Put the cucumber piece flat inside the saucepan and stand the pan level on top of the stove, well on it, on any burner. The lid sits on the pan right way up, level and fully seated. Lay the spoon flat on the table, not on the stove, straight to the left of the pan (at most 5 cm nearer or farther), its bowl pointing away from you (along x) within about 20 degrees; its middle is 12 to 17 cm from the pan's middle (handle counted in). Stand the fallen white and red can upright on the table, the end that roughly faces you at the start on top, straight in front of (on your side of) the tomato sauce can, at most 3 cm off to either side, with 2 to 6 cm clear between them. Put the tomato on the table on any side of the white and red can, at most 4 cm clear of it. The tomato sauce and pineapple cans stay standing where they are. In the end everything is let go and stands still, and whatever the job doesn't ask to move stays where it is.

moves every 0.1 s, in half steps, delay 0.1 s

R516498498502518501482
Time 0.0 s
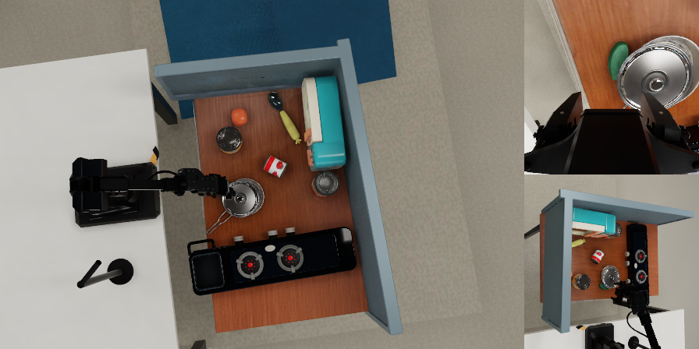C585 R471839267503600496401503513056

R534492495504536501482
R549492488505556503490
R556492486507574504500
R549506488507562504500
R537522490505546505500
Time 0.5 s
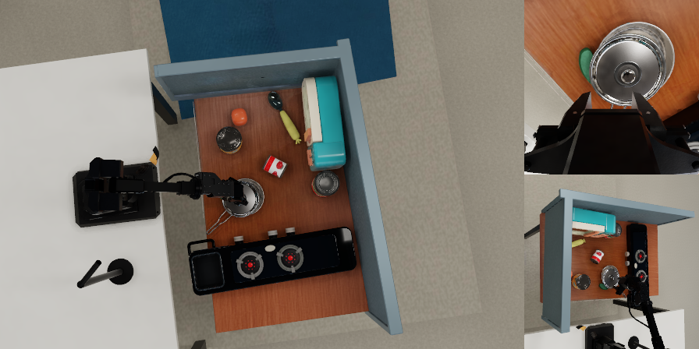C585 R481838266501600498415502552039

R519532495503526503500
R508536498501508502500
R500534500
R498532499
R500516500
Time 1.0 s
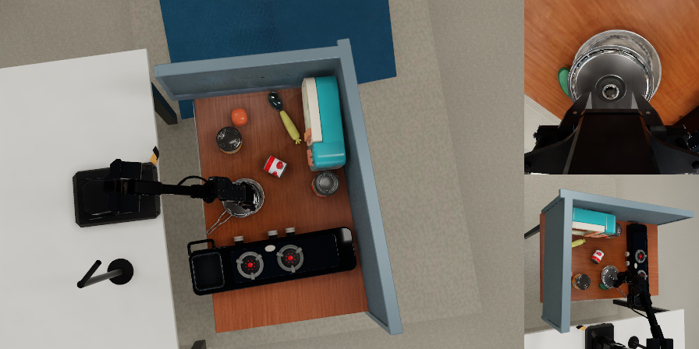C585 R487845265501600499423501564039

R496506499
R496500499
hold
R496516501
R492530500503504503500
R494530500
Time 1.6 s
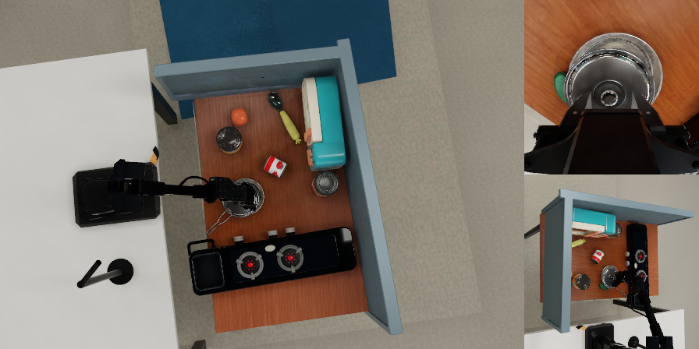C585 R487848265501600499424501565039

R494524500
R498512499500502500462
R498506501501500502462
R496504499501502502477
R496504499501502502484
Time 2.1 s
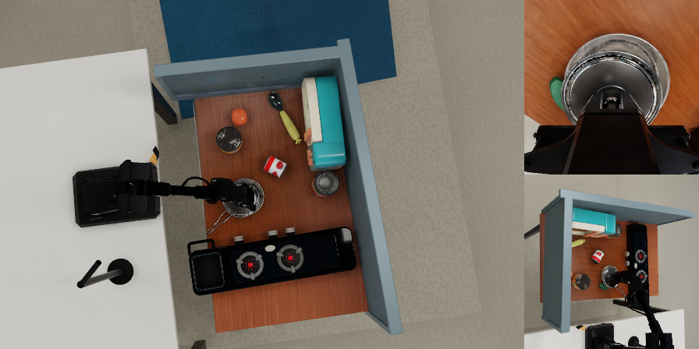C585 R487851265501600500424501565017

R496504499501502502484
R496504501501500502484
R508482500
R518460499501502498490
R520444497501504496490
R517436493501506496490
R542430463500524494490
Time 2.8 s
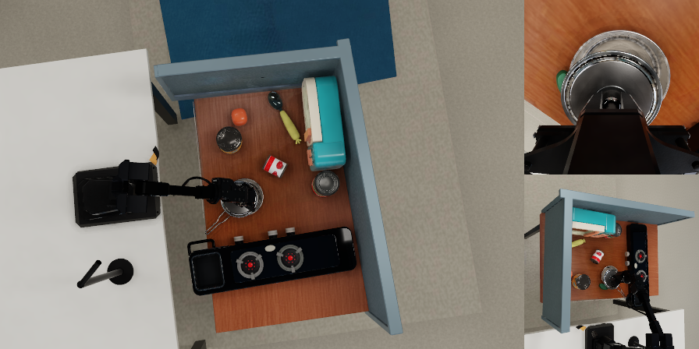C585 R486847265496600500425497566017

R563434437500542494490
R576452416498554494490
R575474412499558498490
R577486412500560500490
R579490409500560500490
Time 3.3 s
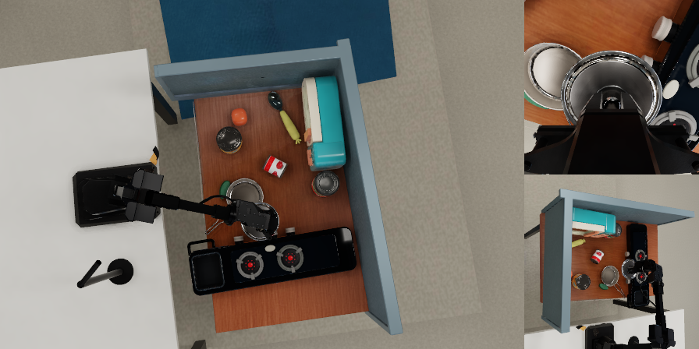C585 R502836248498600499458499591017

R577496410499554498490
R573500413499548498490
R558508432499534498490
R545514452499522496490
R521524478501510498490
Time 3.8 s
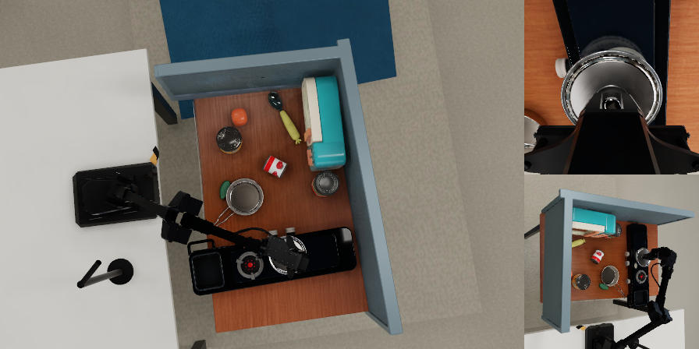C585 R520838227497600500499500600017

R509528495
R502512499
R504496499
R502492499
R502492499
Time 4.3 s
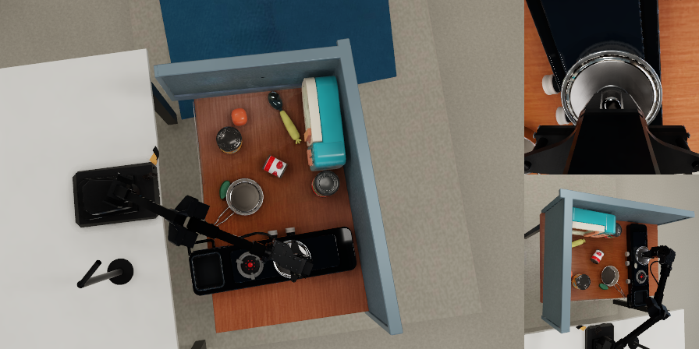C585 R522842225498600500502500600017

R502492501
R502492499
R502494499
R502494499
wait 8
R499512502
R499526502
R499526502
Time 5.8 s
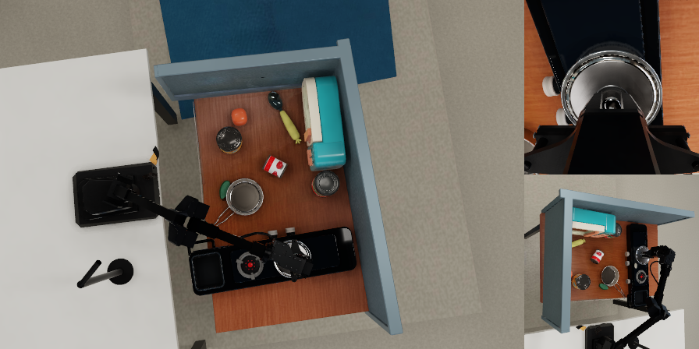C585 R522843225499600500502500600017

R499522502
R499514502500500500516
R499508502500500500516
R501504502500500500512
R499504502
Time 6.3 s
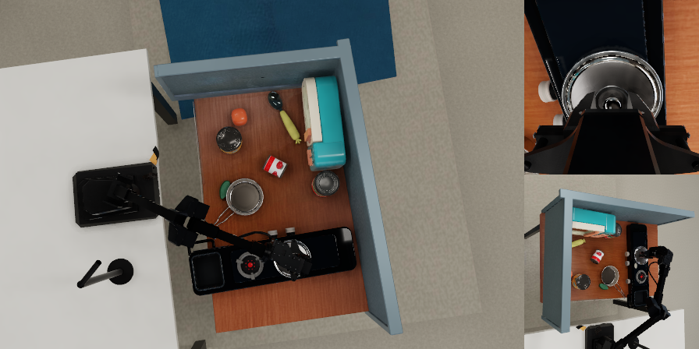C585 R522845225500600500502500600031

R499504502
R501504502
R499504502
R501468502
R502434501499500498500
R483418513499488496500
R465412522498478494500
R431440544498462499500
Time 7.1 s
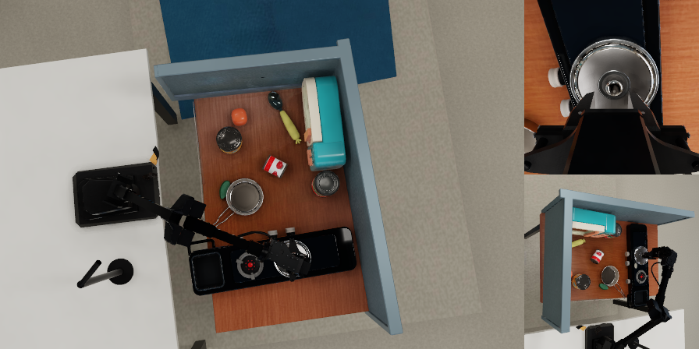C585 R519836226500600500499500600031

R408482559498452501500
R394508565501446502509
R393516569501440502509
R392526574499440504500
R389530572499442504500
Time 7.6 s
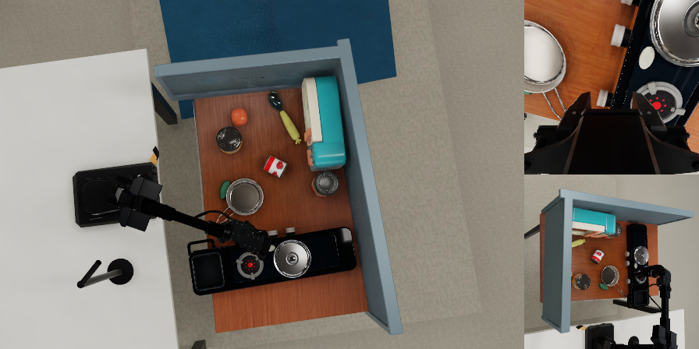C585 R493836240497600502457497590040

R408534559499454502500
R428536545498470501500
R461536523498482501500
R488532508498492499500
R502518501
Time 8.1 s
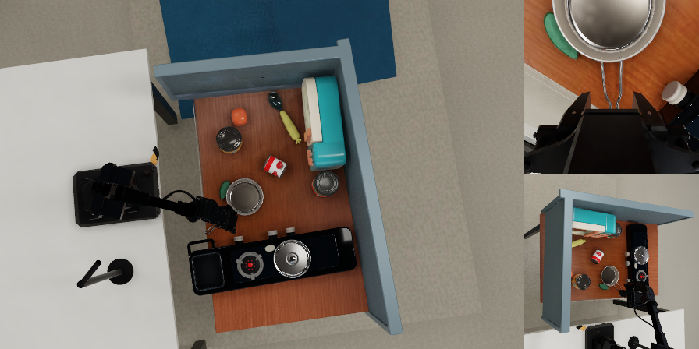C585 R475846252496600501435497576040

R499506502
hold
hold
R502500501498494501500
R504520505498492501500
R505540509498492501500
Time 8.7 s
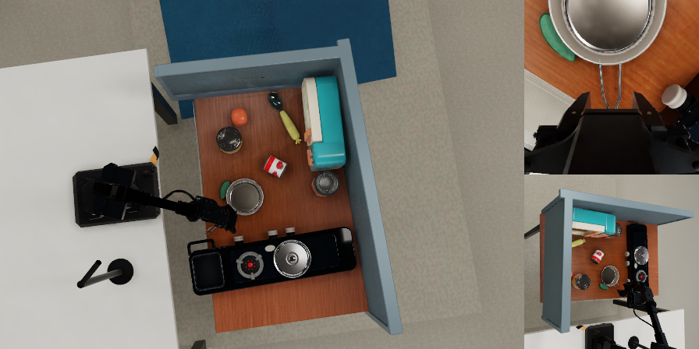C585 R476848252497600500434498575040

R500540508501494502500
R497530505
R498514501501498502460
R498506501501500502460
R500500500500500500475
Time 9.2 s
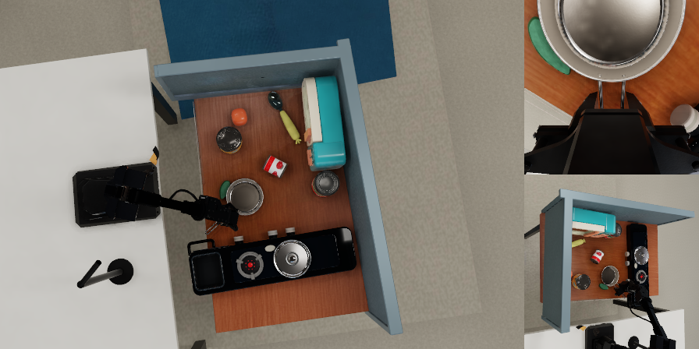C585 R476854253496600500432498573024

R500500500500498500479
R500500500500498500479
R500500500500500500479
R506472498499500498490
R510444497499498496490
R509420487499516496490
R508406477498534494490
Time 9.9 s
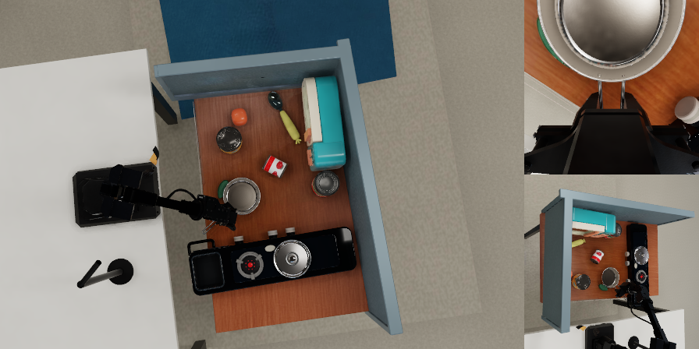C585 R474850254493600501432494573022

R511418449498548492490
R507436428498552494490
R502454410499558496490
R500464411499558496490
R499474409499554496490
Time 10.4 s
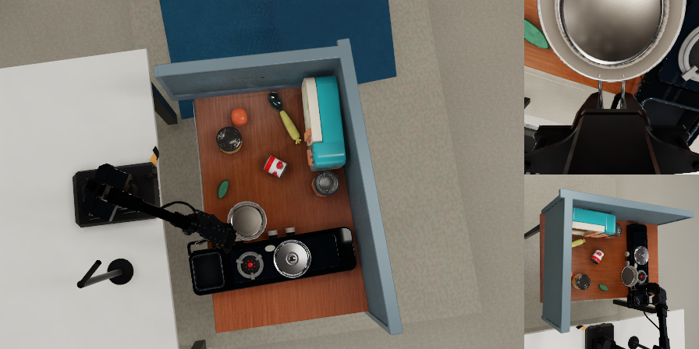C585 R475835240494600500464497593022

R499482409501552498490
R497498424502540499490
R500508440501528498490
R500522469501516498490
R501528487499508498490
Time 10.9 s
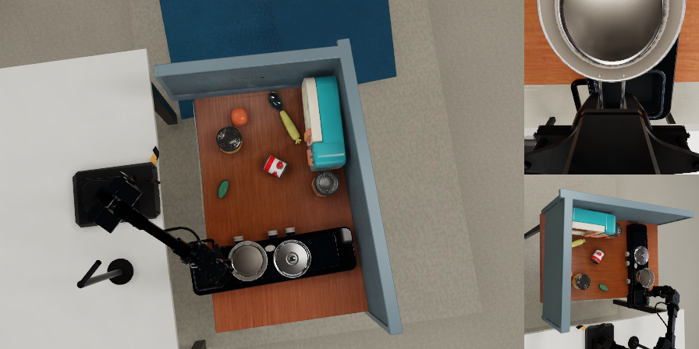C585 R474835222493600503495497600022

R503516495
R501504498
R501496498
R503496497
R501496496
R501496496
R501498498
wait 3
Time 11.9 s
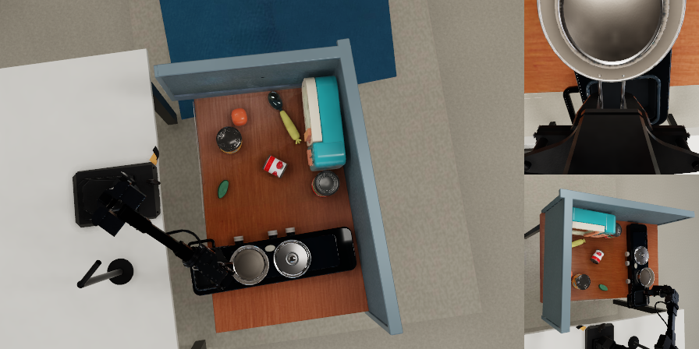C585 R475837221495600502497498600022

R500514500
R500528500
R496530501
R495524504
R499512502502500501519
R499506502502500501519
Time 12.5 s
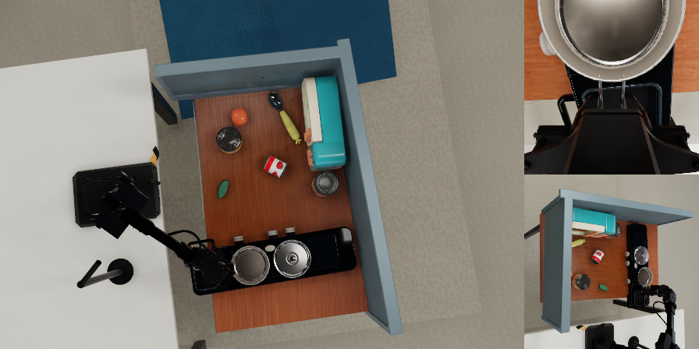C585 R476841221496600501498499600023

R498502501500500500515
R498504501
R498504501
R496502501
R497502503
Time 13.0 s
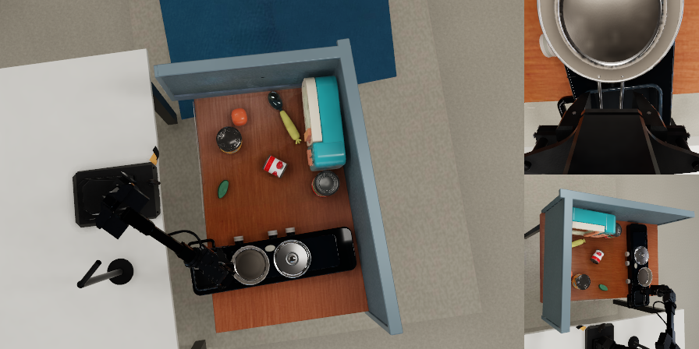C585 R476842220497600501498499600040

R500474500
R503444497498500499500
R505432503497488497500
R507424509496476493500
R505454548498462494500
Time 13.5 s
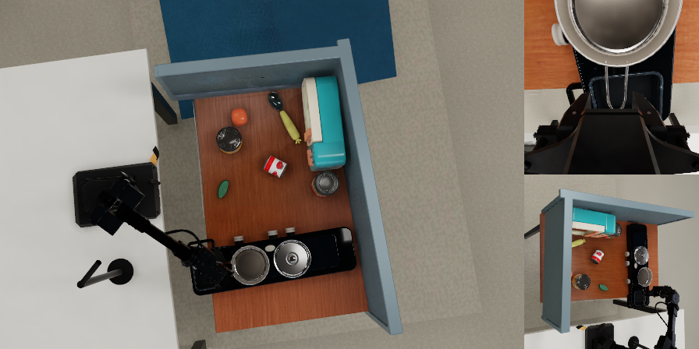C585 R474835222494600503495497600040

R505480584499450496500
R507500606499438496500
R504518617499430498500
R500524612498430499505
R500528610498428499505
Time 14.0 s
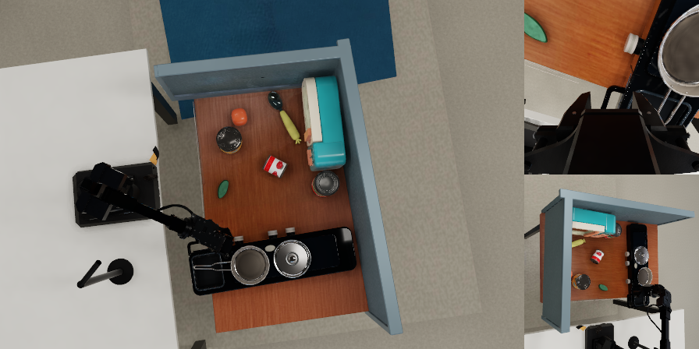C585 R475833242497600501452497587041

R500534612499428498500
R498538611499432498500
R495550593498444501500
R494560574496454501500
R494558539497472503500
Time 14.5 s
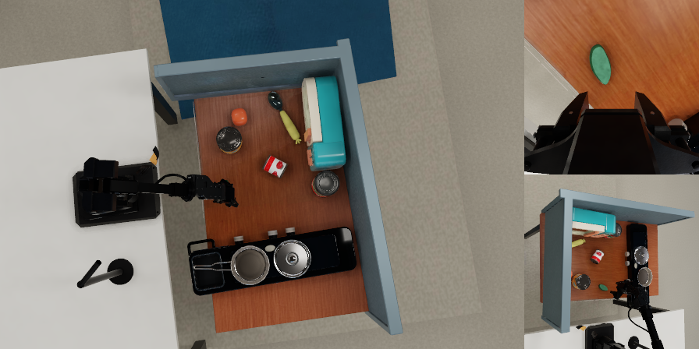C585 R474842268500600500415500552044

R494548514497488505500
R496536501
R496532501
R498520501
R498508501
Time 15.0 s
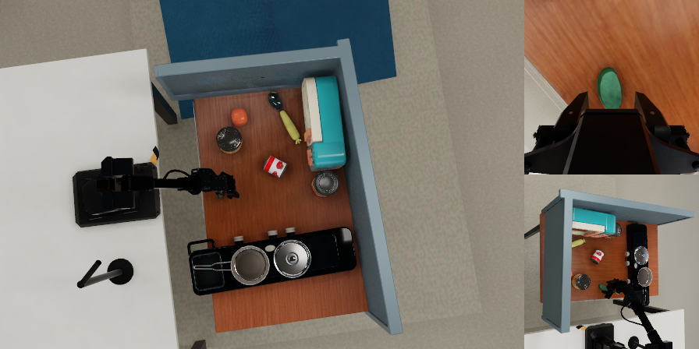C585 R474853271498600500411498545044

hold
hold
R499514502498492499500
R499528504498490499500
R497528505499492502500
R495524504
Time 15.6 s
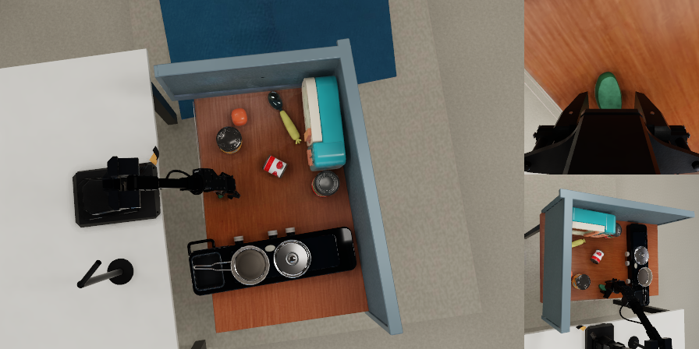C585 R474856271499600499410499544044

R497512503500496500460
R497504503500496500460
R497502503499496502471
R497502503499498502475
R499502502500496500475
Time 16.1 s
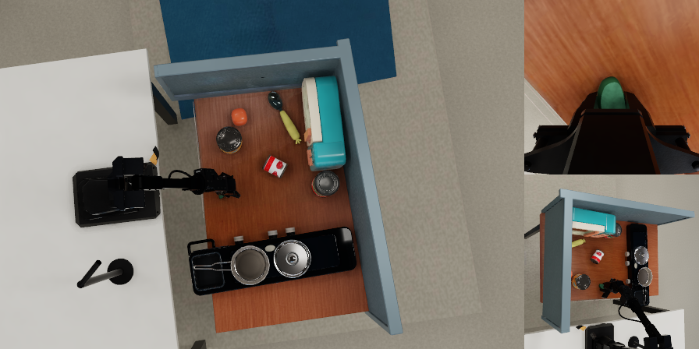C585 R474858271499600499410500543026

R499502504500496500475
R508474498499502498490
R514446490499508496490
R527430461501534496490
R534424435500560494490
R541430416500578492490
R539438410500582494490
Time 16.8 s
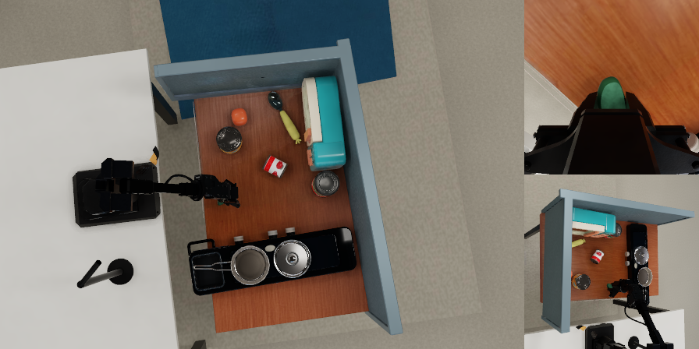C585 R476848264495600498422497563026

R539446410501582496490
R537452411501584496490
R537456411501584496490
R535462409500582500490
R538466404500580500490
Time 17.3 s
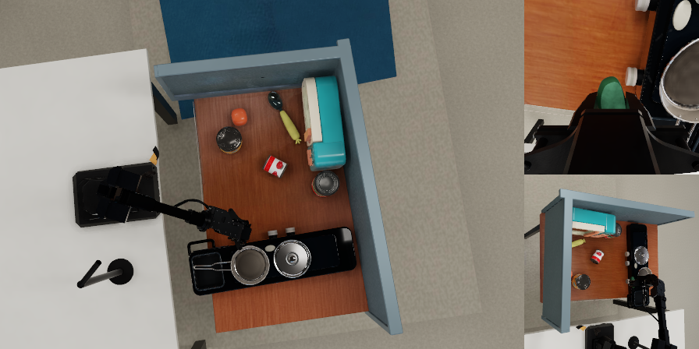C585 R486836242496600499484500599026

R540472397502578499490
R532496412501560498490
R522520431499542498490
R511532464500522500490
R506534486501508498490
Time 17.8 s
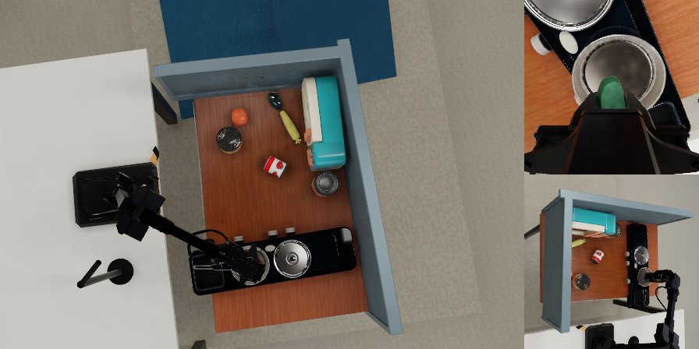C585 R494835223494600501534501594026

R502518493
R500502494
R502496493
R500496494
R500496494
R502494493
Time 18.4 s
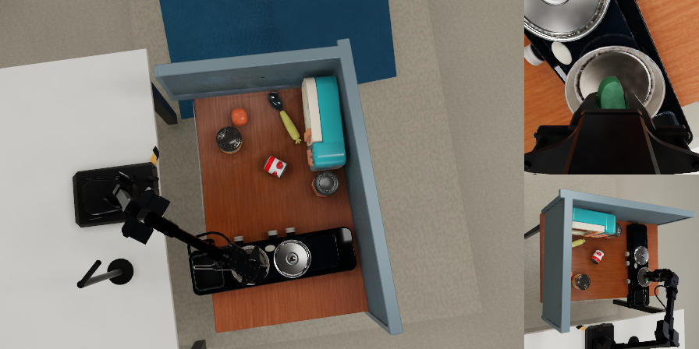C585 R495838222496600501535501594026

R500498494
hold
hold
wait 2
R500522500
R500544500
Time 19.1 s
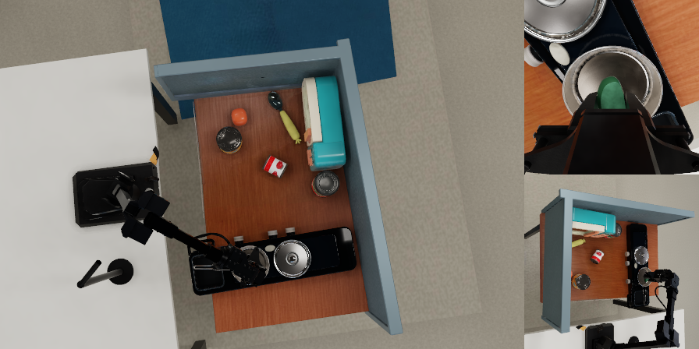C585 R495838221497600501536500593026

R497544503
R494538502
R496518501501502502520
R497508503501502502520
R496504501501500502516
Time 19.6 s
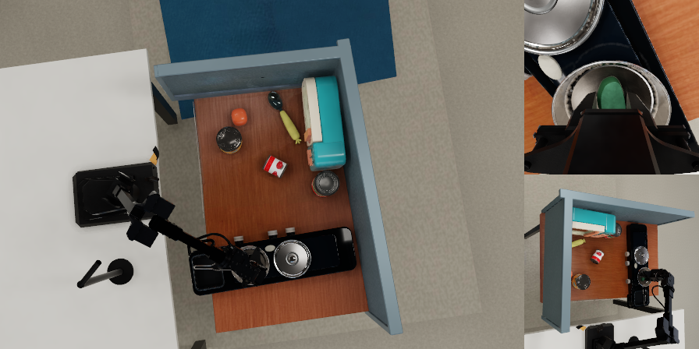C585 R496845220498600501537500593036

R496504501
R496504501
R496504501
R496504501
R500468500500500500500
R504434499498500499500
R534412501
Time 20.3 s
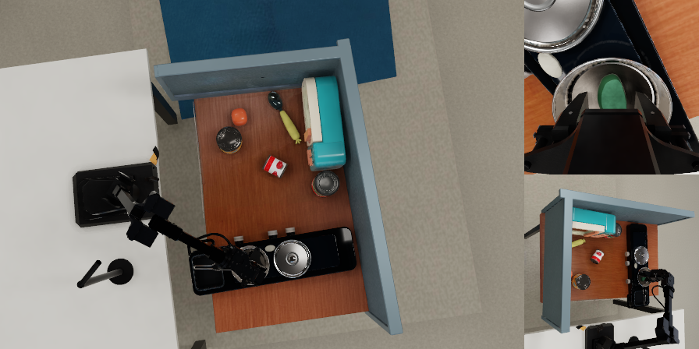C585 R495844221496600502537500593045

R561402504496498495500
R599440514495486491500
R629484522495476491500
R614530530499474498493
R589548527499480498493
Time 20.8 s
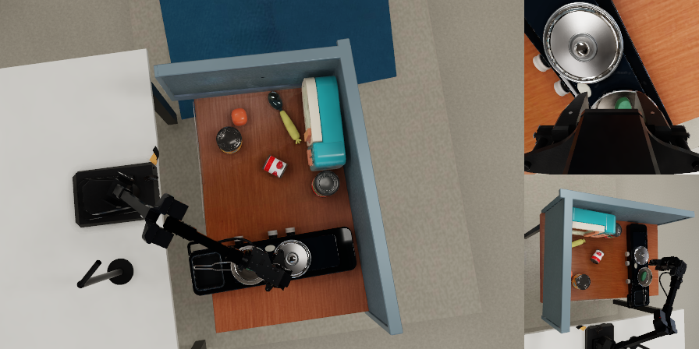C585 R513831221500600500533500594043

R546546516499490498500
R517540508
R504530507
R504522507
R502514508
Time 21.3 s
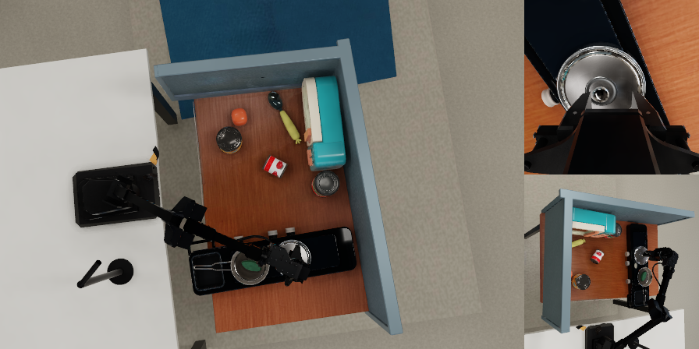C585 R521840222501600499529500596039

R504504507
R504498507
R504498507
R504498507
R504498507
R504498507
R504496505
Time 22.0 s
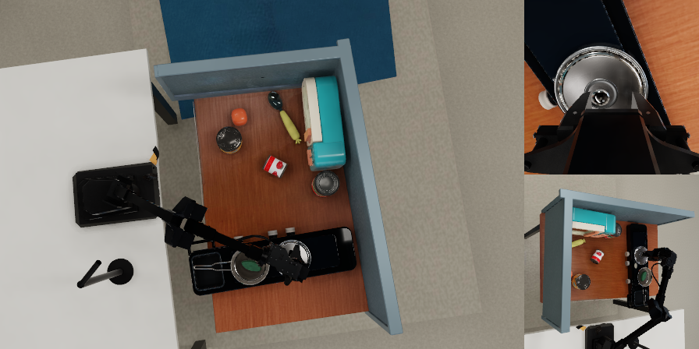C585 R521842222501600499528500596039

R503498503
hold
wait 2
R502512506500498500500
R506522513499496498500
R505524511
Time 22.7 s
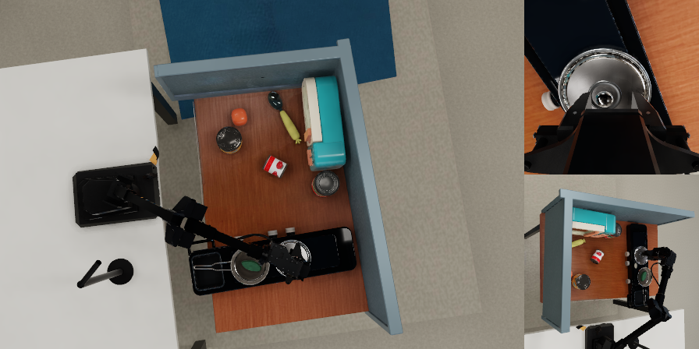C585 R522842223502600499527500596039

R500524508
R499514502501500502462
R498506499501500502462
R498506501501500502477
R498506501501500502484
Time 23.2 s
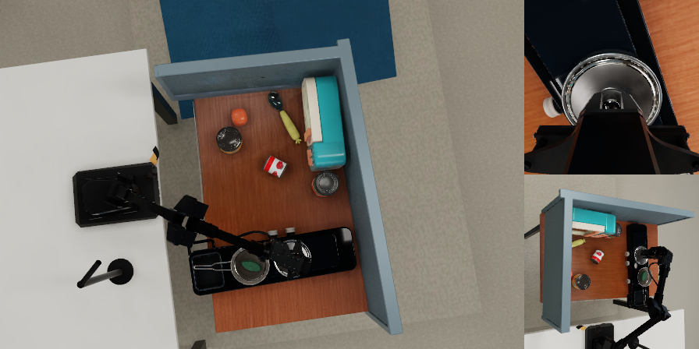C585 R523845225503600499525501597017

R498506501501500502484
R498506501501500502484
R499470498500500500490
R501434498499500498490
R497410497
R494396493498502494490
R456410490498514494490
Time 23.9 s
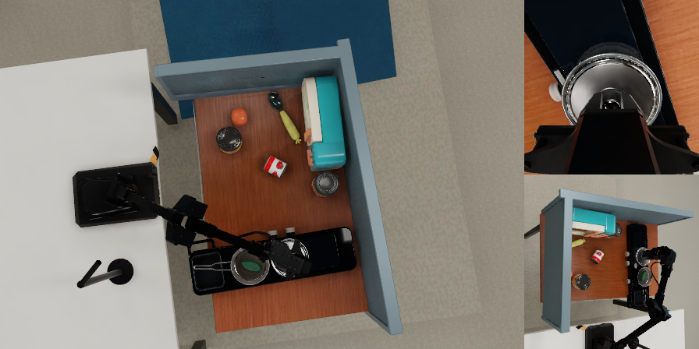C585 R521838225498600501525500597017

R418434481498526492490
R383462483499534496490
R369478476499540498490
R386498478500534500490
R412512483499524498490
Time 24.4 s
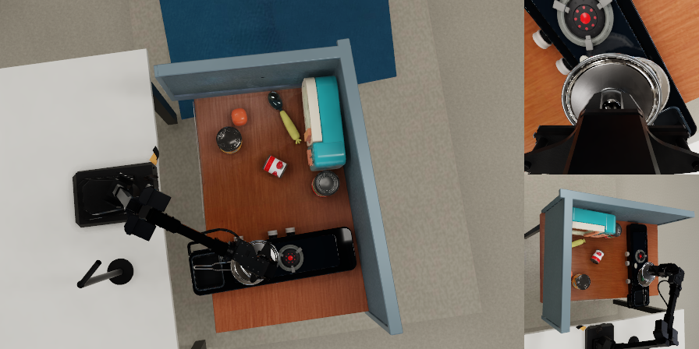C585 R499828224499600500543501590017

R454524490499512498490
R483528492499508496490
R496526495499504496490
R495526497
R497512497
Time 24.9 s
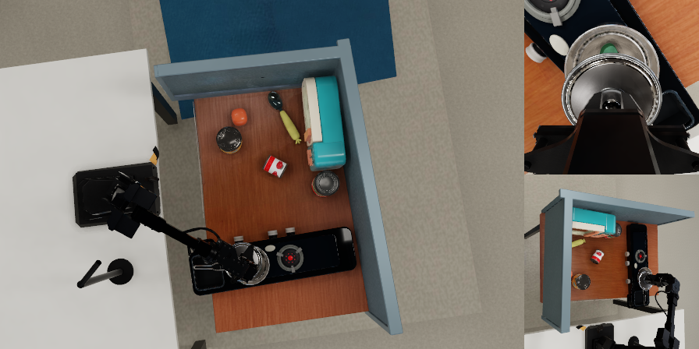C585 R491834223501600499549501587017

R497502497
R498496494
R498496494
R498496494
R499496496
R499496496
R499498496
hold
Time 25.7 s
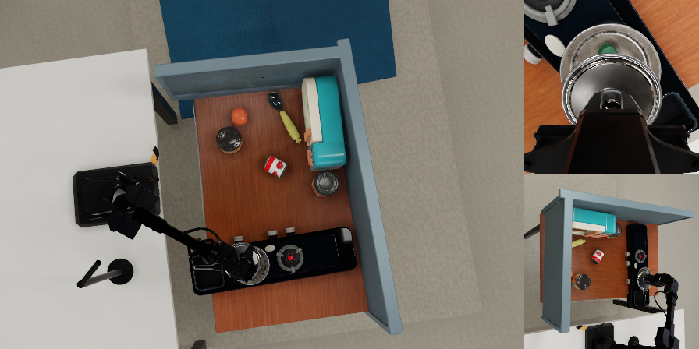C585 R491836222500600499549500587017

hold
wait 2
R499506498
R501510498498502499490
R501514496
R503512497
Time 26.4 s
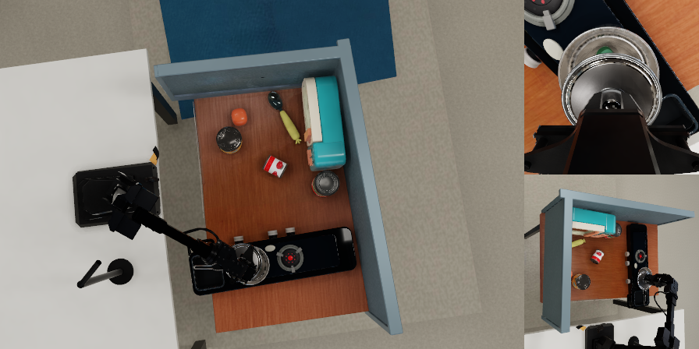C585 R491837222502600498551500586017

R509510493
R512508492
R507506496501500502516
R503506497501500502516
R501506498501498504512
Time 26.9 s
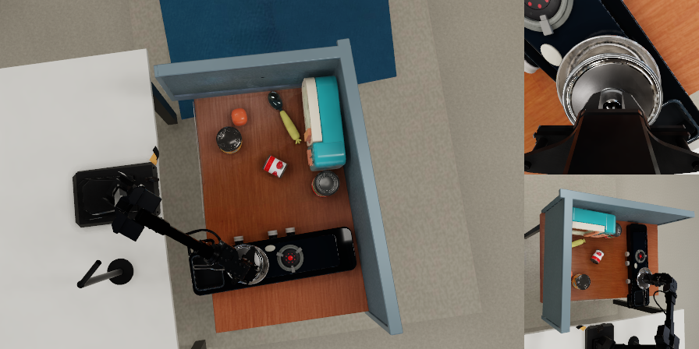C585 R492839221502600499551500586025

R499504498
R500506500
R498506501
hold
R502470499496498493500
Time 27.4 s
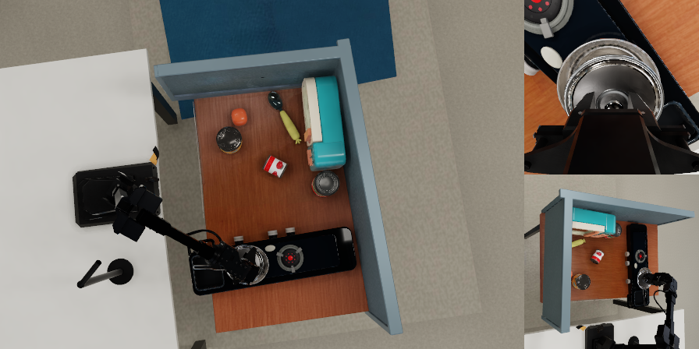C585 R493839221502600499551500586032

R504434499491500484500
R512424530497496461500
R522420562503490437500
R524450593507490428500
R524482614511492428500
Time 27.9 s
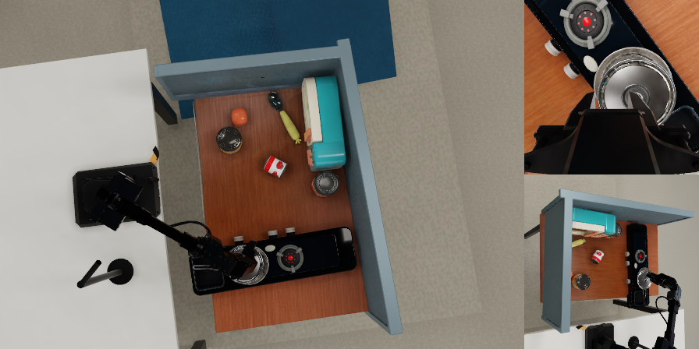C585 R496826227534594500548483586032

R522502625505496436500
R524512630499502444500
R520520631489504461525
R517526628481506476525
R521518621477502486513
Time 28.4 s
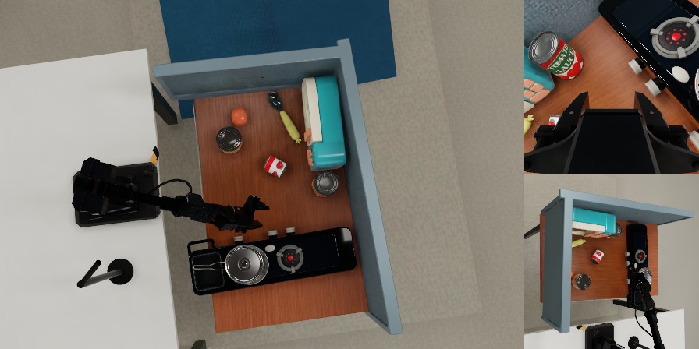C585 R504827255575566494537465586049

R508522589482500503500
R510532597478506510500
R516536601474508511500
R518540607477500513500
R510536566488498508500
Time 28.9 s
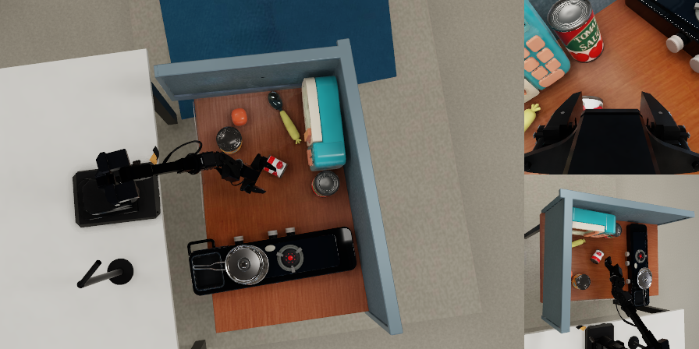C585 R507837277570566474546485588055

R504534528
R502516506
hold
R501492504
R501492504
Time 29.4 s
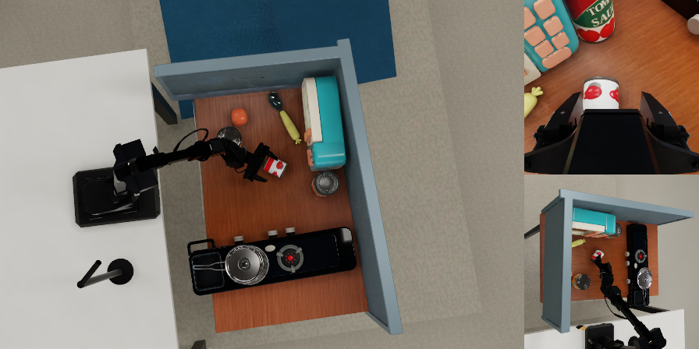C585 R507843283568568472546490588056

R501492504
R501492504
R502494501
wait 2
R502514506503500495500
R503530512504498491500
R499546511
R496556509497498505500
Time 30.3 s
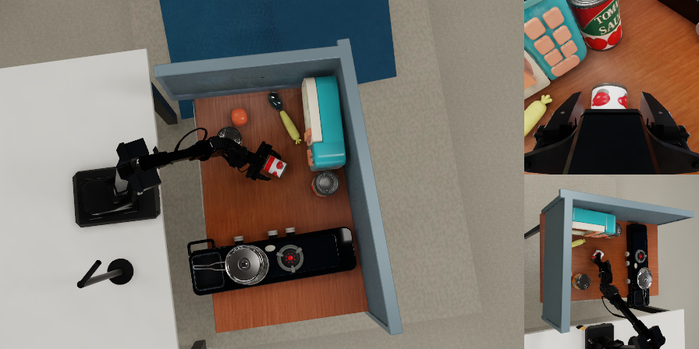C585 R510844284573563474544484588056

R498548507498498509500
R498540507496498509500
R497522503497498505460
R497512503501498502460
R501502504502500499460
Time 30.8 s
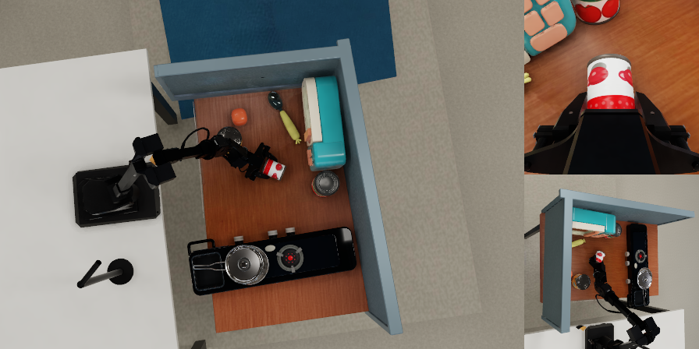C585 R508854284570567473544489589044

R499504502501500502460
R499504502501500502460
R507478504509502495490
R516454506518502489490
R516452500543510492490
R512462490568516498490
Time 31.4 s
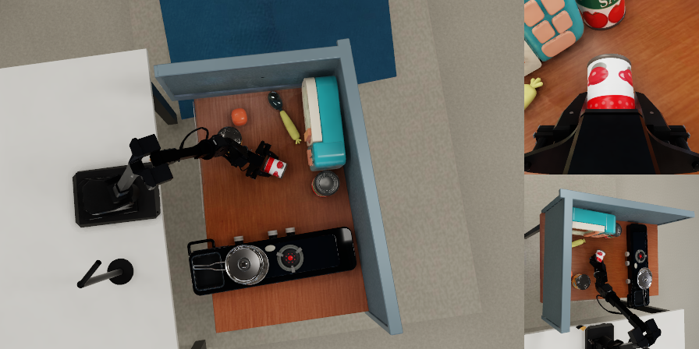C585 R509850287571567480544480588043

R514470475574522506490
R514474467574524512490
R514476469576528520490
R517476470575526525490
R520476467567524533490
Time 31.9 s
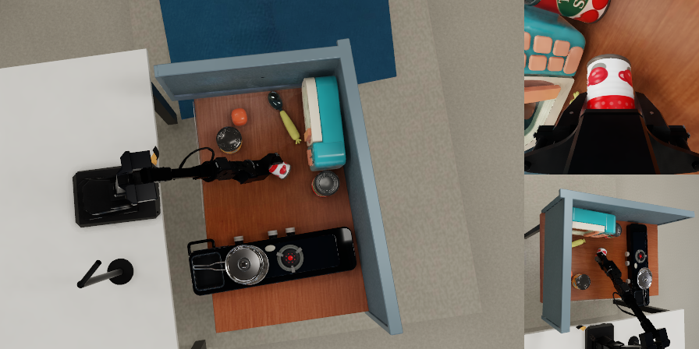C585 R511846284561577519564438545043

R522478467565524540490
R522480467559522548490
R519490465555518557490
R523490462546514562490
R526490458538512568490
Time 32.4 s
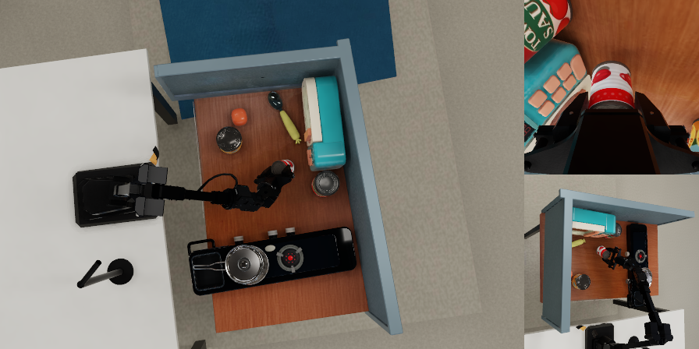C585 R515841279532577555593462498044

R523504464522508556490
R519516470510504545490
R510530483505502524490
R507538488
R502524491
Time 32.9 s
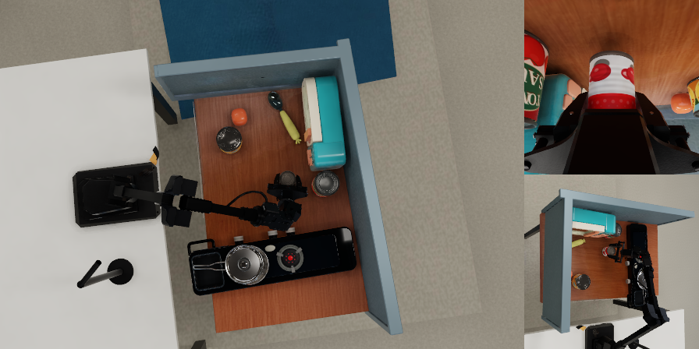C585 R519845275504575566599503490043

R500510492
R500502492
R500500492
R502500491
R502498493
R501500496
hold
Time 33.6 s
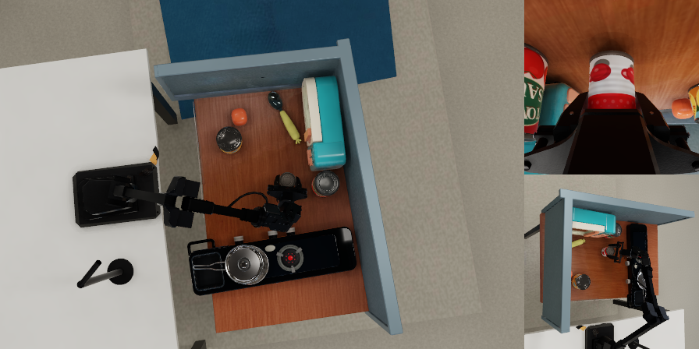C585 R519847274504575566599503490043

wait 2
R498512499
R496524501
R499524502
R498522501
R496512501501500502514
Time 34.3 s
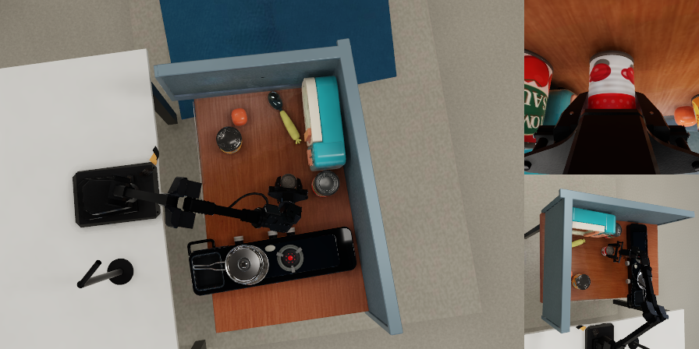C585 R520849273506576565600501490043

R496508501501502502514
R497510503501502502512
R499506502
R499504502
R497504503
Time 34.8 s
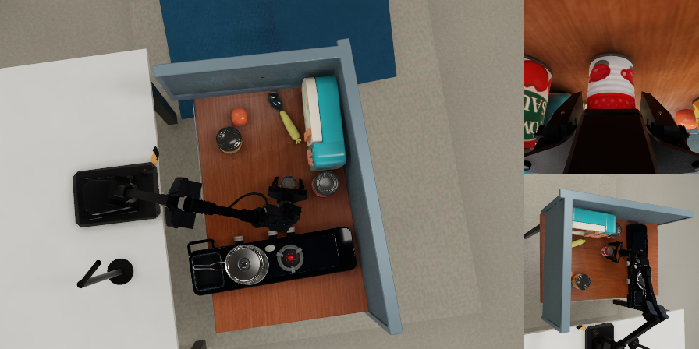C585 R519850273506576565599501490055

hold
R502468501499498498500
R508436500498498494500
R503426503491482482500
R496424509484466471500
R480444533475452463500
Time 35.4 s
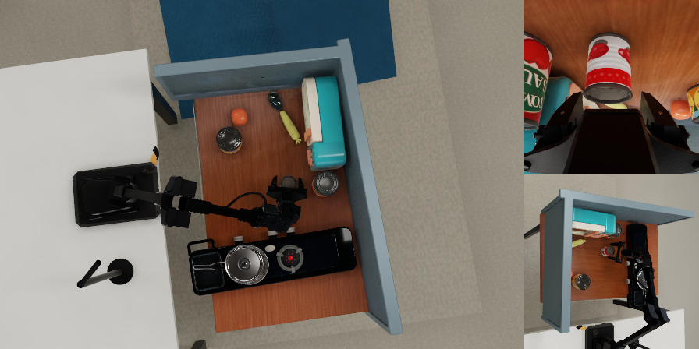C585 R519843273506577564600496495055

R467466553472444460500
R457478570473436462500
R454494573471432464500
R456498564470432467500
R457498562471432469500
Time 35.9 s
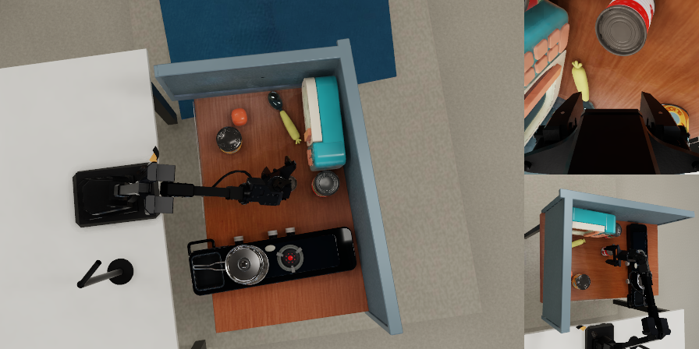C585 R512836284506588547581469549056

R457500562472428473500
R457500562473426476500
R457502562474426480500
R457502562474424480500
R457504562475422484500
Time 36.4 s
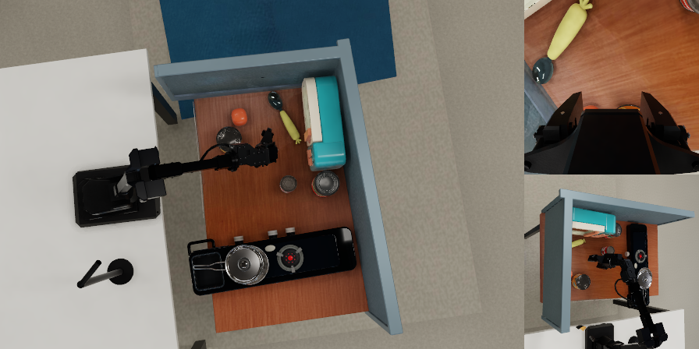C585 R502838299502597525527475593056

R455504562476422488500
R452506565475424492500
R447512571476424496500
R455518562481436497500
R462528550484450500500
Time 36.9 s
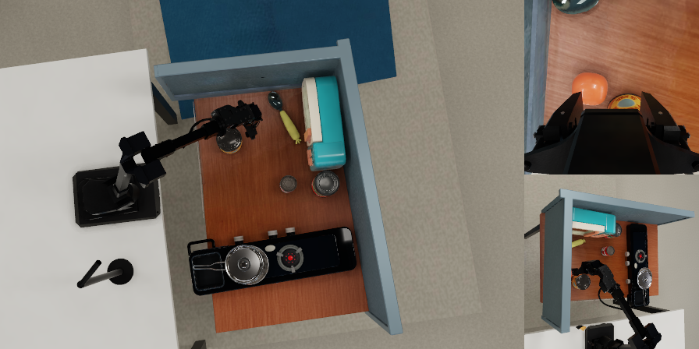C585 R491840315500600505462495592056

R478532527490472501500
R491536511496490499500
R499522502
R501506502
hold
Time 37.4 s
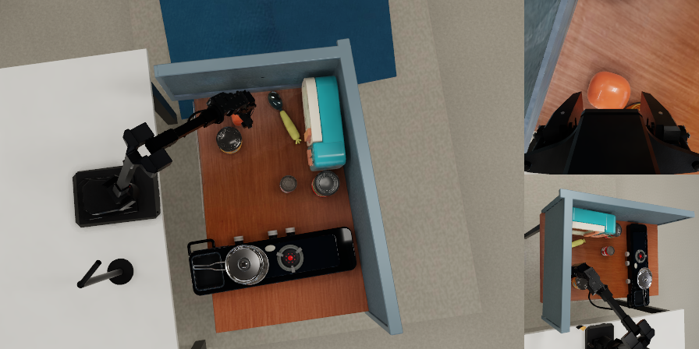C585 R487847321499600500448499585056

hold
R499526504
R496552507
R490554503
R494540500
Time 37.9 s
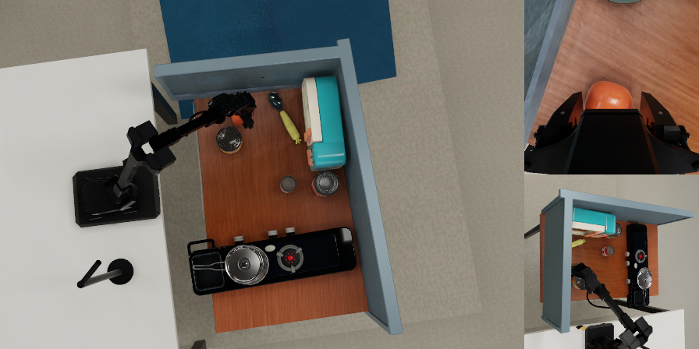C585 R487853321500600500447500585056

R496520501498498501460
R496506501498498501460
R496502501498498501460
R499502502500498500460
R496502501500498500460
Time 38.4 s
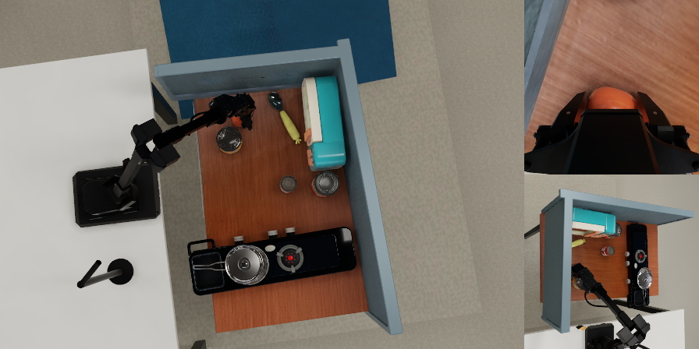C585 R487856321500600500446500584048

R508476498500496500490
R518450497501492498490
R550448470503476497490
R579454447503462495490
R593466424503460497490
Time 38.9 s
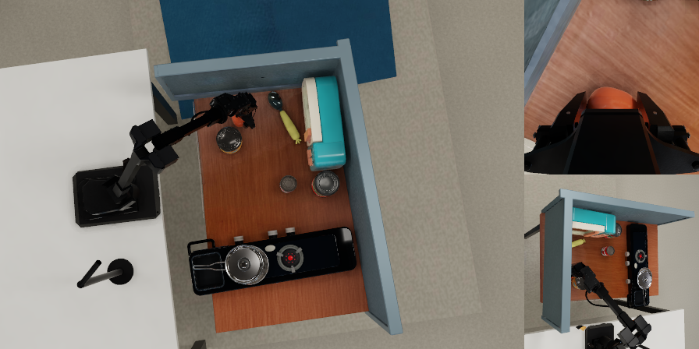C585 R489852319498600498431500573048

R593478410501456498490
R583488402500458500490
R574488400500458500490
R558500419502470499490
R546514435501482498490
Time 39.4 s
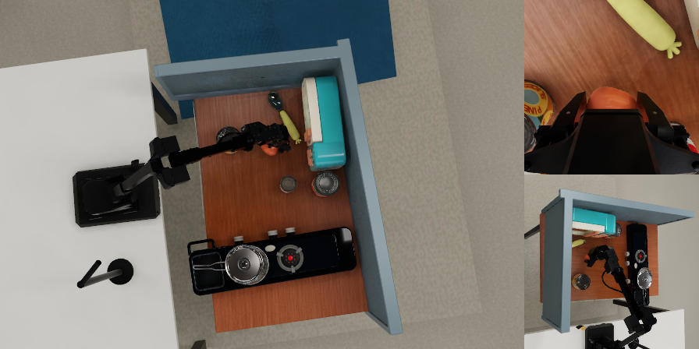C585 R507848298499600499407499537048

R525528464500492500490
R511534487
R505518495
R505500496
R505496496
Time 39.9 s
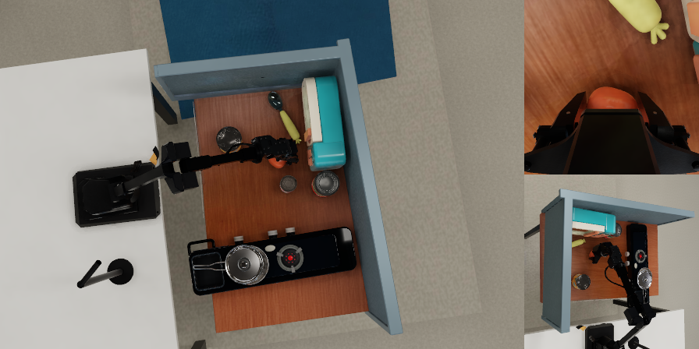C585 R511854292497600499405498532048

R507496494
R507496494
R505494495
R503496495
R503498497
R503498497
R501498498
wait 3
R501510496499502498490
R501522489
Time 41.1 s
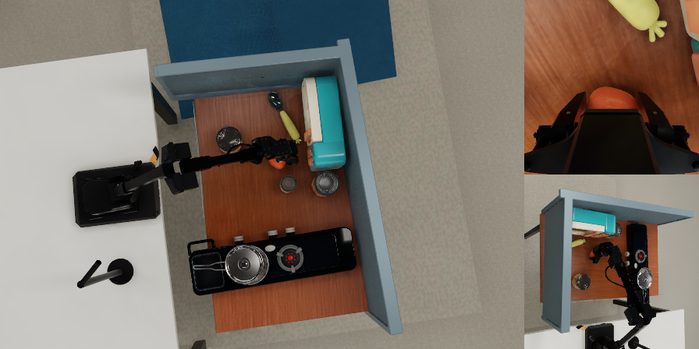C585 R511854292498600499405499532048

R499522490
R498520494
R498514499499502502514
R496508501501502502509
R498504501501500502508
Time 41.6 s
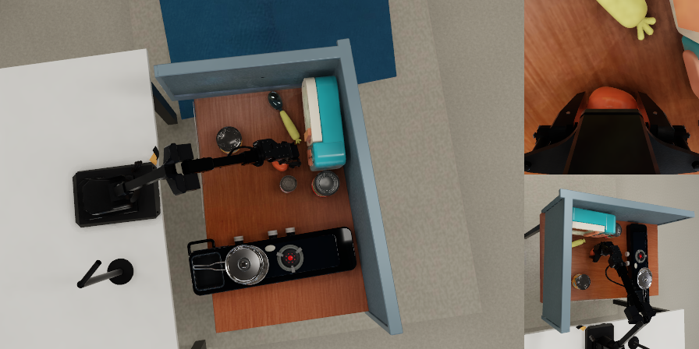C585 R513856291501600499406501533051

R498504501
R496504501
R496504501
R500474500
R505444503501500498500
R504420507501494496500
R503402510500488494500
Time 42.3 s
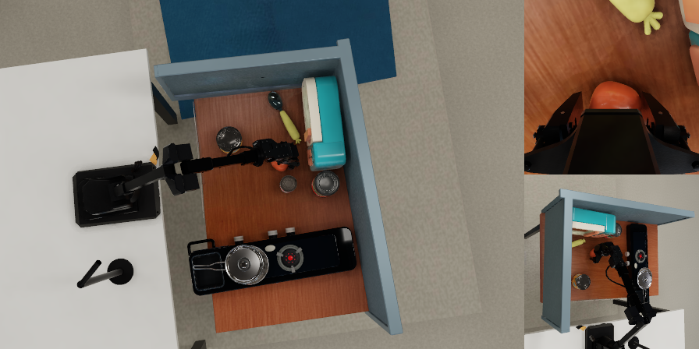C585 R511853290498600498405498532056

R497426540499468490500
R490456567496450487500
R487486589490436488500
R486500606488426487500
R497510607488428487500
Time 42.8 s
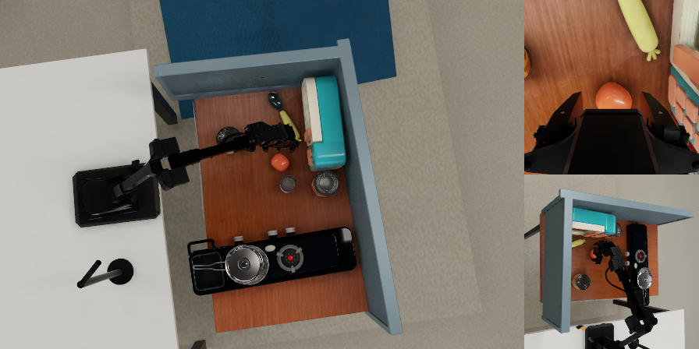C585 R510841300506600495400506497056

R506514604487430489500
R510528587490448493500
R507538569493466496500
R503540539495482497500
R500540516499494498500
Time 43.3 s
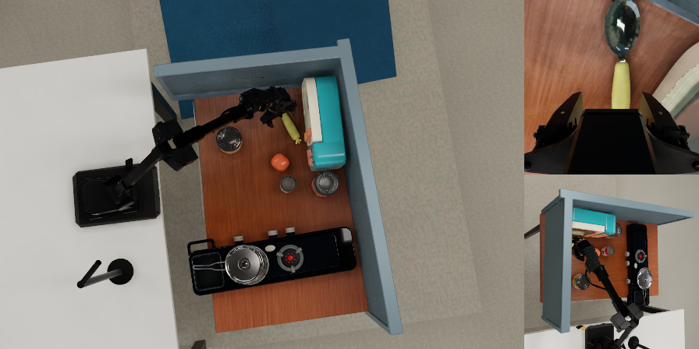C585 R511847318516598491412510453056

R498522507
R497506505
R500500506
R500498506
R497500505
R497500505
R500498506
R499498504
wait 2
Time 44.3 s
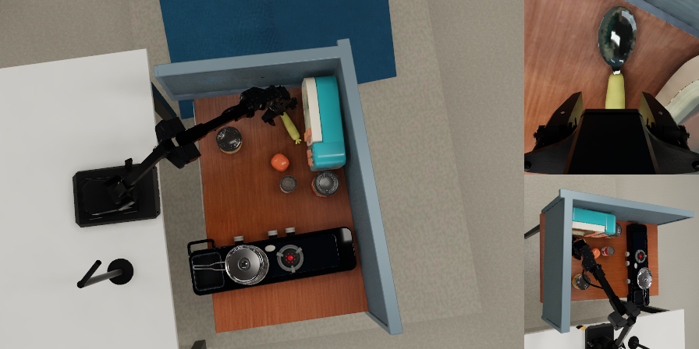C585 R512850319518598492414512451056

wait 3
R497520505
R496538507500498500500
R495542504
R494534500
R497516497498500501460
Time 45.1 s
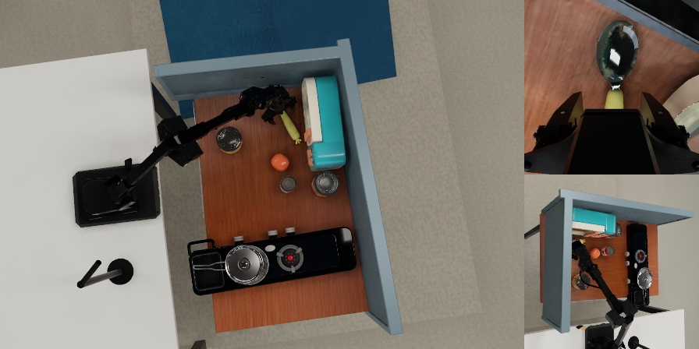C585 R512856321519598493415513449056

R499506496498500501460
R499502498500502500460
R498502499500502500478
R498502499501500502482
R498502499501500502482
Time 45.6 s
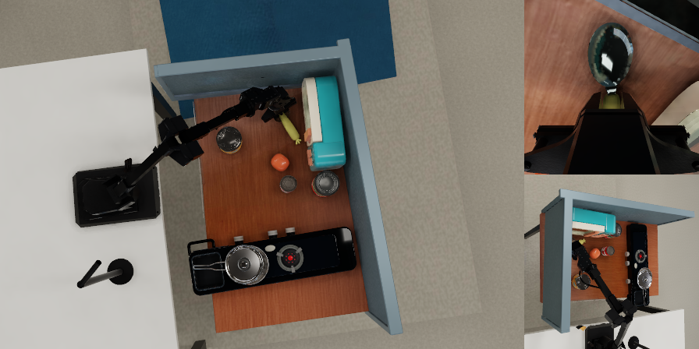C585 R512857321519598493415513449019

R498502499500502500482
R502470499
R504438501501502498490
R498412486504520499490
R491394469508536500490
R484412442511554501490
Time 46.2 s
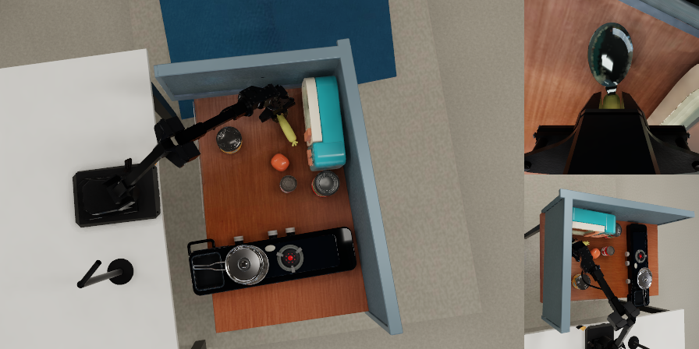C585 R510848319517598490411510456019

R473438425511568503490
R469470403506574507490
R470486400505578505490
R468498407505578505490
R468504414504576505490
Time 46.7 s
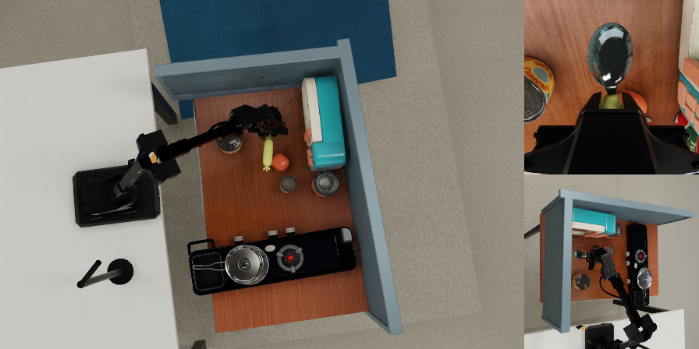C585 R503839303507599488402509516019

R472506414501576504490
R469508413499578502490
R469510411496578501490
R467510412497576503490
R464514408494574502490
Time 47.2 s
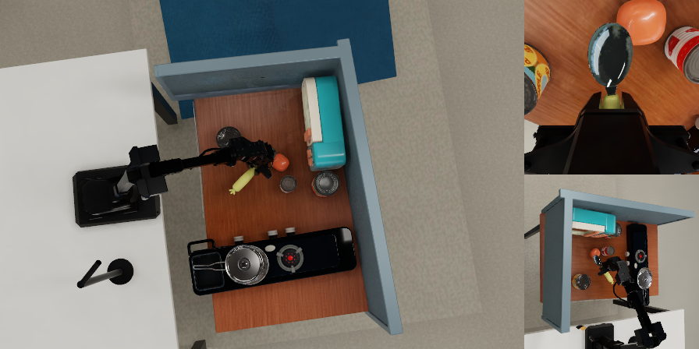C585 R495843282494599485434507575019

R463518404492574500490
R469522417492558502490
R474526428494544500490
R486530458496524499490
R495534481498508501490
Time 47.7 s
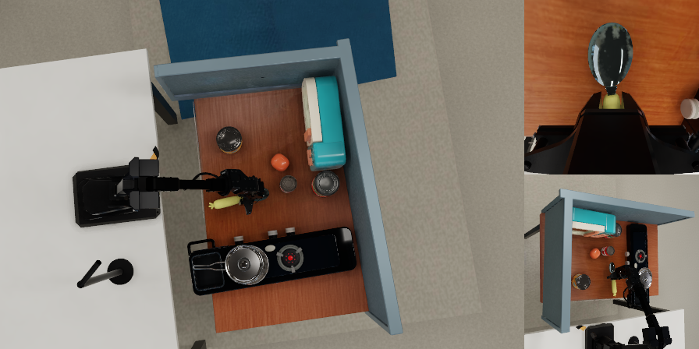C585 R489850264486598486479511597019

R500520494
R496508495
R503500495
R502498493
R502498493
R502498493
R503498495
R503498497
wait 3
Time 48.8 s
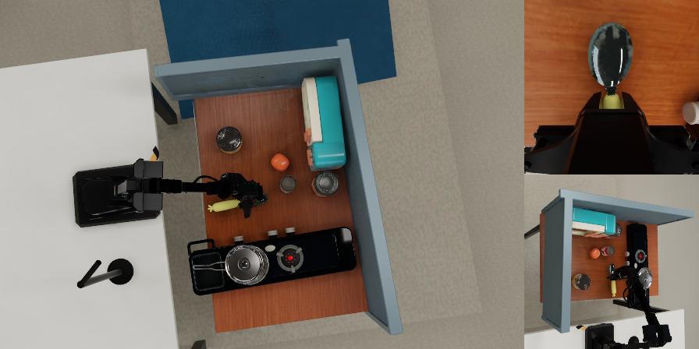C585 R488853262485598485481512597019

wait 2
R499512496
R498522494
R498522494
R498518499
R498510501500502500528
R496506499501502502528
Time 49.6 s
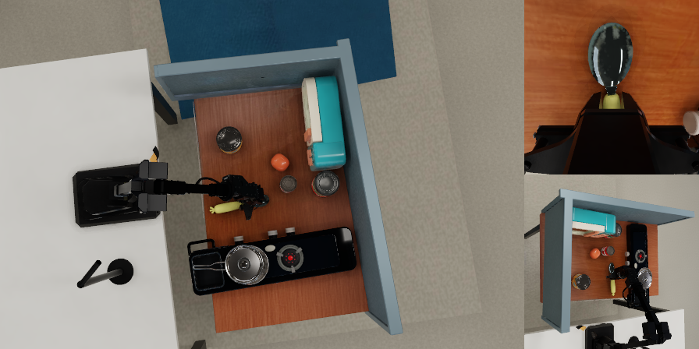C585 R489856261486598485482512598021

R496504501501500502522
R496504501
R496504501
R496502501
hold
R500478500499500498500
R504452499501500496500
R485434506507498490500
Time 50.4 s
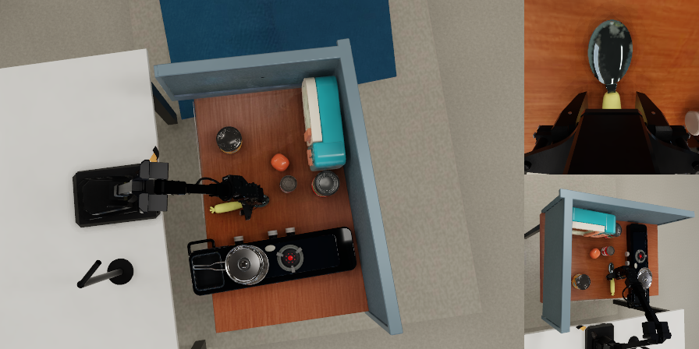C585 R489855261486598485482512598045

R466424512515500486500
R447416513518502484500
R442410508519502480500
R452424505515502481500
R464440504511502487500
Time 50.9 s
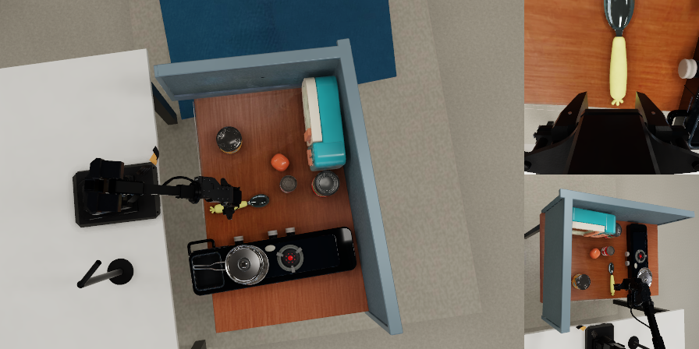C585 R478836262498600496483504598046

R481468505505500495500
R495486504
R497496503
R497496503
R499496502
R499498504
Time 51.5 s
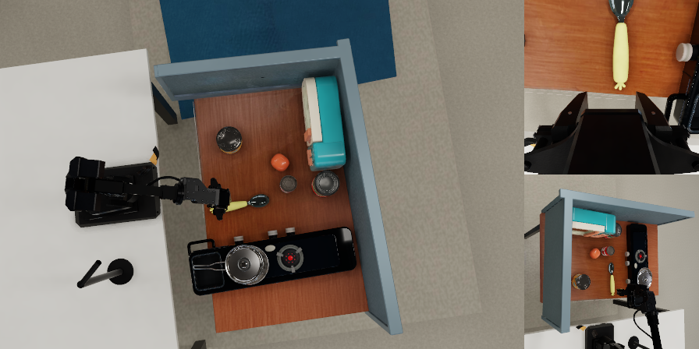C585 R475831262501600498483502599046

R499498504
hold
hold
hold
hold
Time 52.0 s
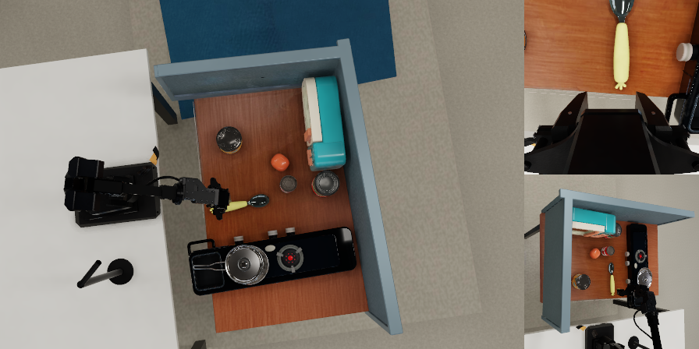C585 R475830262501600499483501599046

hold
hold
hold
hold
hold
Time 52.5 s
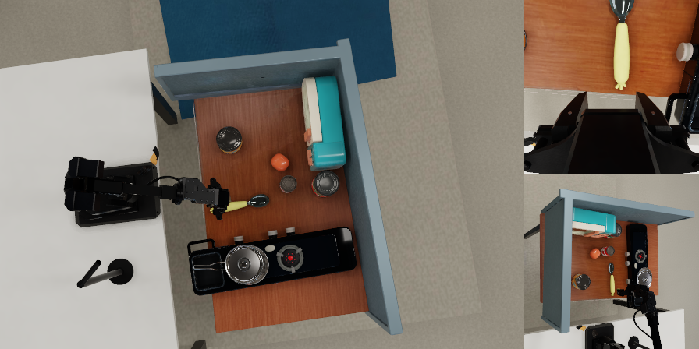C585 R475831263501600499483501599046

hold
hold
hold
hold
hold
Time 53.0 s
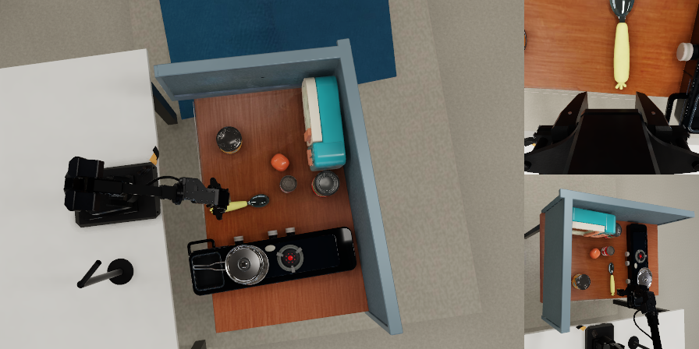C585 R475831263501600499483501599046

done
